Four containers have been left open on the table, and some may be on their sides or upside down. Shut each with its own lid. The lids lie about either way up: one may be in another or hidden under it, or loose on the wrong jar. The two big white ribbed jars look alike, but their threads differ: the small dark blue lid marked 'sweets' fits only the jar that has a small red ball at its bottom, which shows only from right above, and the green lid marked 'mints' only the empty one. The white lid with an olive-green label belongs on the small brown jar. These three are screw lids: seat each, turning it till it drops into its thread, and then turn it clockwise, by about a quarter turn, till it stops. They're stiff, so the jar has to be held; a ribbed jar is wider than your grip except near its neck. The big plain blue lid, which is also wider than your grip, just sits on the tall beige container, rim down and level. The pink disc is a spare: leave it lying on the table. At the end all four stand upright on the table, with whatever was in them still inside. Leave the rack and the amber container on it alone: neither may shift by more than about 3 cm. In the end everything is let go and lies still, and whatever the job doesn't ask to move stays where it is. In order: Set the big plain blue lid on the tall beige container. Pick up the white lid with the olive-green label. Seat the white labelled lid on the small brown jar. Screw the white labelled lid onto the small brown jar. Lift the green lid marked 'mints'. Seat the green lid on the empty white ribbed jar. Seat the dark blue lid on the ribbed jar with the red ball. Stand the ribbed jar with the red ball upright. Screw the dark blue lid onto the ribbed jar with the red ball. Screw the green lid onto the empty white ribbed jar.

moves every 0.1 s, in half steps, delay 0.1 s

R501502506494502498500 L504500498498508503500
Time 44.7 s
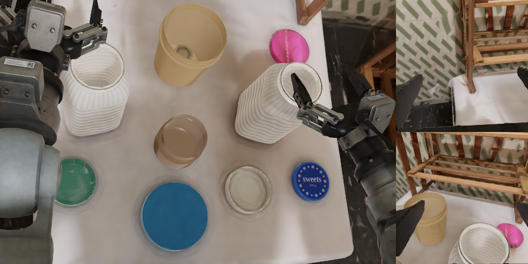C566 R594635330474526593596497528101e635614173 L492638350507528596600499494100e484629187

R505504511487502498500 L506498495493516507500
R504496525478504497500e529524553 L507492490487530515500e394474518
R509498536467506494500e533540585 L514484488483544520500e358458534
R503490541465504494500 L515484486480552525500
R506488543463506493500 L518486486477552525500
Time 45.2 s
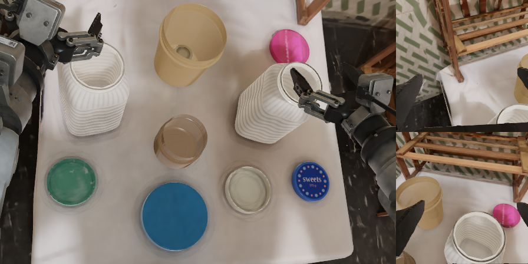C566 R596639336479552583597502523101e645615189 L497638346532544584592507462100e463620194

R509490529464504489500e721398727 L516486484477552525500
R515506510452506485500e684368735 L517488483477554525500e372404593
R527506493444508482500e640356723 L521488478479552527500e389396600
R540504479441508480500e598358700 L525488471477552528500
R550498457439510479500e566370665 L540484462477554525500
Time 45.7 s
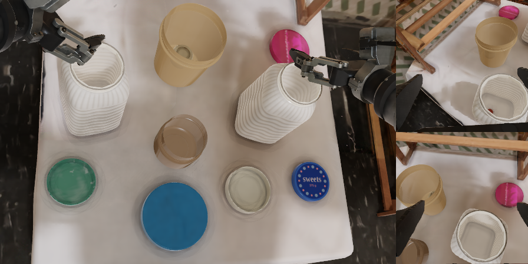C566 R595639338484575564598506518101e675600228 L504636338553569549560511421100e435601216

R554490445441512480500e540390634 L541478463477554525500
R549484439444510482500e519414604 L546478459478550524500
R539480442449508486500e510422586 L550476457479548522500
R526480467467506491500e511430560 L542480469484536516500e498440585
R517486490485504494500 L529486484492522511500e495444558
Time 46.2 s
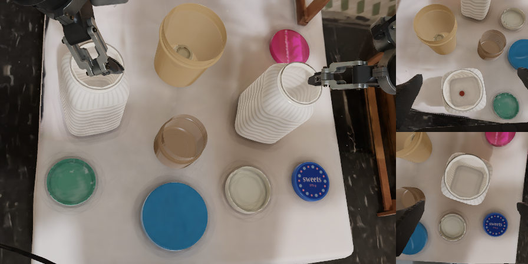C566 R603637324496596527599501510101e682581251 L517631326552585511519501402100e430587239

R509496494493502495500 L505496493497510508500
R504498501
hold
hold
hold
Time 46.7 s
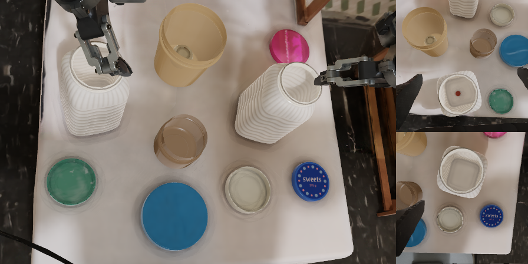C566 R604637323498597524600500509101e683575254 L517630325549587507514500401100e430582245

R497512490502498501500 L512512494
R491524481502496501500 L523522489500502500500
R477550454499488502500 L550548472498506499491
R465570438500484503500e515482479 L568566463498508499491e510512507
R460586422499476504493e519476474 L576578449498510499487e511516505
R464586420502468504493 L567580447500512500491
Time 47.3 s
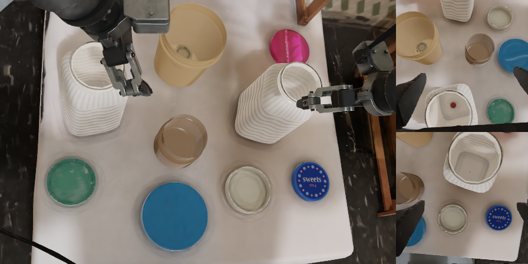C566 R598649315493596527598501520100e686574250 L529642320550586506511501401091e432586245

R462588416503460507488 L557584440498510499488
R461588413501452508491 L546590435497510498492
R464588416503448507486 L533592430497510498488
R468588418504446508490 L522594427498508499491
R473584421504442508485e507484493 L505594425498508499488
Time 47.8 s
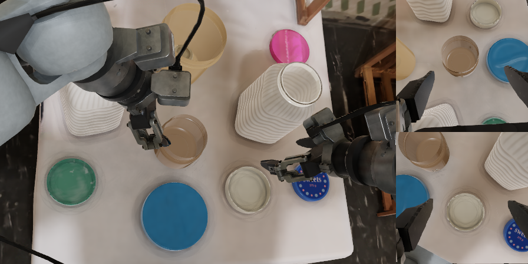C566 R587669297473592528579505562081e689571243 L539664306552586502503501400074e434592240

R478582428504442508490e503490502 L491592423497510498491
R480574439507440507485 L473588424497508500488
R482570446509438509489 L461586428497506500491
R482564450507440510484 L451580428497506500489
R485564452509442509489 L444578430497506500492
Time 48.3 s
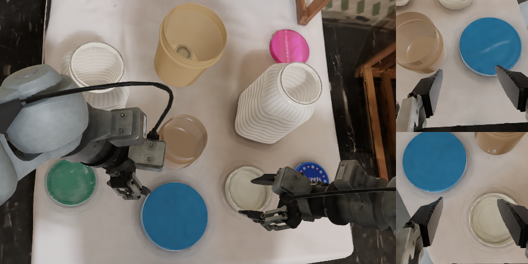C566 R579687281452587513531503595061e688572243 L533685288553585498494501400058e432594230

R490548469507458505490 L457558447497506500493
R495532479503474502495 L470540464
R497514493502488501500 L486518485
R500506497 L493508493
hold
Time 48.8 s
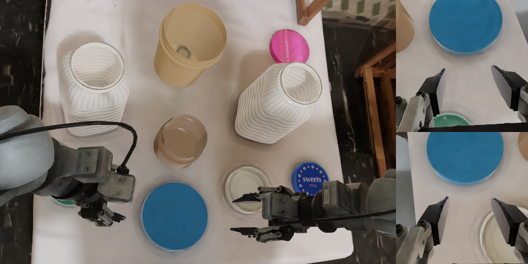C566 R578693276448585505509500600052e686577246 L527693281553585495492500400051e430593224

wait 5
R490524497 L512522497
R479546495 L523544495
R475552490 L533552489
R479550492 L529550491
R482540497 L523542495
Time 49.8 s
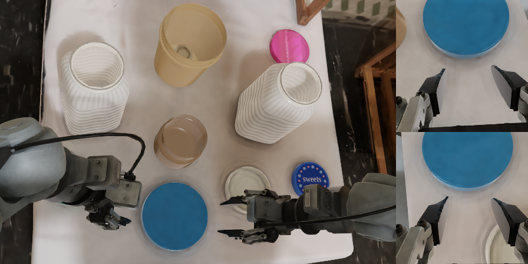C566 R572702276447585505509500600052e682583248 L532703280553585496492500400051e433598225

R487530498 L521534495
R492516501 L517518497
R493506500 L512506497
R490502500 L514500498
R483502500 L518500498
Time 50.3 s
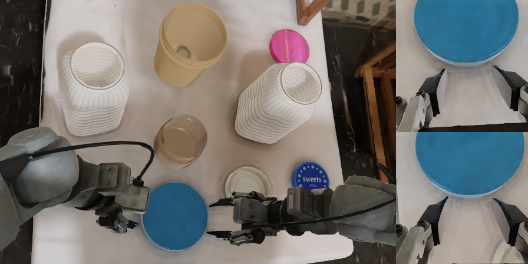C566 R569706276448585504509500600052e679588250 L535707279552585496492500400051e436602227

R483500500 L522500496
R484498501 L521498498
R489486502 L517486497
R487474501 L517474497
R487476498 L513476499
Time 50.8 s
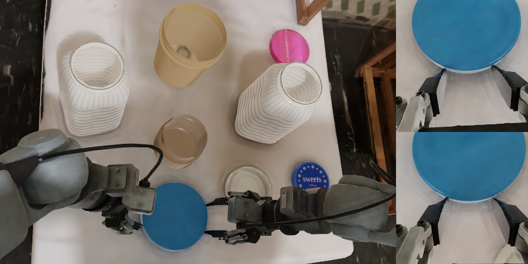C566 R568706276449586505509500600052e679589251 L537706278551586495492499400051e437602227

R486484500 L510486503
R487490501 L512490504
R487490501 L512490504
R487490501 L512492504
R488492499 L513492502
R488492499 L512492501
R488492499 L512492501
R488456499 L512456501
R488422499 L513422502
R488396503 L514394508
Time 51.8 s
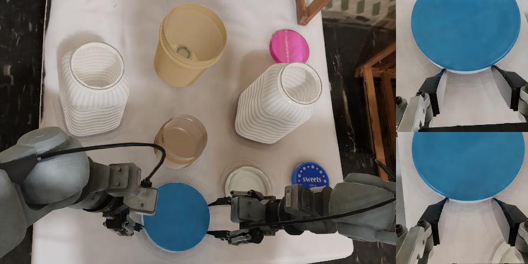C566 R568698276449586504509500600052e681584250 L537699278551586495493498400051e435599227

R487386501 L514384505
R487382501 L514380505
R488380499 L514378505
R486392512 L513390517
R487406525 L512404531503502495500
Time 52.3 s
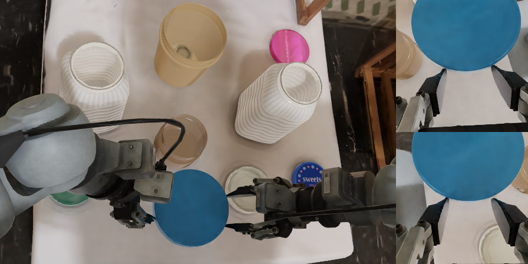C566 R568672277449586504510501600052e686573248 L537673279551586495493498400051e430592228

R487438562 L512436565
R488464592 L513462593
R490480611 L513476613
R491482612 L513478615
R491484612 L512480617
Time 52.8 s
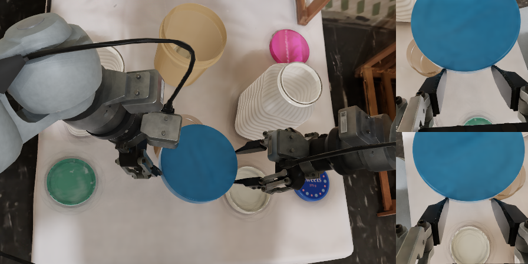C566 R568663298449586504509501600052e684572254 L537664300552585495492499400051e434591240

R490484613 L513480615
R490486611 L513484613
R490490606 L514486611
R490494603 L513490605
R490496601 L514492604
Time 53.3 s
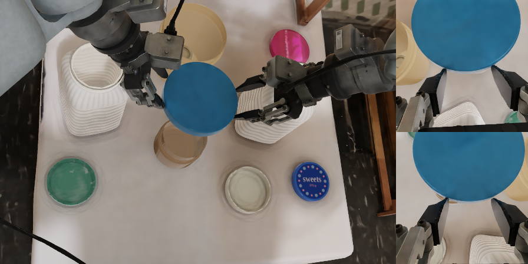C566 R568661325449586505509500600052e676576267 L537662328552585496492499400051e445592258

R491498599 L514494601
R491498599 L514494601
R491498599 L513494603
R491498599 L514494604e570464577
R490498579 L515492582e561464563
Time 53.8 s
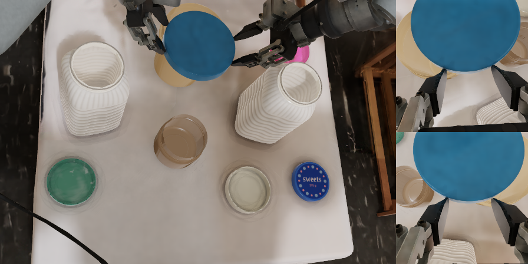C566 R568662351449586505509500600052e666578279 L537663353552585495492499400051e458589273

R491498560 L512492563
R492498529 L515492530
R493498507 L517492510
R491498496 L517492500
R491498496 L517492500
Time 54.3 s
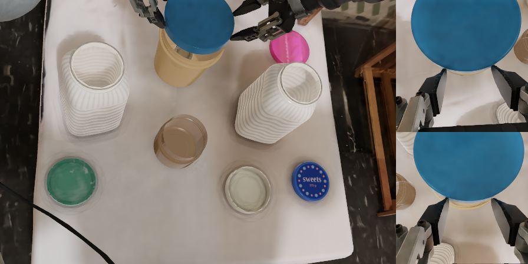C566 R568662358448586505510500600052e661578284 L536663361552585496493499400051e465585281

R491498496 L517492500
R491498496 L517490500
R491498496 L517490500
R491498496 L516490499
R492504494 L518496498501502498500
R493510495500498503500 L520502497
R495514494 L522506496502504501500
R496516492499498504500 L523508495
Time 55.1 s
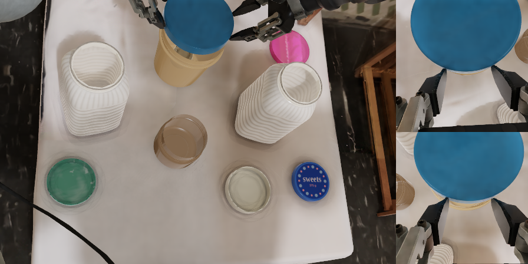C566 R568663358448585506509499600052e661578284 L536665361551586496493500400051e466585281

R496514495 L522506496
R496514495 L521506498e501490506
R495514494 L521506498501502498500e500488507
R490510493502498504500 L517504497
R491510496 L516504499
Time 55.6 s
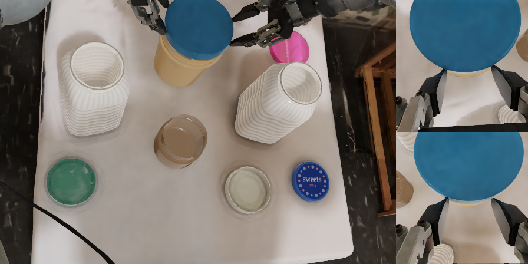C566 R569666358447584506509499600052e661580283 L537668360550587496492500400051e466584282

R492514494 L517506500
R492512494 L517506500
R492512494 L516506499
R492514494 L516508499e502494504
R492514494 L517506497e502492504
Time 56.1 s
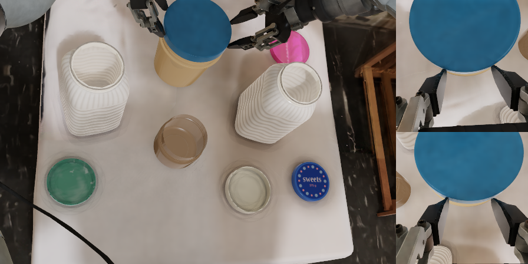C566 R569669358446584506509498600052e660581283 L538671360550586496492500400051e467585282

R489514495 L514506498
R490514497 L516504502
R492514497 L517504500
R492514494 L518504498
R492514494 L517502500
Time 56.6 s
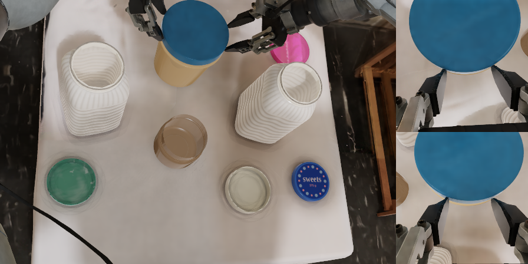C566 R569672358446584506509498600052e660582283 L537674360550587496492500400051e468584282

R492510494 L517498500
R492506494 L517498497
R492502494 L517496497
R492502494 L517496497
R490502493 L517496497
R490502493 L517496497
R492502494 L517496497
R492502494 L517496497
R496502492 L511496498
R500502493 L507496497
R513502492 L496496499
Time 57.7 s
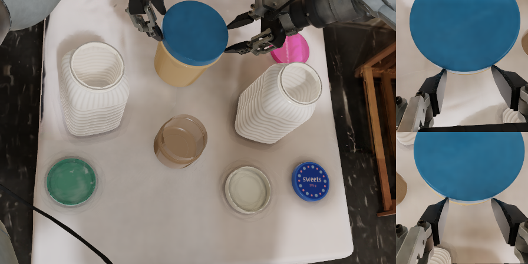C566 R569673358446584506509498600052e660582283 L538674361550586496492500400051e468584282

R524502490 L483496500
R532478493 L473470503
R535450496 L468442504
R531438473502494494500 L483422493516506492500
R527440448503488490500 L499422474528512485500
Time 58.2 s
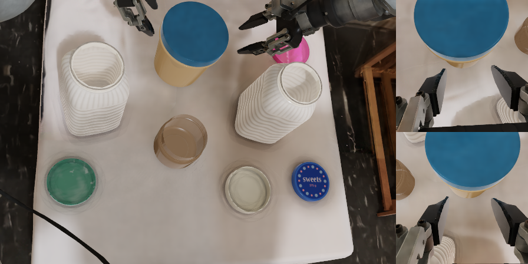C566 R576665355447584505507499600052e666577279 L532665361552585499490505401051e459582277

R523452413503482485510 L508430444537520480509
R521462395506478482510 L520432431544524473509e398500402
R519474384506474482513e544474455 L521440419547526472513
R519482381506474482508e539480456 L519448415546526474509
R519498384504476481511 L522458410546526474512
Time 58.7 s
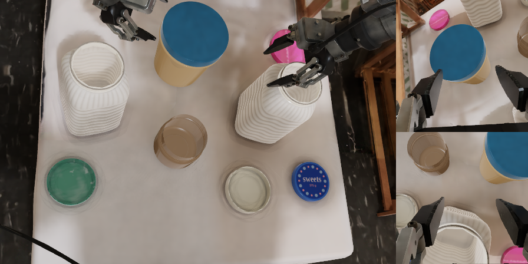C566 R583656331461592500488494599065e676569271 L533649346571568518478546414064e437582256

R521508385504474481508 L520468411547524472508
R517532397504474481512 L520484404544524473512
R517550411504476481509 L518494402543524474508
R516576423504476481512 L518500402544524473512
R513594433504476481508 L514506404543524471508e495524442
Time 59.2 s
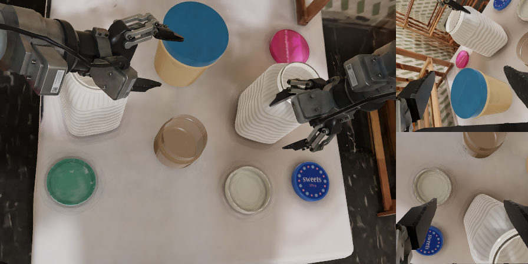C566 R588666308478598499465493594081e679568266 L538644324589538524478584450080e427583236

R511606437501478481511 L513518406541522473512
R511608439501478481508 L510526411541522473508
R515608444502478480512e469556512 L510532404543524474511
R517604446502480480508e466562510 L510536404546524474508e521532515
R513578455500486486507 L508534430532516479507e519522526
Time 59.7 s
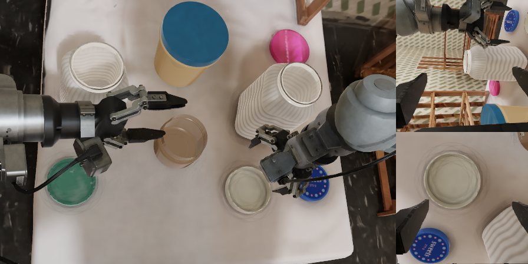C566 R591692295496600501446497584097e674577270 L541647301599506514495600492096e428587232

R511552471500490490500 L504528456518512488500
R509526491499496494500 L502510487508506496500
R505510496
R506504499
R506504499
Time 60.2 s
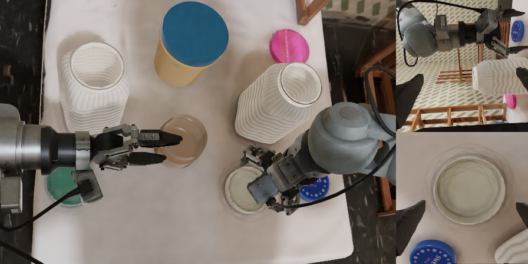C566 R591698292500600500442500581100e670582272 L542651296600500509500600500099e430590234

R504504501
R504502501
R503502500
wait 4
R501504498
R501506498
R500510500
R499514502
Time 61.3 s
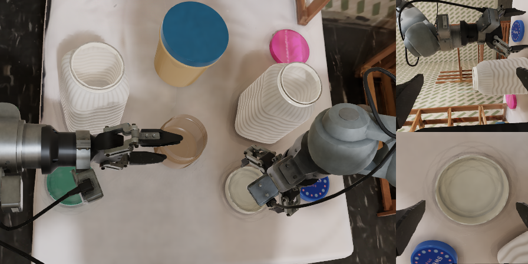C566 R592700291500600500442500582100e670583271 L542651296600500509500600500099e430590235

R499512502
R500512500e500516490
R497514500e499518487
R496512499
R498512503
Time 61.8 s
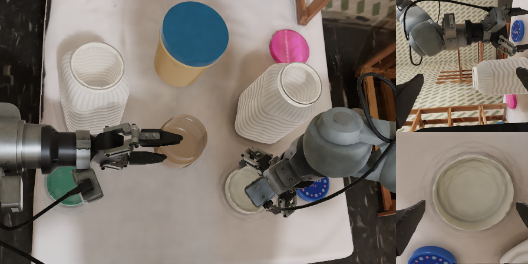C566 R592703291500600499442501581100e670585270 L542651296600500509500600500099e430590235

R499512504
R499512502
R499512502
R498512503
R499514502e499518487
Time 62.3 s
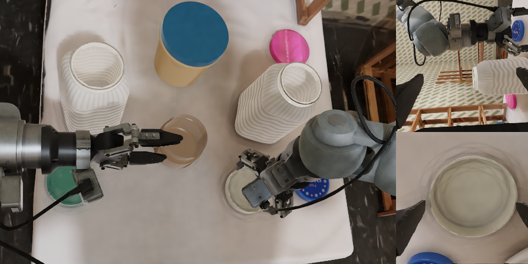C566 R592706291500600500442500582100e669587270 L542651296600500509500600500099e430590235

R499514502e499520484
R498510499
R498506503
R496504502502500501479
R496502502502500501479
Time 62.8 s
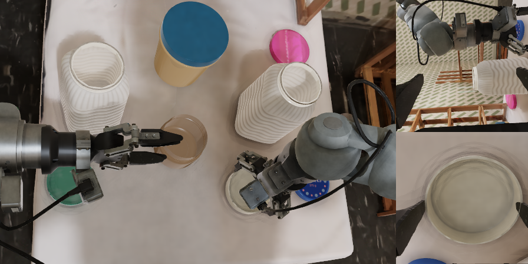C566 R592709291500600500442500581095e668590268 L542651296600500509500600500099e430590235

R499498502500500500484
R499498502500500500484
R499500502502500501484e501508491
Re501508491
hold
hold
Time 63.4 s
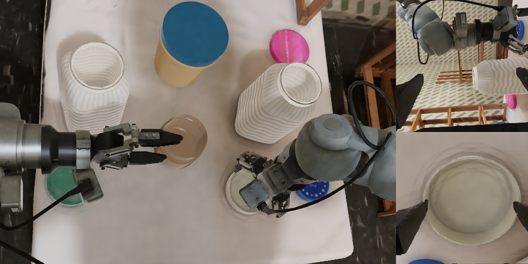C566 R592709291500600500442500582095e669590267 L542651296600500509500600500099e430590235

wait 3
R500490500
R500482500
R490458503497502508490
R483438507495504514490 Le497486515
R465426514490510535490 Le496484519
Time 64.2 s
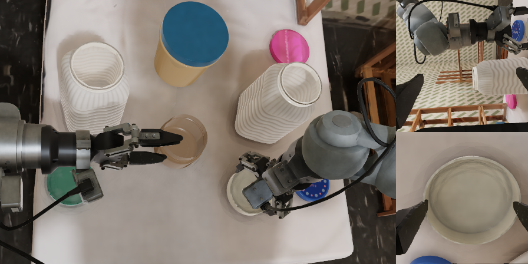C566 R591702291495600498443499582095e672588264 L542651296600500509500600500099e430589235

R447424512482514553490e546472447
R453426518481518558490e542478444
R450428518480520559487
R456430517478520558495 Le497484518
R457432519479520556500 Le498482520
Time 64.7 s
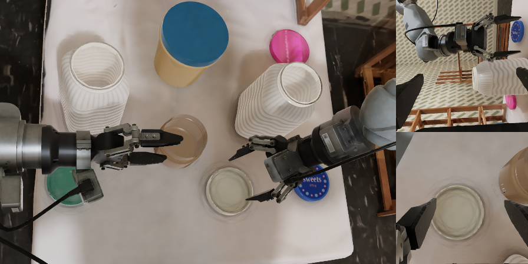C566 R574681292442580484459489591078e680582255 L542651296600500509500600500099e430588237

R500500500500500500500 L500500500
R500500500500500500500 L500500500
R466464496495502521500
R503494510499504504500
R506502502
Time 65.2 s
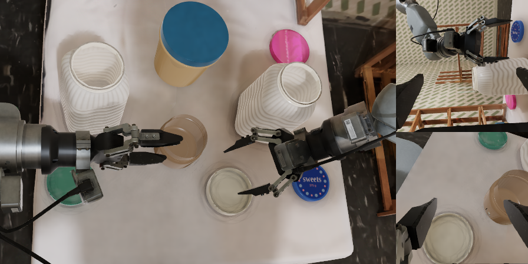C566 R571677293433572483464488593078e681582253 L542651296600500509500600500099e430586239

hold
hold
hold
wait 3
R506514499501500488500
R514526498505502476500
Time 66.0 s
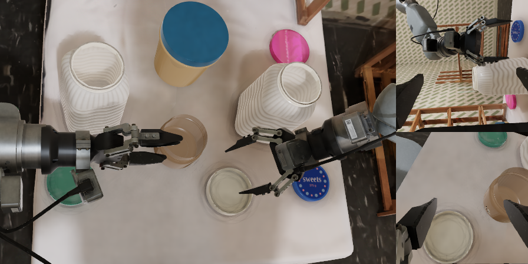C566 R573679293436575484464490593078e680583254 L542651296600500509500600500099e430586239

R517544493510502455511
R524562487514504436511
R516560482515502434517
R517560480515502434512
R512546484510500451511
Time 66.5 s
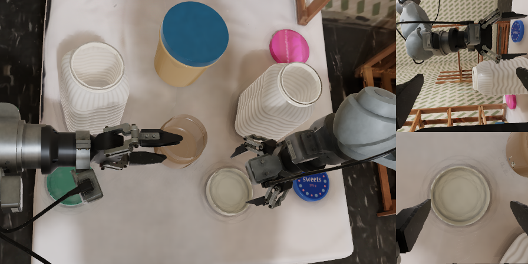C566 R582695293487599498466497594095e673591258 L542651296600500509500600500099e430586239

R503532485505498469506e423656405
R509522487500508483500e451606414
R503514485496508495500e476546458
R501506496
hold
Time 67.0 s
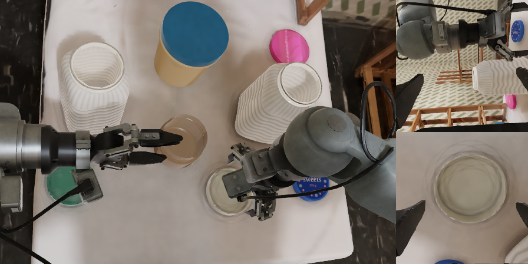C566 R582698291500600500465500594100e662608252 L542651296600500509500600500099e430586239

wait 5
R500502500
R500506500
R500510500
R498514499
R498512499
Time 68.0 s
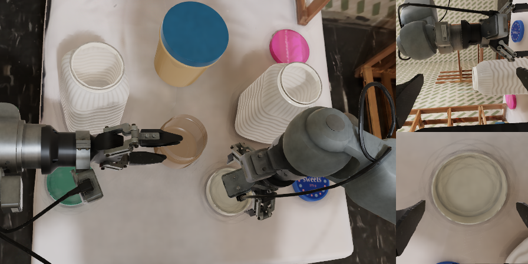C566 R582700291500600500465500594100e662609251 L542651296600500509500600500099e430586239

R500512497
R500514500
R500514497
R500514497e490514486
R500516497e489516485
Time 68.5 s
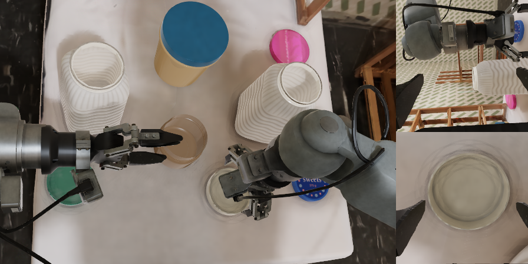C566 R582704291500600501465500594100e661610250 L542651296600500509500600500099e430586239

R500514497
R503512500
R500512500
R500514500
R500514500
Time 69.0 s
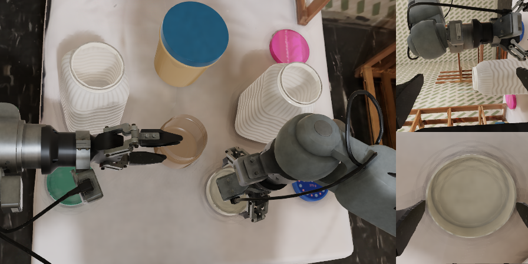C566 R582707291500600500465500594100e660613248 L542651296600500509500600500099e430586239

R501512498
R501510498e490512486
R500506500500500500478e490514486
R500502497498502499478
R500500500500502500484
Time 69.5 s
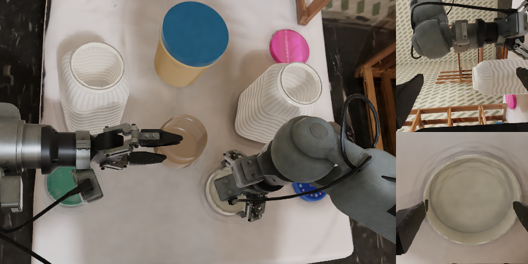C566 R582709291500600500465500594094e658614246 L542651296600500509500600500099e430586239

R500500500500500500486
R502500501500500500486
R501500498500500500486
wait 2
R502488501500500500504
R500478500
R488450503499502512500
R478430507497502525500
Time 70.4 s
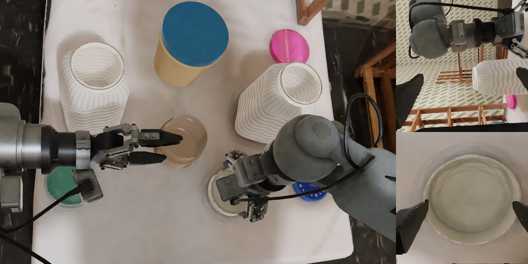C566 R581704290497600498466501594094e661613244 L542651296600500509500600500099e430586239

R465418514492506549500 Le500488517
R452414515487510567500 Le499486519
R462416522486514568500
R462420522486514568500
R465424522486514568500
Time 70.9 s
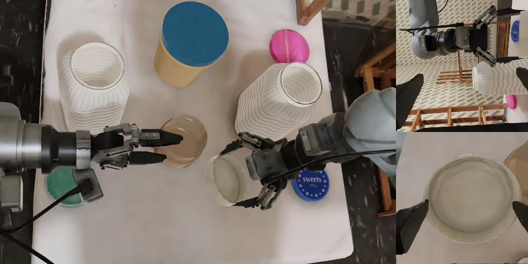C566 R568681292443581489474495596094e668609234 L542651296600500509500600500099e430584241

R466426520484514567500
R464426519483514569500 Le500486517
R461426517483512569500e475526487 Le502486518
R464430516482512566500e468530497 L517502500
R463434513484510564500 L533500506
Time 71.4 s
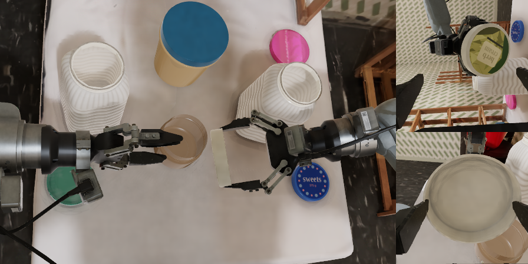C566 R557658296404527488487497599094e664613228 L542651296600501509499600500099e430583243

R470454511488508548500 L532496503
R480472510491506530500 L523494502
R493486510497504515500e501498513 L512498501
R497498505e512490514 L506496499
hold
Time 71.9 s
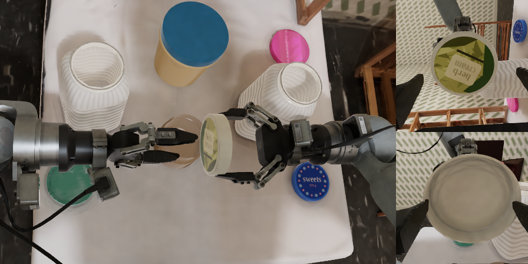C566 R552651297400501491491500600094e658618228 L547651297600500509500600500099e431585245

hold
hold
hold
hold
hold
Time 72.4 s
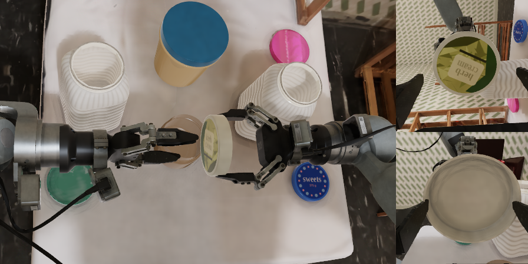C566 R552651297400501491491500600094e659618228 L548651297600500509500600500099e431584245

hold
hold
L503500502
L508500503
L517500504
L525498506
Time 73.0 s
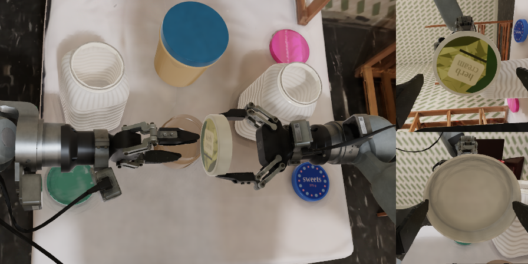C566 R552651297400501491491500600094e659618228 L549651297600500509500600500099e432585246

L528496505
L529494508
L524496507e511500523
L524496505e511500523
L520502500
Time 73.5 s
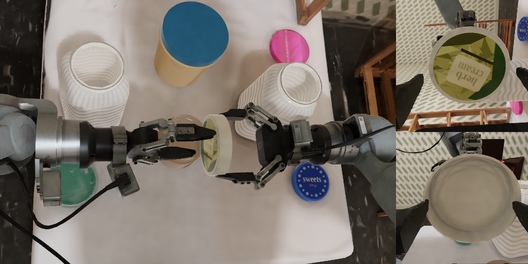C566 R552651297400501491491500600094e659618228 L555650299600500509500600500099e434586249

L520502500
L517500500
L513500499
L506500499501502498479
L503500500501502498479
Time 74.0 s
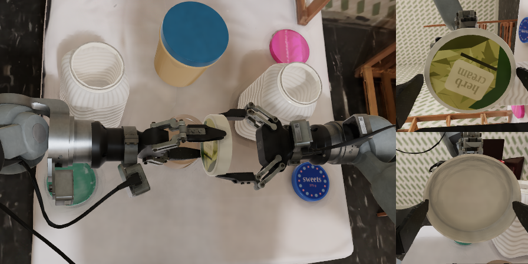C566 R552651297400501491491500600094e659618228 L558650299600500509500600500096e435586251

L503500500500500500483
L503500500500500500483
L503500500500500500483e503494510
Le503494510
hold
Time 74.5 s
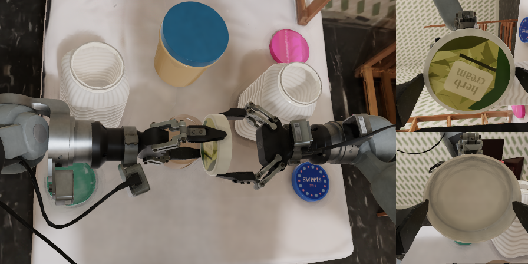C566 R552651297400501491491500600094e659618228 L558650299600500509500600500096e436586251

hold
hold
R500498500500500500490
hold
R500498500500500500514
Re520484517
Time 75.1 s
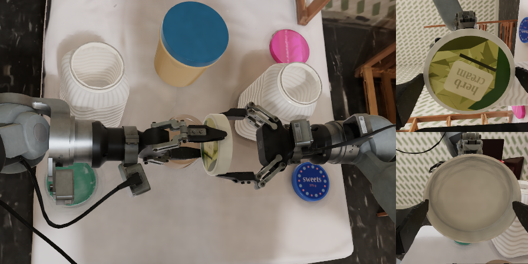C566 R552651297400501491491500600095e660617229 L558650299600500509500600500096e435585251

R519500501500500500506e529476518
R540504502 L496502502
R551512507498506499500 L494512508488490516490
R555522510498514496500 L494520515478480531490
R538544502497528493500e533474454 L495516511471476541490
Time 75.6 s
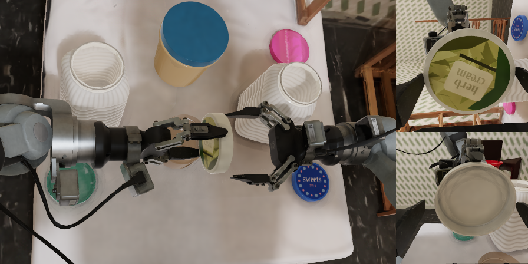C566 R560652298400501495495500600100e664613226 L557654301598513516488599491096e433582250

R519558501496540492500e523480430 L500516510467472546490
R503564485493540493500 L502512511467472546490
R502560487495542494500 L503512510466472547490
R503558490496544495500 L503512512466472547490
R503558490495544494500e463510404 L507510515467472546490
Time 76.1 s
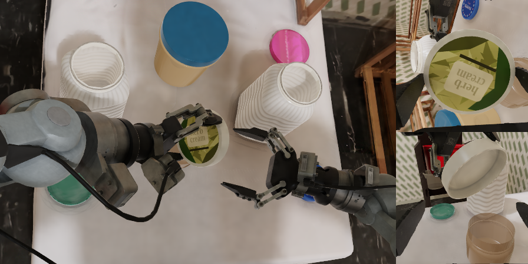C566 R563669299406510533533501594100e664611208 L554664305572563529454575451096e430573251

R503558490495542494500e448514404 L508512516467474546490
R505556493496544495500 L507514517468474548490
R506558495496544495500 L505516523468472548490
R503560492493544495500 L505518528468472548490e605508607
R505560493495544494500 L498522530468470548490e618502599
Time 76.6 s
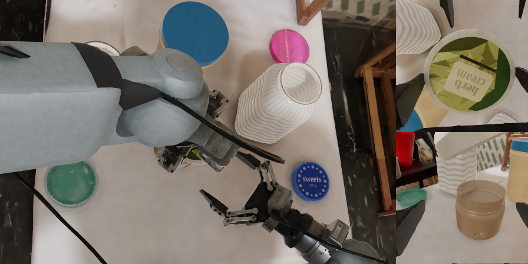C566 R564684297427517566567501574100e651614188 L553670308528595515447528420096e448569273

R507562490495542494500 L500520532469470547490
R506544492497528498500 L498516530480478535490
R503528495497516500500 L492512531490484525490
R506512502498508499500 L468510531499492522490e569404542
R503502500 L475502531506500509490
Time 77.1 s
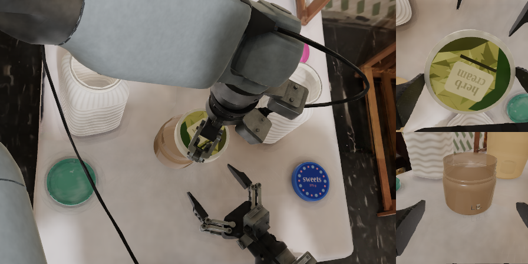C566 R564694296443521580581500558100e638616178 L554674311501600499458500409096e473556293

R504498501 L491502506
hold
hold
hold
hold
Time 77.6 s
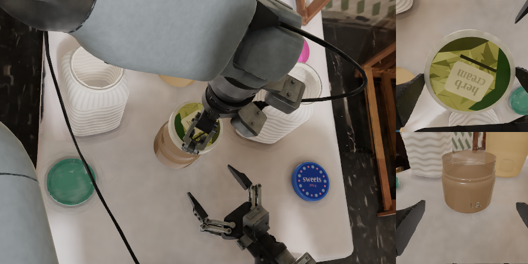C566 R565694296444522580582500558100e638616178 L553674312500600500458500409096e475553294

hold
hold
hold
R494502508
R490504515
R478510531
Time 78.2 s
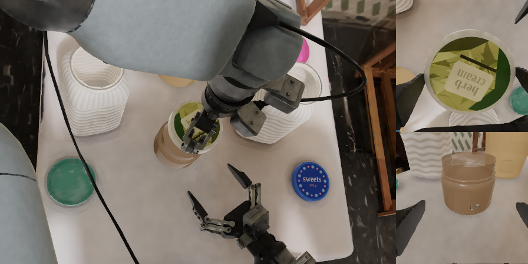C566 R564693298444521580582500558100e637618180 L553674312500600500458500409096e475553294

R470514542
R464512550e491530547 Le514482505
R464514550e493528551 Le515480506
R468516538
R477514533
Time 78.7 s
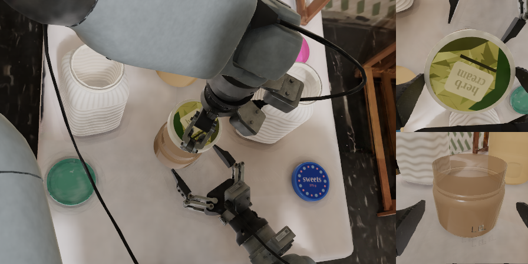C566 R556696309444521580582500558100e634623189 L553674313500600500458500409096e476551295

R480514528 L502502497
R477512528e499514536
R483510520e508510533 L503514500e518490506
R489508509 L502526501e523498506
R497506500500500500475 L495542504
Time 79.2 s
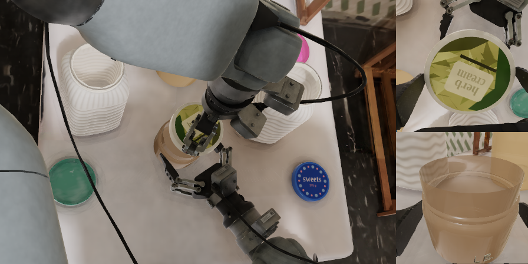C566 R551698315444521580582500558100e633626196 L554676312501600500457500410096e478551295

R500504500500500500475 L496552502
R500504500498500499482e513500512 L497544498
R498506499498500499484e515498513 L498528499
R498504496500498500485 L500512503
R500504497500500500485 L499506502
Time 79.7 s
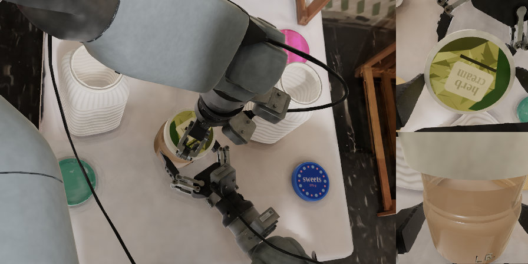C566 R551698315444520580582500558092e635626197 L553684312500600500458500409096e480555296

R503506500
R503504500
R501504498
R501504498
hold
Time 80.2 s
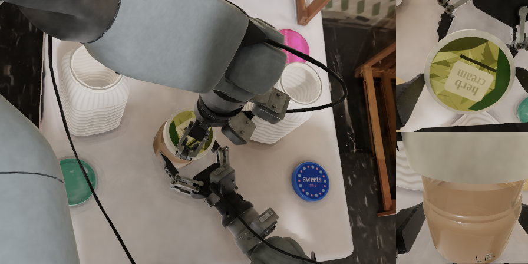C566 R551698315444520580582500557092e635627197 L553685312500600500458500409096e482554296

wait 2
Le520476507
Le538454512
L494496508e548442512
L495498507e552442510
L497500505e556444508
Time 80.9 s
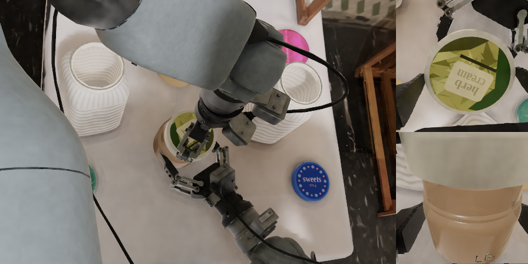C566 R551698315444520580582500557092e635627197 L554685311501600499457500410096e487548297

L495500507
L495498507
hold
hold
hold
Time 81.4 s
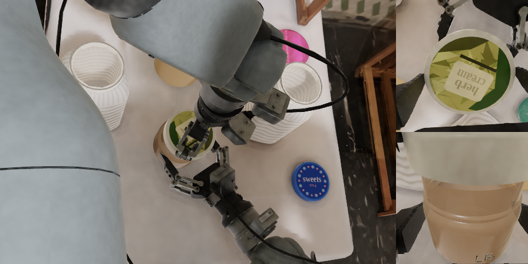C566 R551698315444520580582500557092e635627197 L553685312500600500458500409096e491543298

hold
hold
hold
hold
hold
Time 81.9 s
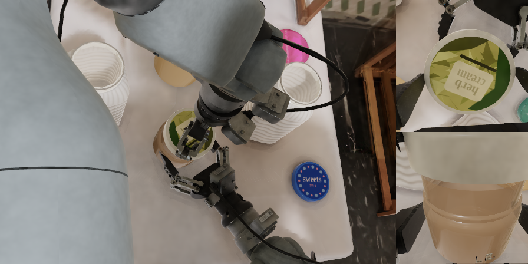C566 R551698315444520580582500557092e635627197 L553685312500600500458500409096e492542298

L495500504
L491504506
L491506506
L494508505e491516499
L497510500e493518500
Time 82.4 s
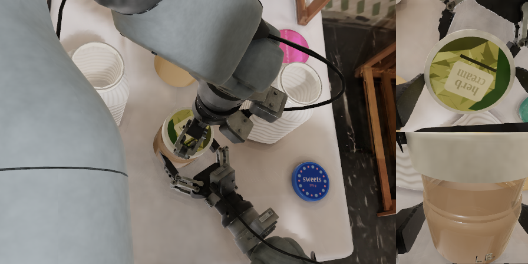C566 R551698315444520580582500557092e635627197 L552686313500600500457500410096e492542298

L501510498
L502508501
L502508501
L502508501
L500510500
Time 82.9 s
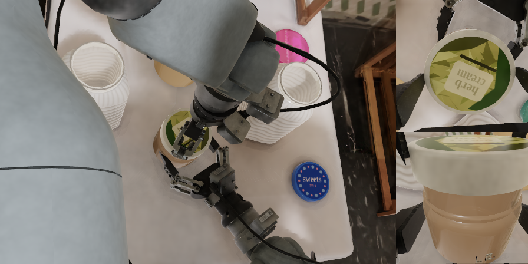C566 R551698315444520580582500557092e635627197 L552687313500600500458500409096e492545298

L498510499
L498510499
L498510499
L498512499
L498512499
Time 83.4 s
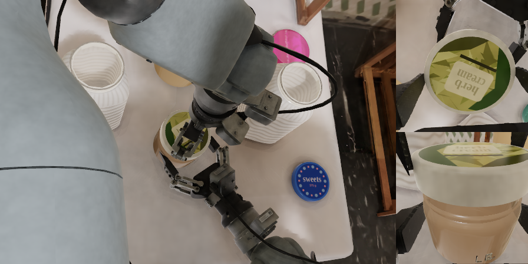C566 R551698315444520580582500557092e635627197 L552689313500600500458500409096e492546298

L500510500
L500510500
L498510499
L498510499
L498510499
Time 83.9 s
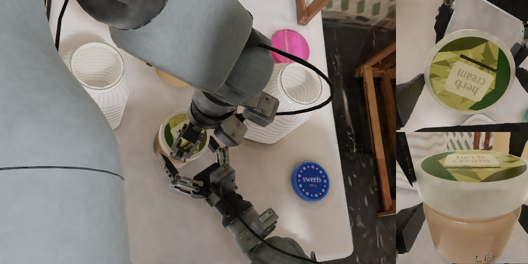C566 R551698315444520580582500557092e635627197 L552691313500600500458500409096e492548298

L498508499
L500508500
L500508500
L498506499
L498502499
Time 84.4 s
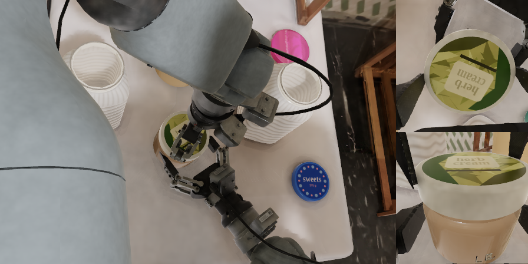C566 R551698315444520580582500557092e635627197 L552692313500600500458500409096e493548298

L498500499
L498498499
L497500500
L498502499499506502490
L498504499499514502490
L497506500500524500490
L498506499500532500490e488516499
L497506498502536501490e484522498
L500508497500534500490
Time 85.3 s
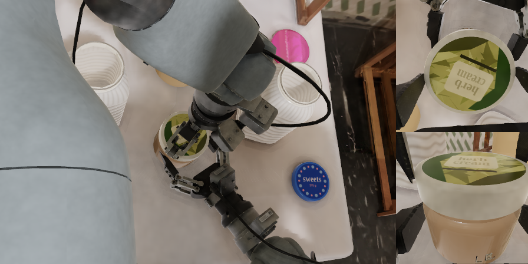C566 R551698315444520580582500557092e635627197 L552692313500600500437500422096e494548298

L497504498500538500490
L496500499500540500490e493508500
L496500499499538502490e482516497
L498504496497536500490
L497506498500536500490
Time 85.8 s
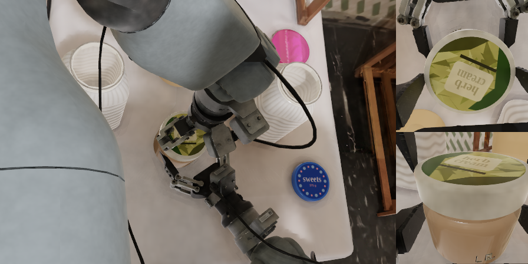C566 R551698315444520580582500557092e635627197 L552692313500600500413500450096e493549298

L496508499500538500490e491516499
L496506499500540500490e482522497
L497504498500536500490
L495502497499536502490
L495500497499538502490e487514498
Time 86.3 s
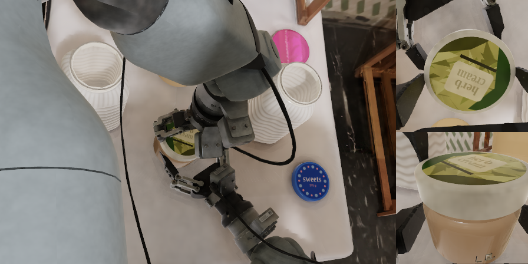C566 R551698315444520580582500557092e635627197 L553692313500600500401500485096e492550298

L494502498499538502490e478524497
L497506498498536499490
L497510498500538500490
L494510498500538500490e488522496
L494508498499538502490e479530495
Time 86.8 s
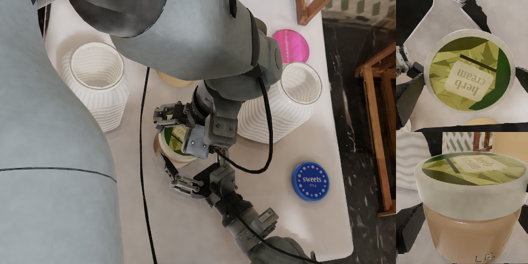C566 R551698315444520580582500557092e635627197 L553692314500600501403500523096e491552298

L500500500500500500490
L500500500500500500490
L500502500500508500490
hold
hold
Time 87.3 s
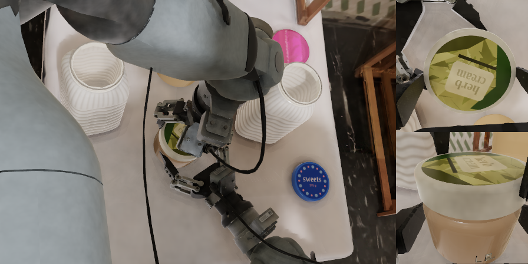C566 R551698315444520580582500557092e635627197 L553692314500600500404500529095e488556297

hold
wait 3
R500500500500498500509 L498500499500500500514e474530491
L500500500e467540488
R498500499498500499514 L501482498
R500500500498500499509 L501460498
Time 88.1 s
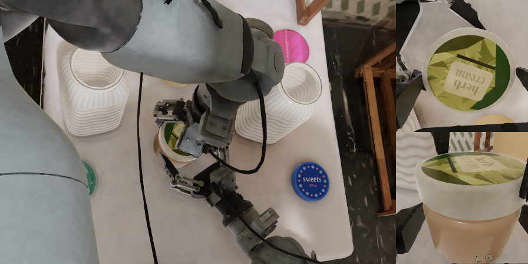C566 R551699315444522580582500558095e636626197 L553691313500600500404500529099e484558296

R519488474502500501506e530484489 L487446501501492498500
R534474453e545472471 L478446497501486498500e437496485
R537476438504496501500 L455466487502474501500e421514476
R533470443508494499500 L447486474501464498500
R532458469526484491500 L436496466498462499500
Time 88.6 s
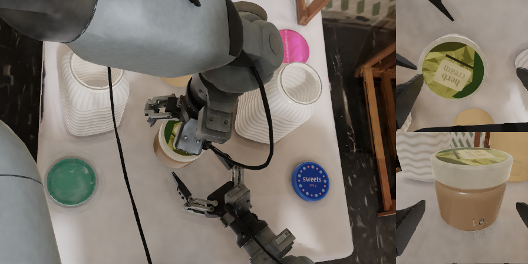C566 R560696303442520579580497560100e646621196 L544683311500600501400500510099e473556293

R525446489541476487500 L434496468498462499500
R527444507552470483500 L433496470500462500500
R525442513553470477500 L433496467500460500500
R509466509534478490500 L459496478499478502500
R497462493537468492500e566426793 L459500478499478502500
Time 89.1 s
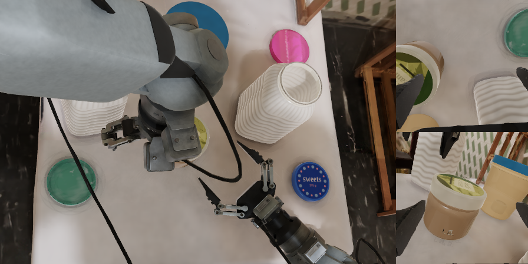C566 R566683305429501570565462566100e662612216 L529682304500600500402500478099e456556284

R505454486553456484500e529426759 L446500476500466500500
R537440497570450474500e524420697 L433508470498460499500
R559436510578448470500e525420633 L437516467498462499500
R544444524566460473500 L439526469499462502500
R515442510557464482500 L440532470499460502500e459518458
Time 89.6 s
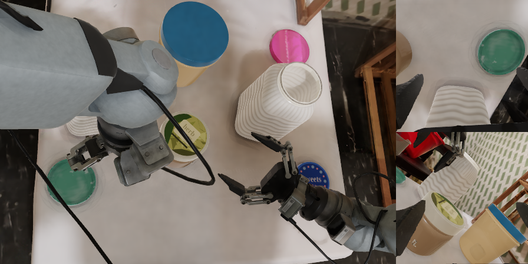C566 R570671302407488535530421554100e671598253 L515686298500600501415500447099e444558275

R516438512557466482500 L445538470497460500500
R520438520560466481500 L442544471497460500500
R517434517558466485500 L455536477499470502500
R513434517556468486500 L466524483499478502500
R507448510541476490500e511450530 L483510493498490499500
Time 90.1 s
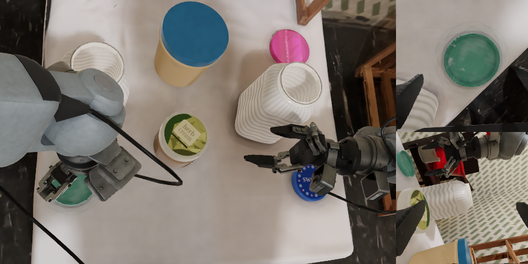C566 R576658303400498498502401512100e675586261 L504695292500600500435500424099e438562267

R501460508525484496500e504462525 L490502497
R496482495511490498500 L496496502
R494490498 L497496500
R493494495 L499496502
R493494495
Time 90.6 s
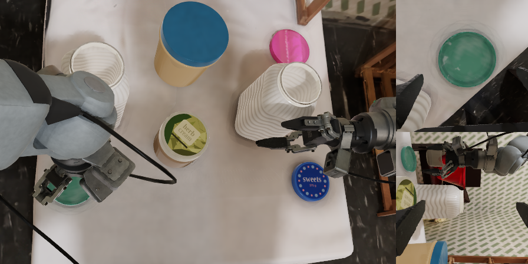C566 R577654305400501492499400500100e677580264 L503695292500600500436500423099e437563266

R493494495
R493494495
R495494497
R497496498
hold
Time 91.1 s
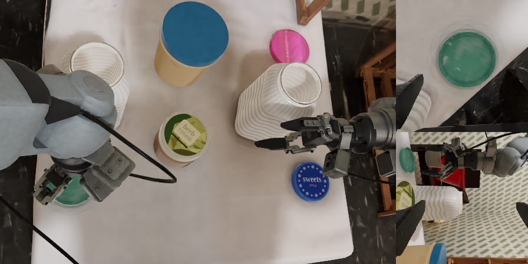C566 R576653304400500491500400500100e677580264 L503695292500600500436500423099e436564266

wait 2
L498512499
L497524500
L497542500
L497554500
L495548497
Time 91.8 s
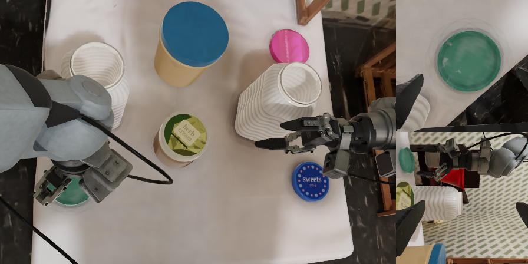C566 R576653304400500491500400500100e677580264 L503702292501600500436500423099e438567266

L495538497
L498528499
L500522497
L500512500500500500470
L501506498500500500470
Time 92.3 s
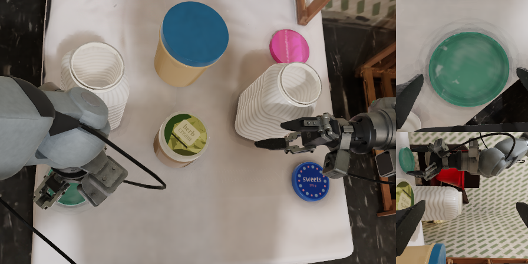C566 R576653304400500491500400500100e677580264 L502708292500600500436500423092e440571267

L500502500502500501478
L500502500500500500486
L500502500500500500486
L500502500500500500486
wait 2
L500492500
L500482500
L512458501497496493490
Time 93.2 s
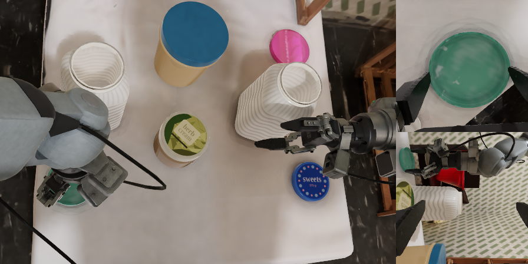C566 R576653304400500491500400500100e677580264 L502707292500600500436500423085e439570266

L524440505494494484490
L556428518491486461490
L581424524485476445490
L582426529484472440490
L581430528484474440490
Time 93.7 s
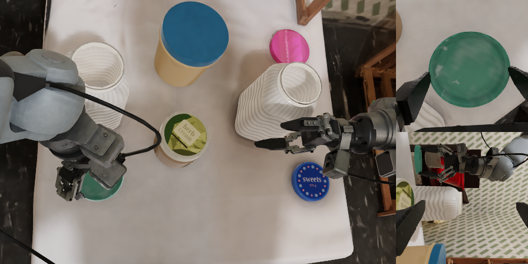C566 R576653304400500491500400500100e677580264 L519690293538592490450512414085e432567259

L577434526481474440490
L580434525481474440490
L577436526481472440490
L578438521481472440490
L579440520481474440490
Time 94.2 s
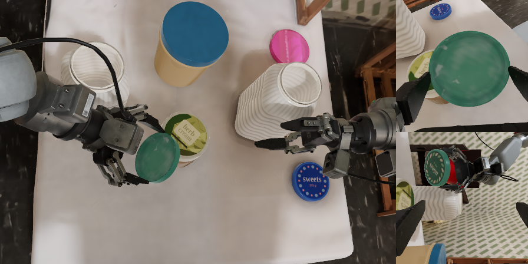C566 R576653304400500491500400500100e677580264 L542671298584553492482515403085e432575253

L583436518481476440490e527560500
L580440518482476443490
L579442517482476443490
L557460509486484458490
L538478502491490474490e524560470
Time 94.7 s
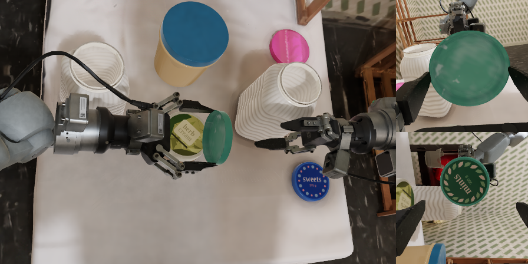C566 R576653304400500491500400500100e677580264 L562655302600505506506501400085e438589252

L514488508498494489490e511538471
L504494505
L501496506
L500498503
hold
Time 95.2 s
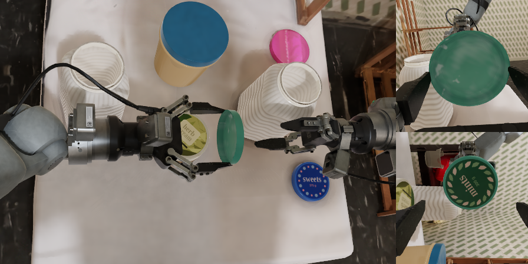C566 R576653304400500491500400500100e676580264 L564653303600500509509500400085e440595249

hold
R488500499
R477498498
R453496493
R433494491
R435492488
R448494490
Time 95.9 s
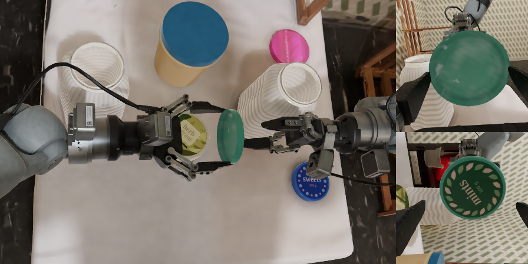C566 R565653303400501491499400500100e675581265 L564653303600500509509500400085e440595249

R466498496e487500518
R475498497e489498519
R489500495500498500470
R495500497499500502470
R498500499499500502479
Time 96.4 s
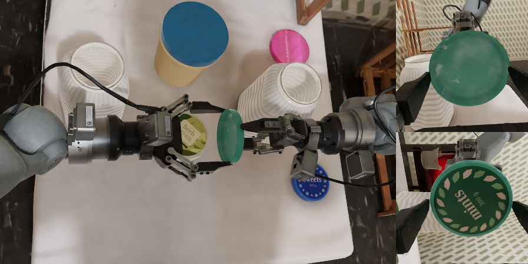C566 R560652302400500491500400500086e674582268 L564653303600500509509500400085e440595249

R497500500499500502485
R497500500500500500485e495494511
R498500499500500500485e496494512
R497498498
hold
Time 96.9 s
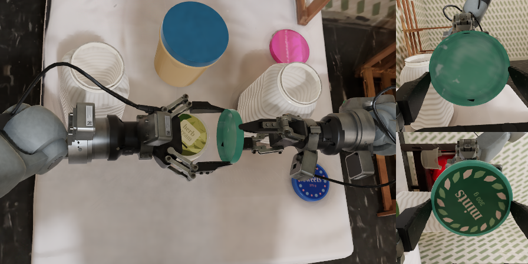C566 R560653302400500492500400500086e673581269 L564653303600501509509500400085e440595249

hold
hold
L500498500
L500498500500500500514
L500500500500500500510e503524472
L478500499500500500513e495522459
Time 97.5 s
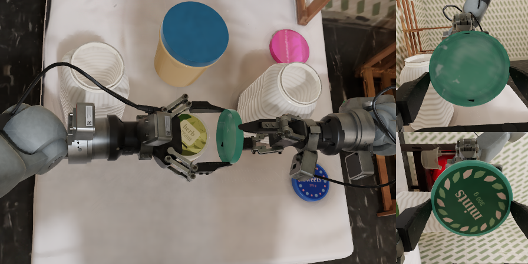C566 R559652302400499491501400501086e674579269 L564653302600501508508501400092e440595247

R505502503e495492514 L454498499498498499508
R523490516509494477490e521444505 L456506503499490502505
R537476527517486456490 L471508506499480502500
R547446548524486446490 L518508503499466502500e491524430
R546444545526482440490 L553510508498456503500e506544423
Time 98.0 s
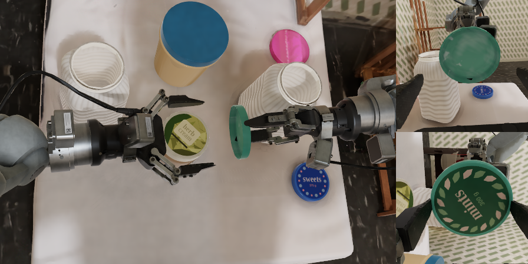C566 R567651306406530485471405491086e677565270 L558655306597502525525501403099e438599238

R548446546527480441490 L573502505496452499500
R550458550529480439490e472326556 L573500508496452499500
R567484548527480431490e442310567 L574502506496452499500
R580490557528480427490e423316560 L573504508497450500500
R581492558528480429490 L573506508497450500500
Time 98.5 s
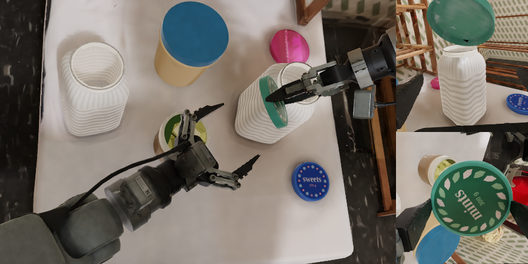C566 R581644319441579484429440463086e670531278 L575657310575505566566500425099e449613224

R579498551526482433490 L572508510497452500500
R570496547524482436490e386390539 L567510513497452500500
R567496548523482437490e369400539 L562516517496450502500
R553498536517488453490 L546516511496464502500
R538500522511494471490 L530516507496478502500
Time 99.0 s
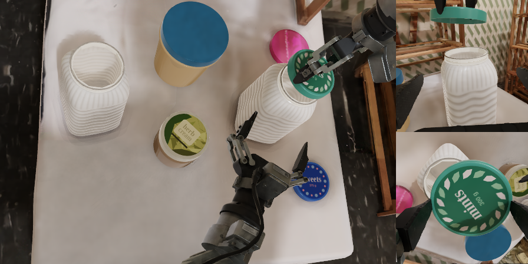C566 R597644331494600498418494443086e646505288 L593657313542505590591498458099e475630217

R523500512505498486490e454472506 L501518508498488506500
R509498504e470480501 L498510503
R509498504 L492510504
R508500503 L493508503
R505498503 L493506503
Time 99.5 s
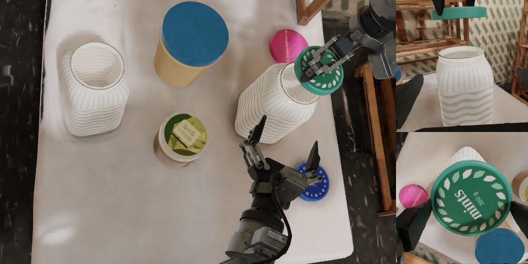C566 R600644332500600499419500442086e638501289 L594659314537507592593500462099e483632215

R505498503 L496504502
hold
hold
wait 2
L503504510
L506506516500496500500
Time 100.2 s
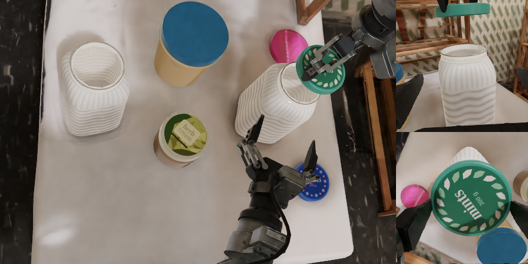C566 R600644332500600500418500442086e637500289 L593660315537507592593501463099e485632215

Re460476501 L512508538501492498500
Re446470500 L520512554501492498500
R506498502 L518516564500490500500
L518518564500490500500e552500552
Re451478500 L517510556500494500500e538498554
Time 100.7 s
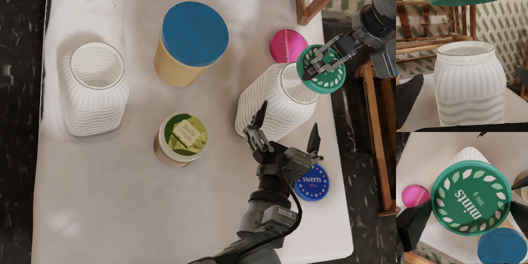C566 R600644333500600500418500442086e632497289 L597664327530508595595499470099e493633220

Re441474500 L516504546
R506498502 L513502537
L512500535
R500512500 L508498530
R497524500e463502510 L505496521e506494533
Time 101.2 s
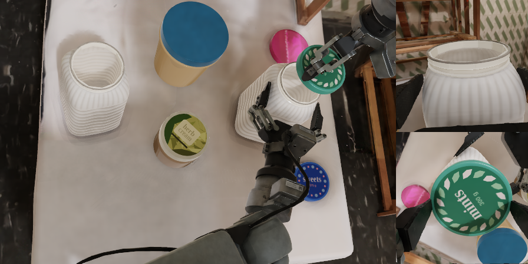C566 R600645333500600500418500442086e627496290 L601665336530508595595500470099e499633228

R500542497e465516522 L502498511501498498475e501494530
R503552500 L505494503503500500475
R504544498 L503498500502500501480
R501528498 L503498500500500500480
R499512502 L503498500500500500480
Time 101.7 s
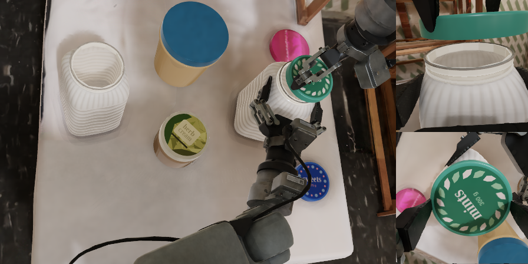C566 R600654332500600500418500443086e624500294 L601665337528507596596500471096e500632232

R499504502 Le497498510
Le497498510
hold
hold
hold
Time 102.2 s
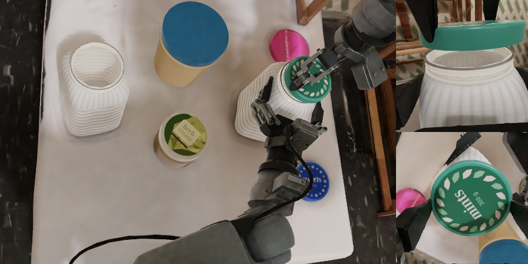C566 R600655332500600500418500442086e623501295 L601665337529507596596500471096e500632233

hold
hold
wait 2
R498500506
R497506510
R498510506
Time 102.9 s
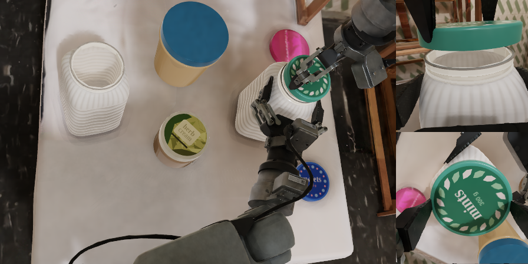C566 R600655334500600500418500442086e622501295 L601665337529507596596500471096e499632233

R498512499
R498510499
R498512499
R498512499
R498510499
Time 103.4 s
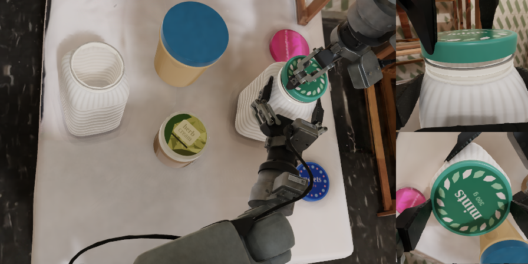C566 R600658334500600500418500443086e622503296 L601665337529507596596500471096e499632233

R500508500
R498508499
R500510500
R502510501
R502508501
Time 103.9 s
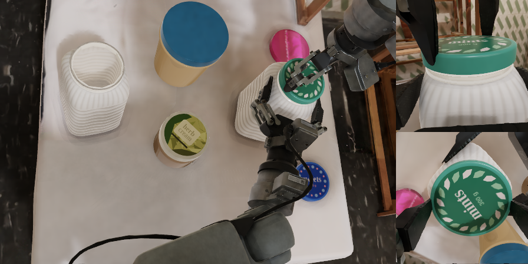C566 R600659334500600500418499443086e621504297 L601665337529507596596500471096e499632233

R500508500
R500510500
R502510501
R502508501
R502504501
R502498501
R502496501
Re506508502
R500502500e505508503
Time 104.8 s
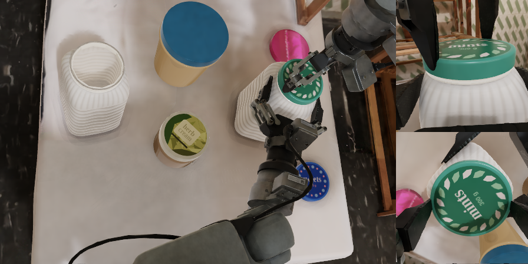C566 R600660334500600499418500442086e621505298 L601665337528507596596500471095e499632233

R500506500
R502508501
R502506501
R502506501
R500502500
R500500500
R502500501500508500490
R502502501500516500490
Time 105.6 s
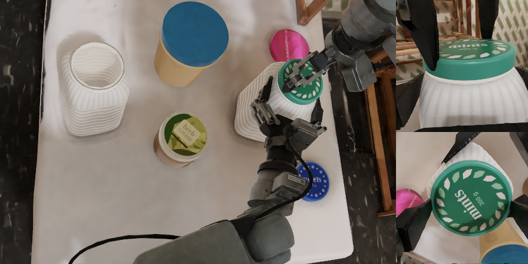C566 R600660334500600500417500444086e622506298 L601665337528507596596500471095e499632233

R502504501501524498490
R502508501501530498490
R500508500500534500490e515512503
R500508500500538500490e520512502
R500504500500538500490
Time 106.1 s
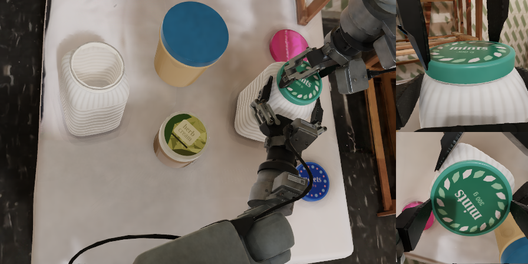C566 R600661334500600500404500471086e623507298 L601665337528507596596500472095e499632233

R500500500500538500490
R500500500502540501490
R500504500502538501490e524510500
R501504498500538500490e529514501
R500506500500538500490
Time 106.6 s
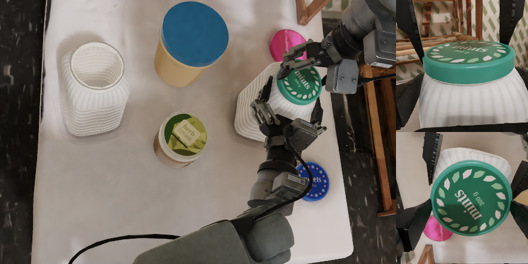C566 R600661334500600500400500508086e626508298 L601665338528507596596500472095e499632233

R500508500500538500490
R500504500500540500490
R500502500500540500490
R500500500500538500490e525510496
R500502500500538500490e528512498
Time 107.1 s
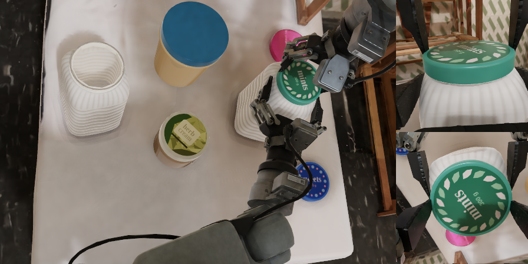C566 R600661334501600500410501543086e629509298 L601665338528507596596500471095e499632233

R498504499500540503490
R498506499500538500490
R498502499500538500490
R500500500500500500490
R500500500500500500490
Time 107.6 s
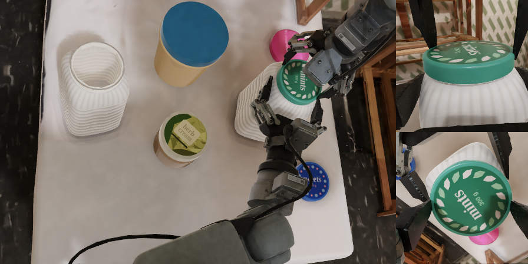C566 R600661334500600500423500564086e633511297 L601665338528507596596500471095e499632233

R500500500500510500490
hold
hold
hold
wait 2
R498500499500500500514 L500500500500500500506
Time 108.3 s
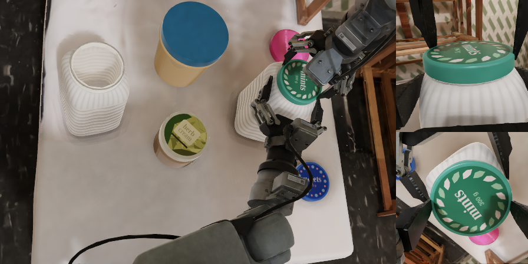C566 R600661334500600500426500567086e634510297 L601665338528507596596500471095e499632233

R500500500500500500510
R500476500500500500513 L500500497500500500514
R498454499500500500507 L499500494500500500505e491496513
R510448483 L488498462e474498499
R524456463 L479494433
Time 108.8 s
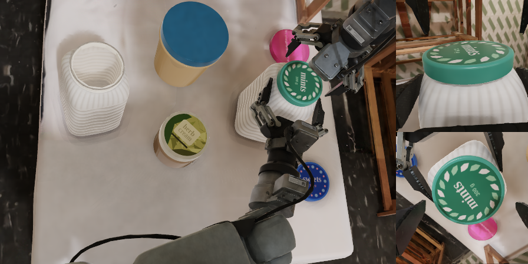C566 R600654334500600501426499567100e637506293 L600663335528506596596500472098e497632232

R547478438 L468500421
R560494423 L463500424498498499500
R564502413497498500500e570488450 L426498449498486499500
R562500414e573492446 L397498468497478500500
R551514421 L381498481499476502500
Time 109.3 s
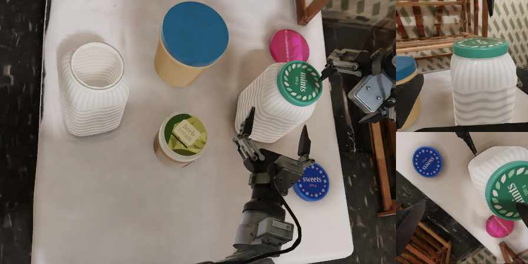C566 R615651317501600501425500566100e649502284 L585663320520507598598500480098e486632224

R544530431 L378494484500474500500e448490470
R535556444497498500500 L378496484500474500500
R529574457 L381494484500476500500
R523590460 L376496485498474499500
R524596466e516576533 L376494485500474500500e465488436
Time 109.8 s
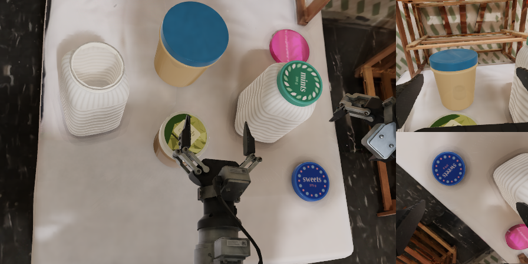C566 R624666306500600501424499565100e656509283 L553661316497507600600500503098e474629215

R522596469498498499500e514580532 L377494486500474500500e472488426
R518596471 L371500481497472500500
R517594473 L374496484500472500500
R521592473 L380494486500474500500e478484445
R517568480 L411496490500482500500e493488441
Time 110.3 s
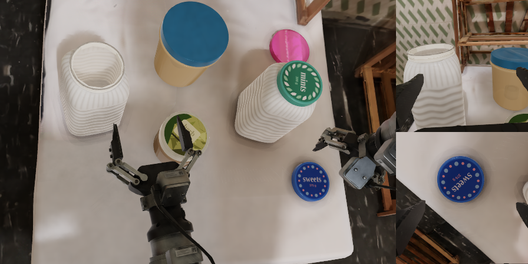C566 R629690300500600501424499565100e658526290 L523659312475507597597500525098e467626203

R512546484 L435500491500486500500
R503522495 L466500496500492500500
R501506498 L487500498e502498487
L494500498e504498488
L496502499
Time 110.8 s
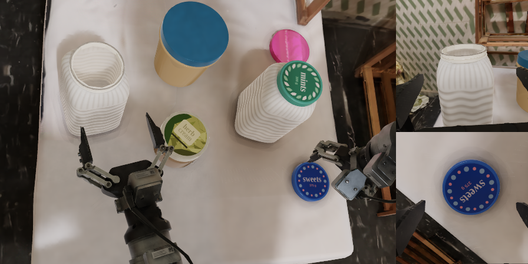C566 R630695298500600500424500565100e657533293 L516660311469507595595500531098e466625196

hold
hold
R499510502 L495502511
R500518503 L492504519
R500538503 L483510537e516506492
R499552504500498500500 L480514552e520508497
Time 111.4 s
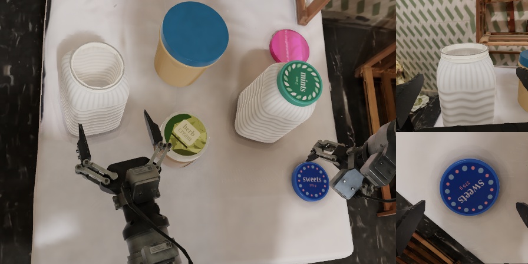C566 R630699299500600501424500565100e656536294 L515660315470507595595500530098e467625197

R499546502 L469518557
R501536498 L471518558
R501532498 L476508554
R501530498 L481506543
R500518497497500500470 L485502538
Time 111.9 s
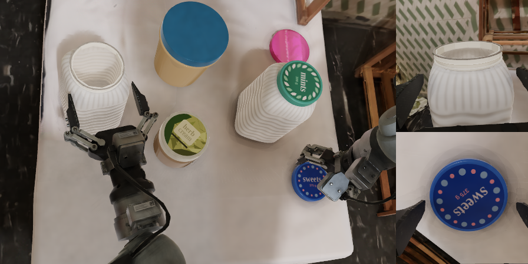C566 R630708299500600501423500564100e654544296 L509664328469507595595500531098e469627201

R500506497497500500470 L486502537
R503502500500500500479 L489500529
R501498498500502500485e509500494 L492502519
R501498496500502500485 L496502509499500502476
R500498497500500500485 L498500503499500502476
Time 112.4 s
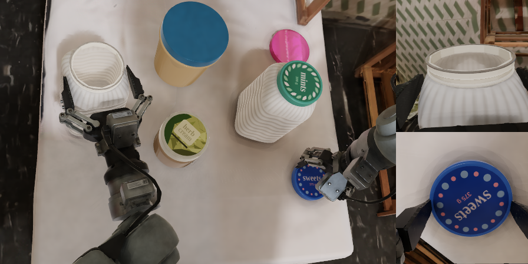C566 R630709299500600500423500564086e654545296 L507664333469507595595500531094e469627204

R498500496 L499500502500500500482
L497502500500500500482
L497502500500500500483
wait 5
R500490500 L500490500
R500480500 L500480500
R500454503500494500490 L505464489500504500490
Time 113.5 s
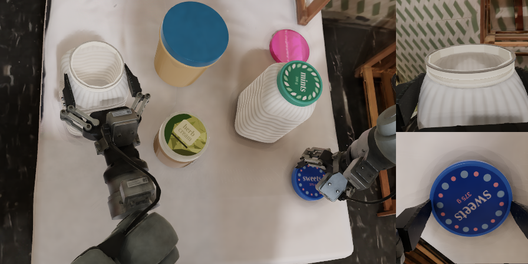C566 R629707299500600500423500564086e654542296 L507663334469507595595500531093e466626203

R499436504500488500490 L510454475500508500490
R491420513500474500490 L528468437501522498490
R486412517500464500490 L546486405501534498490
R482408522502460501490e494418481 L550504386497538500490
R484408523500460500490e497420476 L551502387498538499490
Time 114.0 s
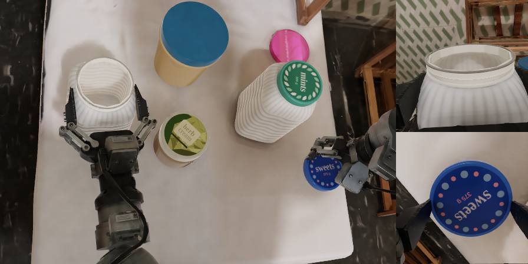C566 R627687302500600500409500542086e653525293 L514657317489506599599501511093e455618195

R485410521500460500490 L553500391498538499490
R483410524503458500490 L554502394496536499490
R485408521503460500490 L563502405497536498490
R485408521500460500490 L574500413498538499490e466466503
R484410523500460500490 L585500426500538500490e476480513
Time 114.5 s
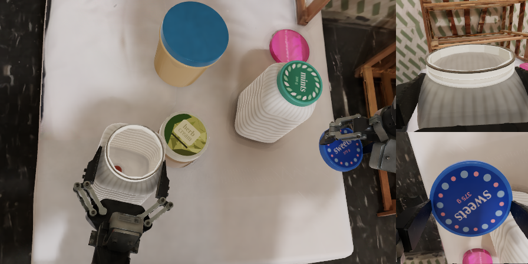C566 R623664307500600499400500504086e651506286 L529657293523507597597501477093e442606190

R483410527502460501490e507442453 L594498437498538499490
R483410524502460501490e510448448 L603498448498536499490
R479408527502460501490 L607496453501536498490
R467422518502460501490 L609494467501538498490
R458436514503460502490 L608498479500536500490
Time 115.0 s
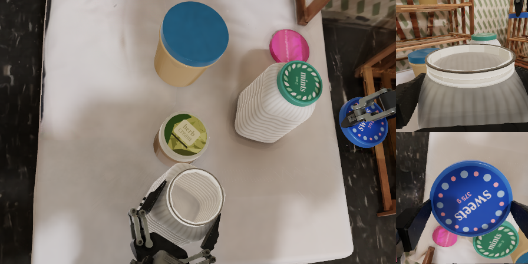C566 R618642313500600500406500467086e648492276 L555657279555508583584500445093e440605195

R442466485502460501490e455464495 L607496498501536498490
R432488468500460500490e434466510 L607496508501536498490
R450500432498456499490 L602494529502536501490
R469502416499458502490 L607494540501536498490e529534594
R478510413496466502490e477480491 L604490550504536498490e538534606
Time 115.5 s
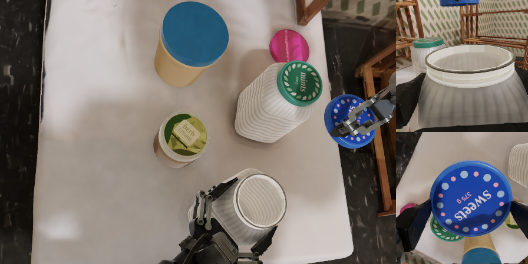C566 R606638302500600501425501434086e640486275 L582657282579508561561499421093e446612209

R482516428497472500490e463484503 L606496548504538501490
R498532452498482499490 L600498549502536501490
R499548470498490499490 L597500550502534501490
R502556484 L562518534503520500490
R500558490 L528536520502508501490
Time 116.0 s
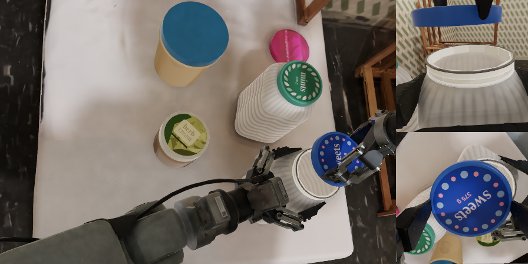C566 R603647292500600500436500423086e637488279 L606657293593506536536500407093e457619230

R501544498 L507542500
R502528501 L504524498
R499512504 L505510496
R500504503 L505502496
R501502506 L505498493
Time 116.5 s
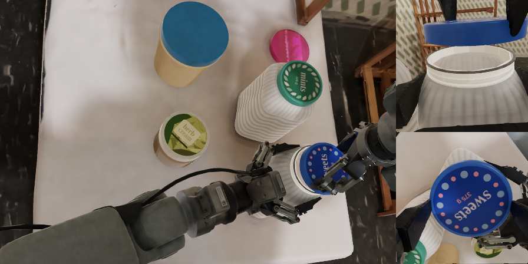C566 R603653291500600500436500423086e635494285 L606663294593508535535500406093e461621233

R502502504 L505498493
L505498493
L505498493
L503498495
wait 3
R500502500 L500500500
R500504500 L502502501
R500504500 L500506500
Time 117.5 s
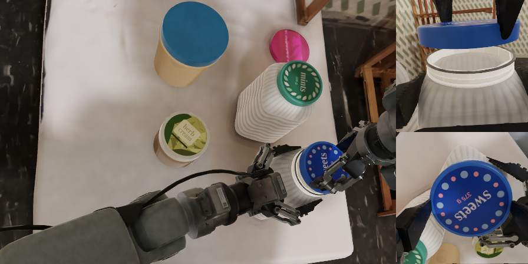C566 R603654292500600500436500423086e635494286 L607663293594507534534500406093e461621233

R500506500 L500508500
R500506500 L497510500
R500506500 L500508500
R499506502 L500508500
R499506502 L500508500
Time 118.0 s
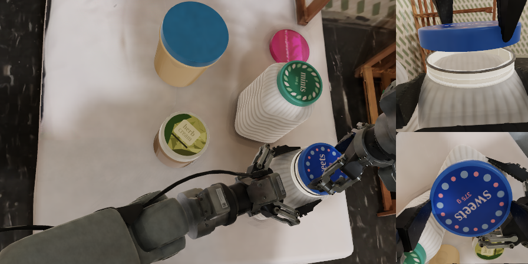C566 R603655292500600500436500423086e635495287 L607664293594507534534500406093e462621233

R499504502 L497510500
R499504502 L497512500
R499504502 L497514500
R499506502 L497516500
R500500500 L500500500500500500490
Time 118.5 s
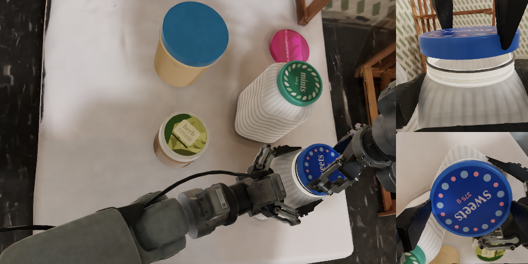C566 R603656292500600500436500423086e635496288 L607664294594506534534500406093e462621233

R500500500
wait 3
R500500497
R502504497
R502506494
R502508497
R501508498
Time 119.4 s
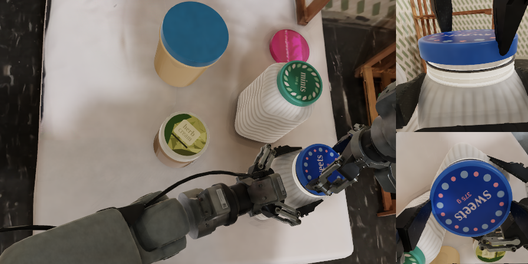C566 R604657292500600500436500423087e635497289 L608664293594506534534500406093e463621233

R501508498
R500508503
R500508503
R500508503
R500508500
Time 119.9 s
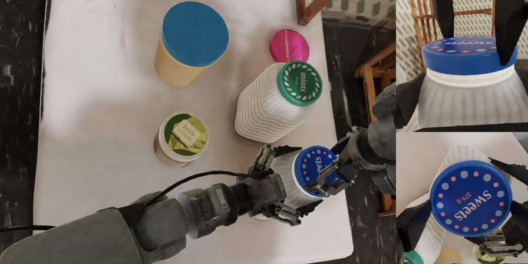C566 R604659292500600500436500423087e634499290 L607664293594506534534500406093e463621233

R498508499
R498508499
R500506500
R500498500
R500492500
R500492500
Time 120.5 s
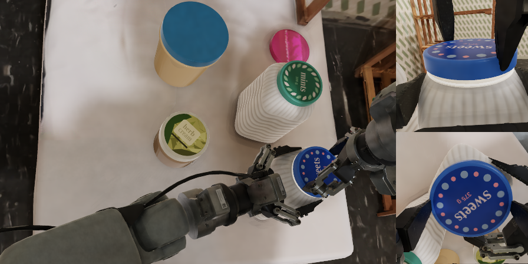C566 R604659292500600500436500423087e634500290 L607664293594506534534500406093e462621233

R498494499
R498500499
R500504500
R500508500
R500508500
R500508500e505494493
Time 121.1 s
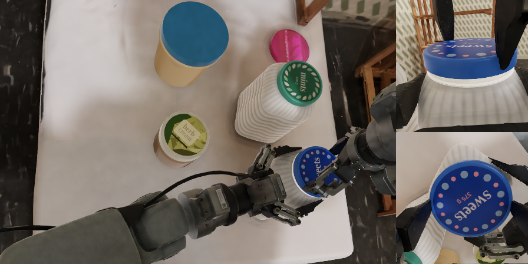C566 R604660292500600500436500423087e634500290 L607664293594506534534500406093e462621233

R500506500e505492493
R500502500e505492493
R500502500500512500490
R500498500500524500490
R500496500499526502490
R498498499499524502490
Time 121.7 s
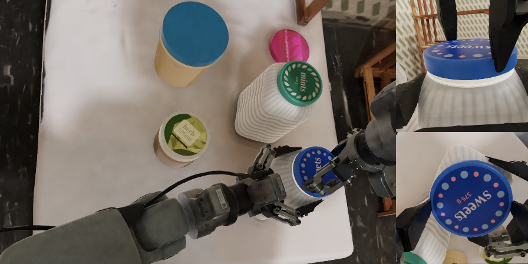C566 R604660292500600500427500432087e636500290 L607664293594506534534500406093e462621233

R498504499500526500490
R500508500500526500490
R498508499500526500490
R498504499500526500490
R500500500500500500490
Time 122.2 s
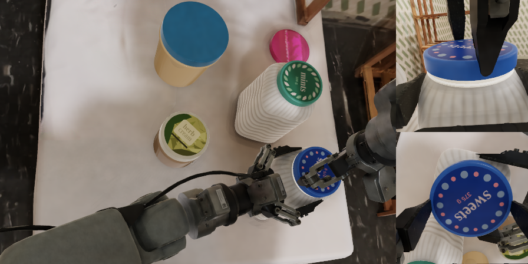C566 R604660292501600500413501451087e638501290 L607664293594506534534500406093e462621233

R500500500500500500490
R501498498500506500490
R500496500
hold
hold
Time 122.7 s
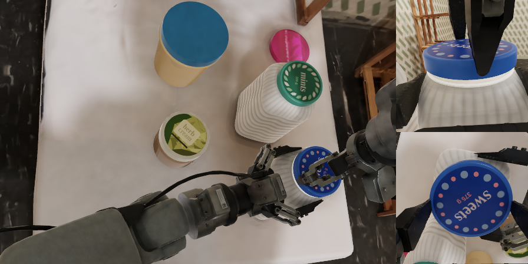C566 R604660292501600501413501451087e638501290 L607664293594506534534500406093e462621233

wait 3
R501500498
R501500498500500500514
hold
R500496500500500500513
R499492502500500500506
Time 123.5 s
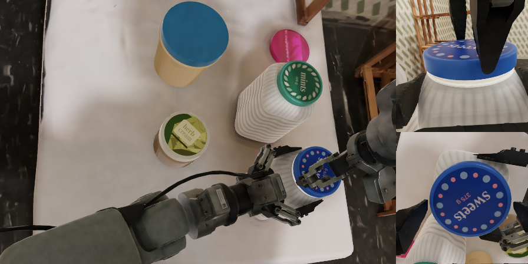C566 R604659292501600501413501451099e638500289 L607664293594506534534500406093e462621233

R500472500
R500456500
R499458504499470502500
R501468508499442502500
R504484505500452500500
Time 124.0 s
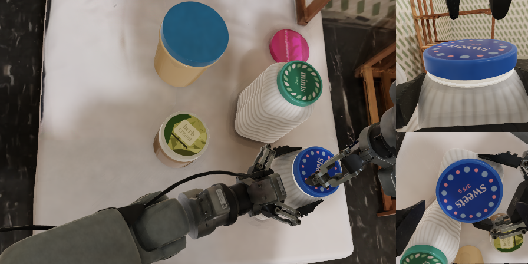C566 R604651292500600500426500433100e639495284 L607664293594506534534500406093e462621233

R502496501500470500500
R501500496500484500500
hold
hold
hold
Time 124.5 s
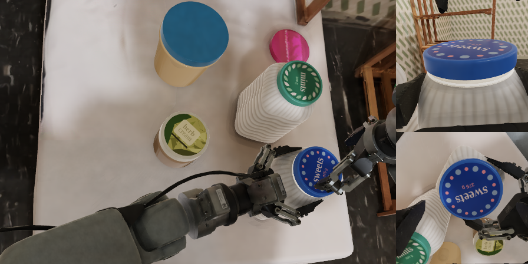C566 R604650292500600500436500423100e639493283 L607664293594506534534500406093e462621233

hold
R499510502
R498520499
R500528497
R497532500
R497532500
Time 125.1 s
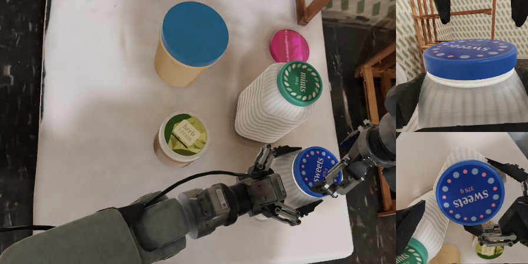C566 R604655291500600500436500423100e638496286 L607664293594506534534500406093e462621233

R499530502
R499522502
R500514503
R499506504500500500470
R500502503500500500470
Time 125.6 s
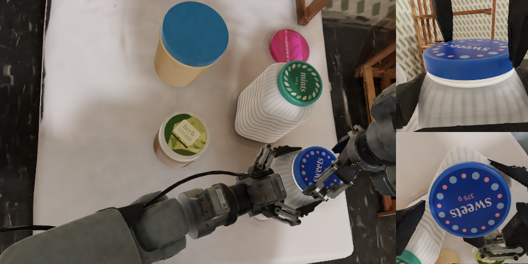C566 R604660291500600500436500423093e637501290 L607664293594506534534500406093e462621233

R499502502500500500479
R499502502500500500484
R499500502500500500484
R499500502500500500484
hold
hold
hold
R499504502
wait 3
R499492502
R499486502
R499490502
R499500502
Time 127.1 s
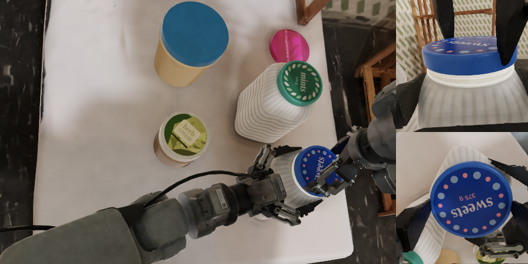C566 R604659292501600500436500423087e637500289 L607664293594506534534500406093e462621233

R500502500
R500504500
R499504502
R499506502
R499508502
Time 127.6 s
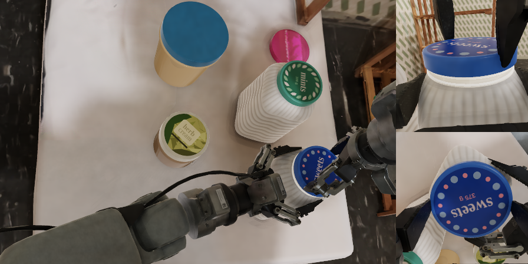C566 R604660292500600500436500423087e637500290 L607664293594506534534500406093e462621233

R500508500e505494493
R500506500e506492492
R499500502e506492492
R500500500500512500490
R500496500502522501490
R500500500500500500490
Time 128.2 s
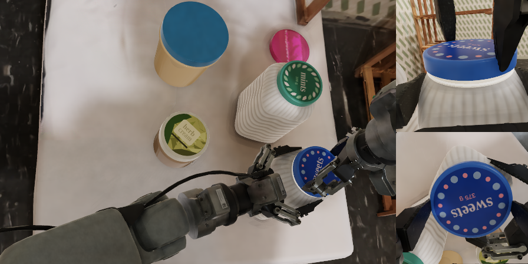C566 R604660292500600500430500429088e638501290 L607664293594506534534500406093e462621233

R500500500500500500490
R500500500500506500490
hold
hold
hold
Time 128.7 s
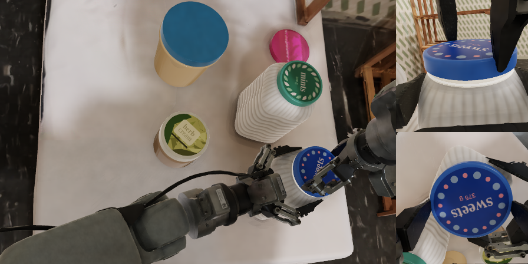C566 R604660292501600500430500428088e638502290 L607664293594506534534500406093e462621233

R500500500500510500490
R500502500500518500490
R500506500500520500490
R500506500500522500490
R499500502502522501490
R499494502502522501490
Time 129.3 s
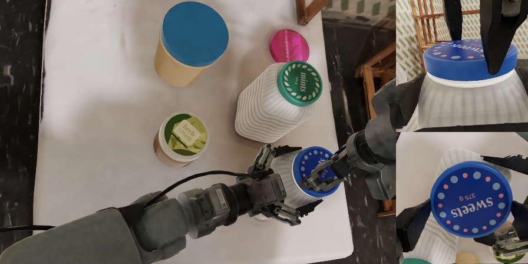C566 R604660292501600500418501442088e640502290 L607664293594506534534500406093e462621233

R499490502500522500490
R500492500500520500490
R500500500502520501490
R498504499502520501490
R498506499500520500490
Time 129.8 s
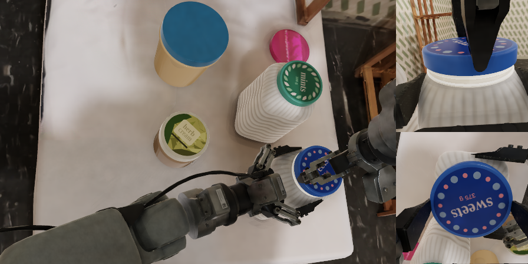C566 R604659292500600500409501460088e642503289 L607664293594506534534500406093e462621233

R498508499500522500490
R500508500500522500490
R500508500500520500490
R497508500500520500490
R498508499500520500490e519518501
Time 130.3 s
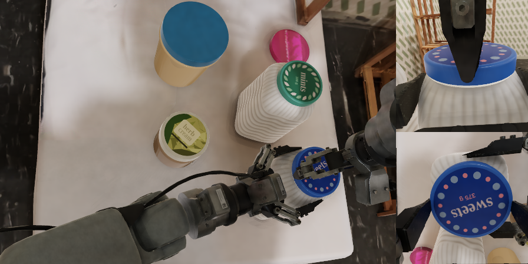C566 R604661292501600500402501478088e644505289 L607664293594506534534500406093e462621233

R497504500499520502490e521514498
R497498500500522503490
R497492500502522501490
R498490499500522500490
R498496499500520500490
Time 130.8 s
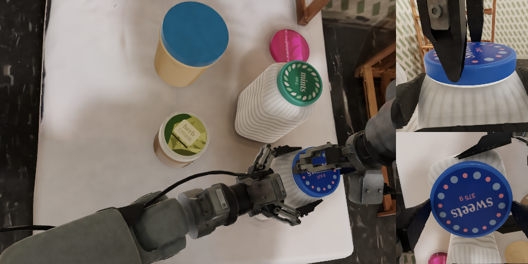C566 R604660292501600500400501498088e648507288 L607664293594506534534500406093e462621233

R497504500500520500490
R497506500500520500490
R497506500500520503490
R497506500500522503490
R497504500500522500490
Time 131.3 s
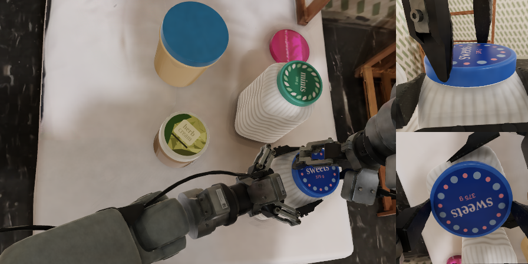C566 R604661292501600500402501517088e650509288 L607664293594506534534500406093e462621233

R497498500500520500490
R497492500502520501490
R497490500502522501490
R497496500500520500490e521510491
R497502500499520502490e521516495
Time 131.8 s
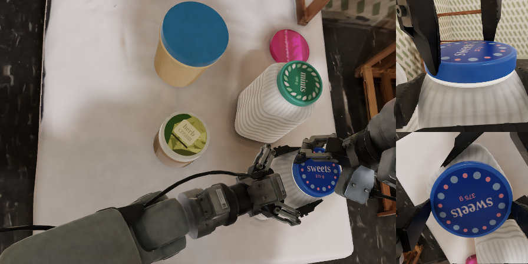C566 R604660292501600500407501536088e654510286 L607664293594506534534500406093e462621233

R496508499500522503490
R497506500502522501490
R500500500500500500490
R500500500500500500490
R500500500500506500490
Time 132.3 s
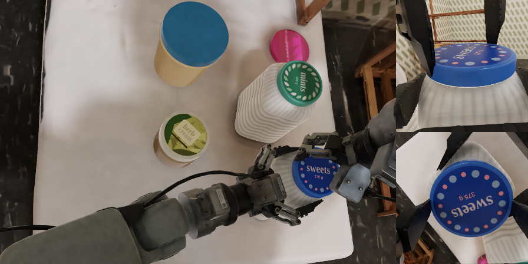C566 R604661292501600500411501546087e656512286 L607664293594506534534500406093e462621233

hold
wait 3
R500502500
R500502500500506500490
R498502499500512500490
R498502499500516500490
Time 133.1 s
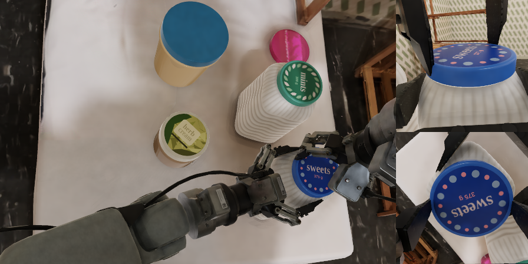C566 R604661292501600500414501551087e657513285 L607664293594506534534500406093e462621233

R500500500500518500490
R498500499500520500490
R498500499500522500490
R498500499502524501490
R498500499502528501490
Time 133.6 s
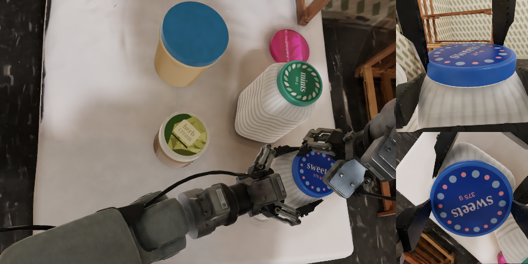C566 R604661292502600500426501567087e660515284 L607664293594506534534500406093e462621233

R498500499500532500490
R497500500500536500490
R497500500500538500490
R497500500502538501490
R497500500502538501490
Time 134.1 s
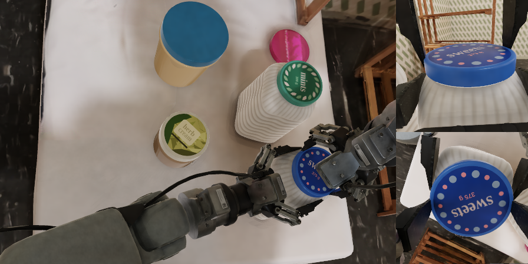C566 R605661292502600500453501588087e665520281 L607664294594506534534500406093e462621233

R497500500502536501490
R496500502502536501490e507506493
R496500502502538501490e502500497
R500500500500500500490
R500500500500500500490
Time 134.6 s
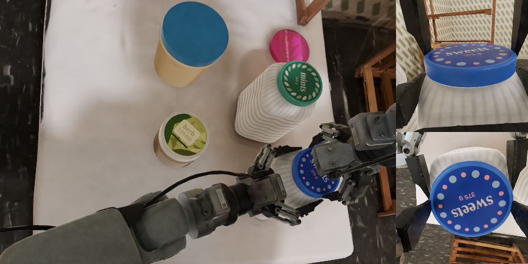C566 R605661292502600500476501597087e669523279 L607664293594506534534500406093e462621233

R500500500500508500490
hold
hold
hold
R500500500500506500490
R500500500498512499490
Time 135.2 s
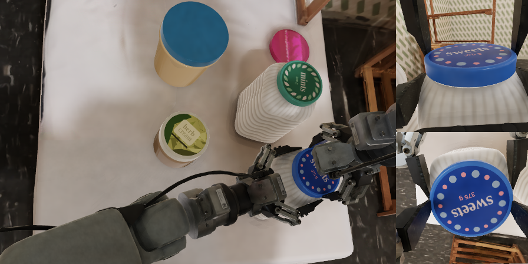C566 R605661292502600500481501598087e668522280 L607664293594506534534500406093e462621233

R500500500498516499490e479480512
R500500500500518500490e475472514
R500500500501520498490
R500500500501522498490
R500500500502522501490
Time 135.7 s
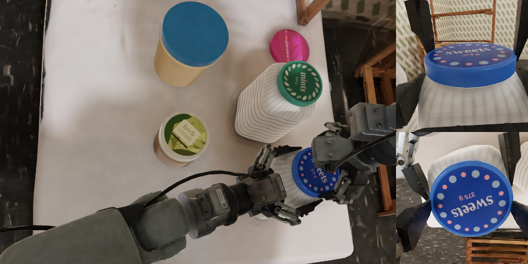C566 R605661292503600499500501600087e665519281 L607664294594506534534500406093e462621233

R500500500502520501490
R499500502500522500490e483482507
R499500502501522498490e481482509
R500500500500500500490
R500500500500500500490
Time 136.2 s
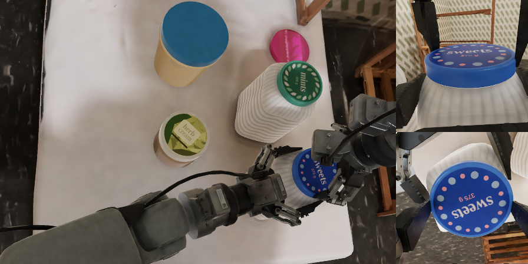C566 R605661291503600499514501599087e663517282 L608664293594506534534500406093e463621233

R503498500500506500490
hold
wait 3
R500498500
hold
R500500500500500500514e463470518 L500502500500500500508
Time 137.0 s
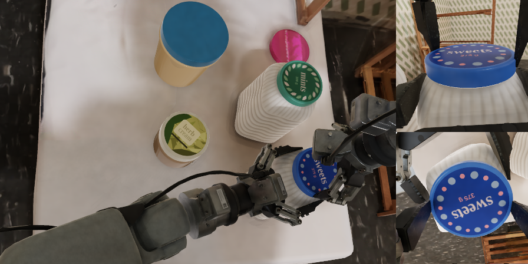C566 R605661291503600499516501599087e662515282 L608664293594506534534500406092e463621233

R500500500500500500509e450462521
R502478501500500497512 L497502500500500500514
R501458498500500497507 L496502499500500500508
R492448514502484501505e450422487 L465498487500500500506
R493452527500472503500e427410492 L439490476
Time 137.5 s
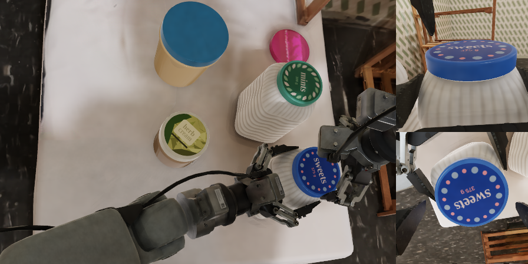C566 R603654291502600498511502599100e655507282 L605665293594507534534500406099e460620233

R501470550502452501500 L430486477501504498500
R501486567502436501500 L437478485501506498500
R502494570501432498500e423468521 L454472523502516501500
R499494570501432498500e432478520 L469468557502526504500
R498494565500430500500 L477468591504528505500
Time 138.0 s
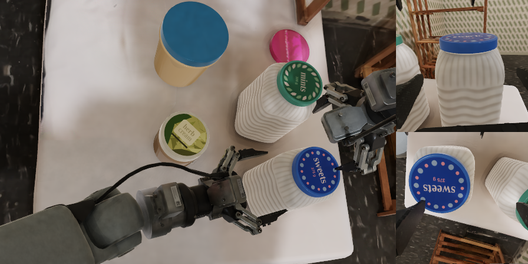C566 R602650305503600500455501589100e641496284 L590663293597510523523498403099e451613235

R495494565499430502500 L478476600504526505500
R496494564497430500500 L481482602505520503500
R499494563497430500500 L481488602505514503500
R497492562497430500500 L481492599504512505500
R493492561497430500500e481512516 L481492599502512504500
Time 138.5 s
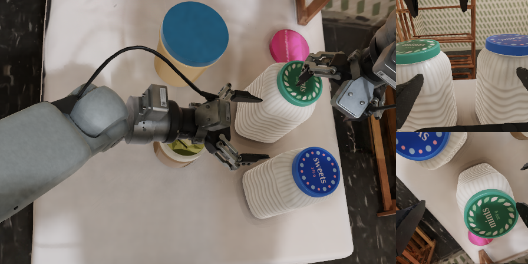C566 R601649322501600501409500542100e633496288 L584662315599514504504499400099e457608254

R493492559497432500500e490516517 L481492599503510502500
R490492555497434500500 L479494598503508502500
R495494538496452499500 L484494574503506502500
R496494519496470499500 L490492555
R500496503494486498500 L499492526
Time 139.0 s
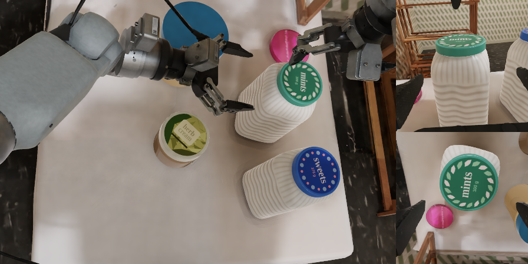C566 R600648336500600503400500492100e633500291 L580662334599517497498499400099e468605266

R500498490494498498500 L503490510
R502498487 L504490501
R503498485495498497500 L506488499
R503498485494498498500 L507488500
R503498485494498498500 L507488500
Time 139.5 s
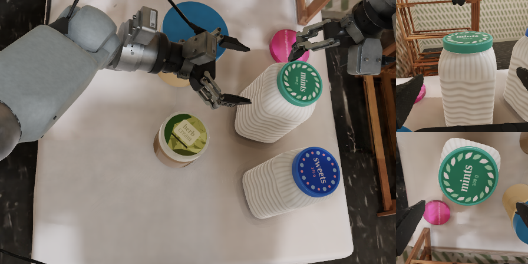C566 R599648336499600502400500491100e632501292 L579662335598517498498499400099e469605268

R503498492 L506490499
R501498496 L503494500
hold
hold
hold
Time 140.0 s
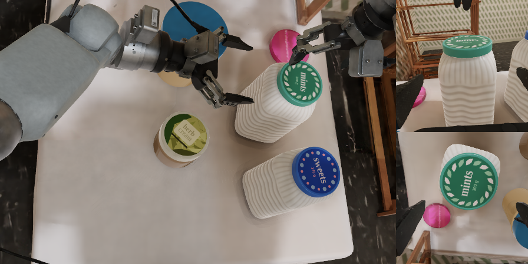C566 R600647335500600500400500491100e631501292 L580661335599516497497500400099e470605268

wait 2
R501510498 L510502500
R501518496 L518504498
R503538492 L540510496
R501552491 L553516494
R501548491 L563518488
R502536497 L563522488
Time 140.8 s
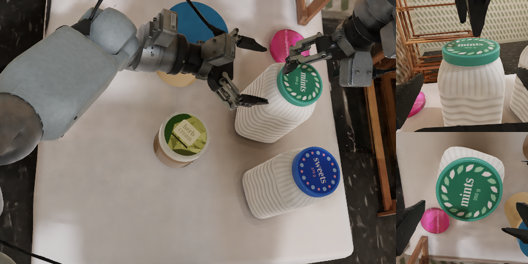C566 R600656333500600500400500491100e630505295 L591661335599516498497501400099e476606270

R502530501 L551520490
R500530500 L543516491
R499520502500500500470 L533514494
R499508502500500500470 L533514494
R499502504500500500479 L525512496
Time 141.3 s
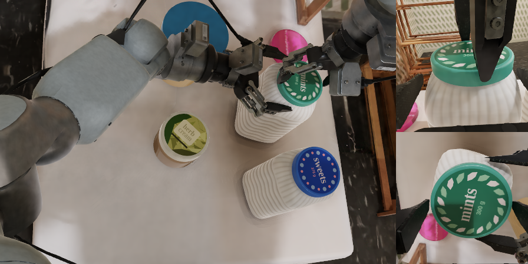C566 R600661333500600500400500491087e630509298 L602664334599516498497500400099e484608271

R500502503500500500484 L516510494
R500502503501500498484 L505508496500500500475
R499502502501500498484 L501508496500502500475
L500508497499502502482
L500508497499500502483
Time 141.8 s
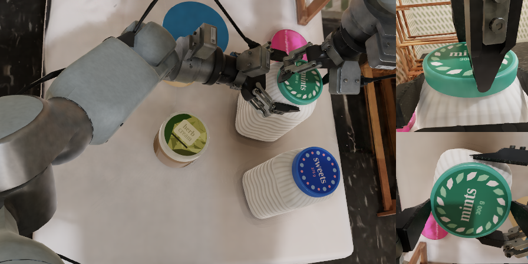C566 R600661334501600500400501491087e629509298 L604664334599515497497501400093e487608272

L498508496499500502483
L498508496499500502483
L500508497
L500508497
L500508497
L500508497
L500508497
L500508497
R498500499500506500490 L500508497
R498500499500512500490 L500508497
R498502499499516502490 L500508497
R498502499499520502490 L500508497
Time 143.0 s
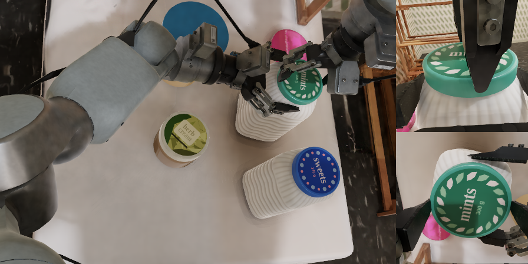C566 R600661334501600500400501498087e629509298 L604664334599515497497501400093e487608272

R498500499500522500490 L500508497
R498500499500522500490 L500508497
R498502499500524500490 L500506497
R498502499500524500490 L500506497
R498500499500524500490e516508499 L498508496
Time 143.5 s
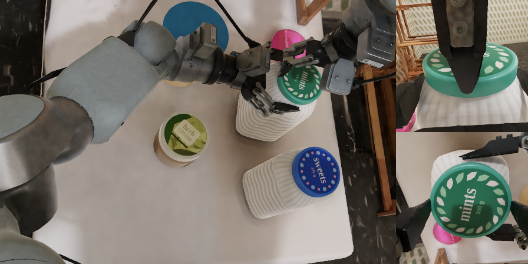C566 R600661334501600500402501520087e630509298 L604664334599515497497501400093e487608272

R497500498499524502490e518508498 L499508494
R497502498499524502490 L501508496
R497502498500522500490 L498508496
R497502498500522500490 L498508496
R497502498500524503490 L498508496
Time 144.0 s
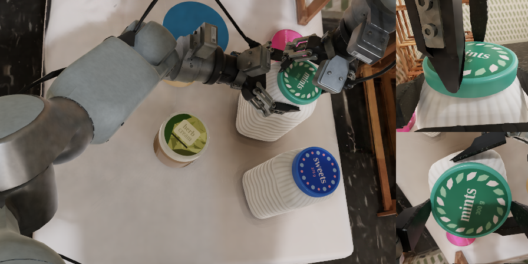C566 R600661334501600500408501540088e632510298 L604664334599515497497501400093e487608272

R497500498500524503490 L498508496
R497500498499524502490 L498508496
R500500500500500500490 L498506496
R500500500500500500490 L498506499
R498500499500506500485 L497506498
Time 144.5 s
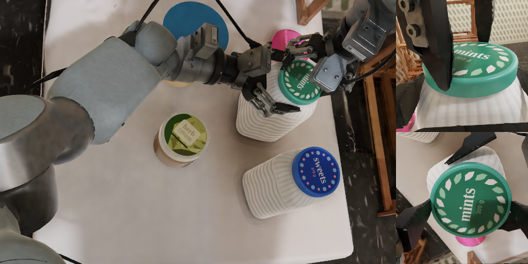C566 R600661334501600500414501550087e633511297 L604664334599515497497501400093e487608272

R498500499500504500485 L498506496
R498500499500500500485 L497506498
L497506498
L497504498
L497504498
R498500499500500500514 L497506498499500502507
R498500499500500500507 L497506498
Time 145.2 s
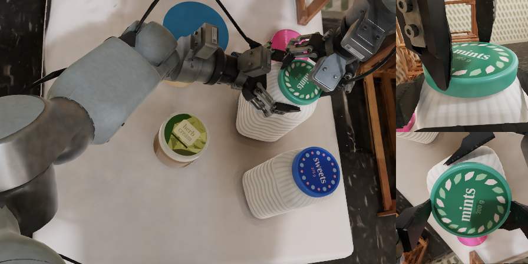C566 R600661334501600501414501552088e633510297 L604664334599515497497501400093e486608272

R498484499500500500512 L498504496499500502514
R500468500500500500508 L498504496499500502506
R500442503500500500506 L470500498500500500506
R500426503 L448488504
R499418504 L430480509
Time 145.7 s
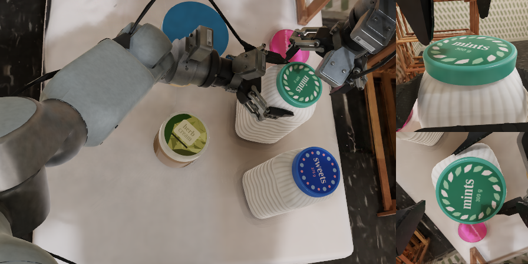C566 R600651333502600500414501552100e635505294 L598666333598517497497499400099e482608270

R500420503e531462460 L430472509
R500452503e526480474 L443456508
R496482502 L456444510
L477442508
L490452507
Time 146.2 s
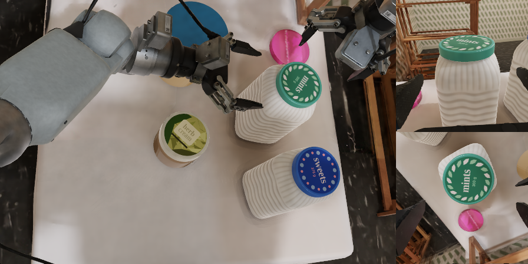C566 R600641334501600500414501552100e638499288 L583660334598517497497499400099e470605268

L499468504
L503478507
L504484508
L503486510
L503486510
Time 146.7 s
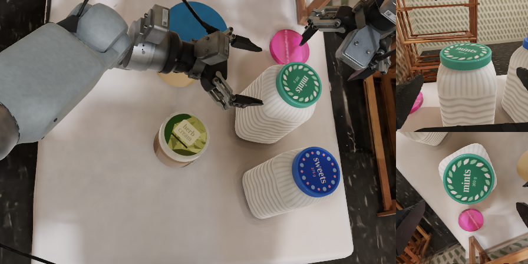C566 R600641334501600500414501552100e638499288 L583657333599516497497499400099e468604267

L504490505
L503494502
L502496501
L502496501
hold
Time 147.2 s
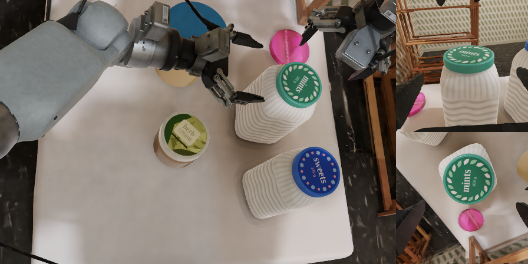C566 R600641334501600500414501552100e638499288 L583656334599516497497500400099e468604268

hold
hold
hold
hold
hold
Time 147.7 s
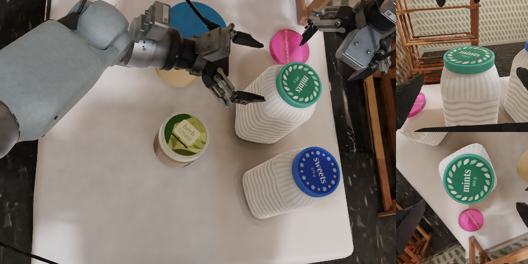C566 R600641334501600500414501552100e638499288 L583656334599516497497500400099e468604268

hold
hold
hold
hold
hold
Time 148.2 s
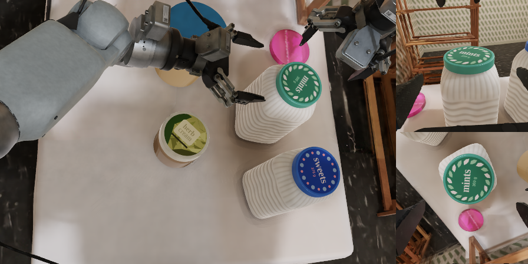C566 R600641334501600500414501552100e638499288 L583656334599516497497500400099e468604268

hold
hold
hold
hold
hold
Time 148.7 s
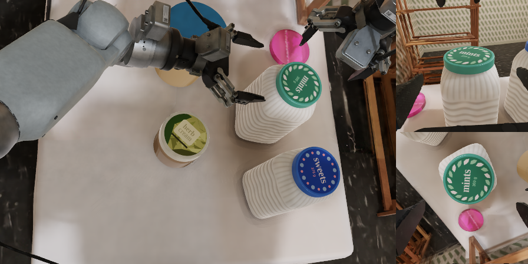C566 R600641334501600500414501552100e638499288 L583656334599516497497500400099e468604268

done
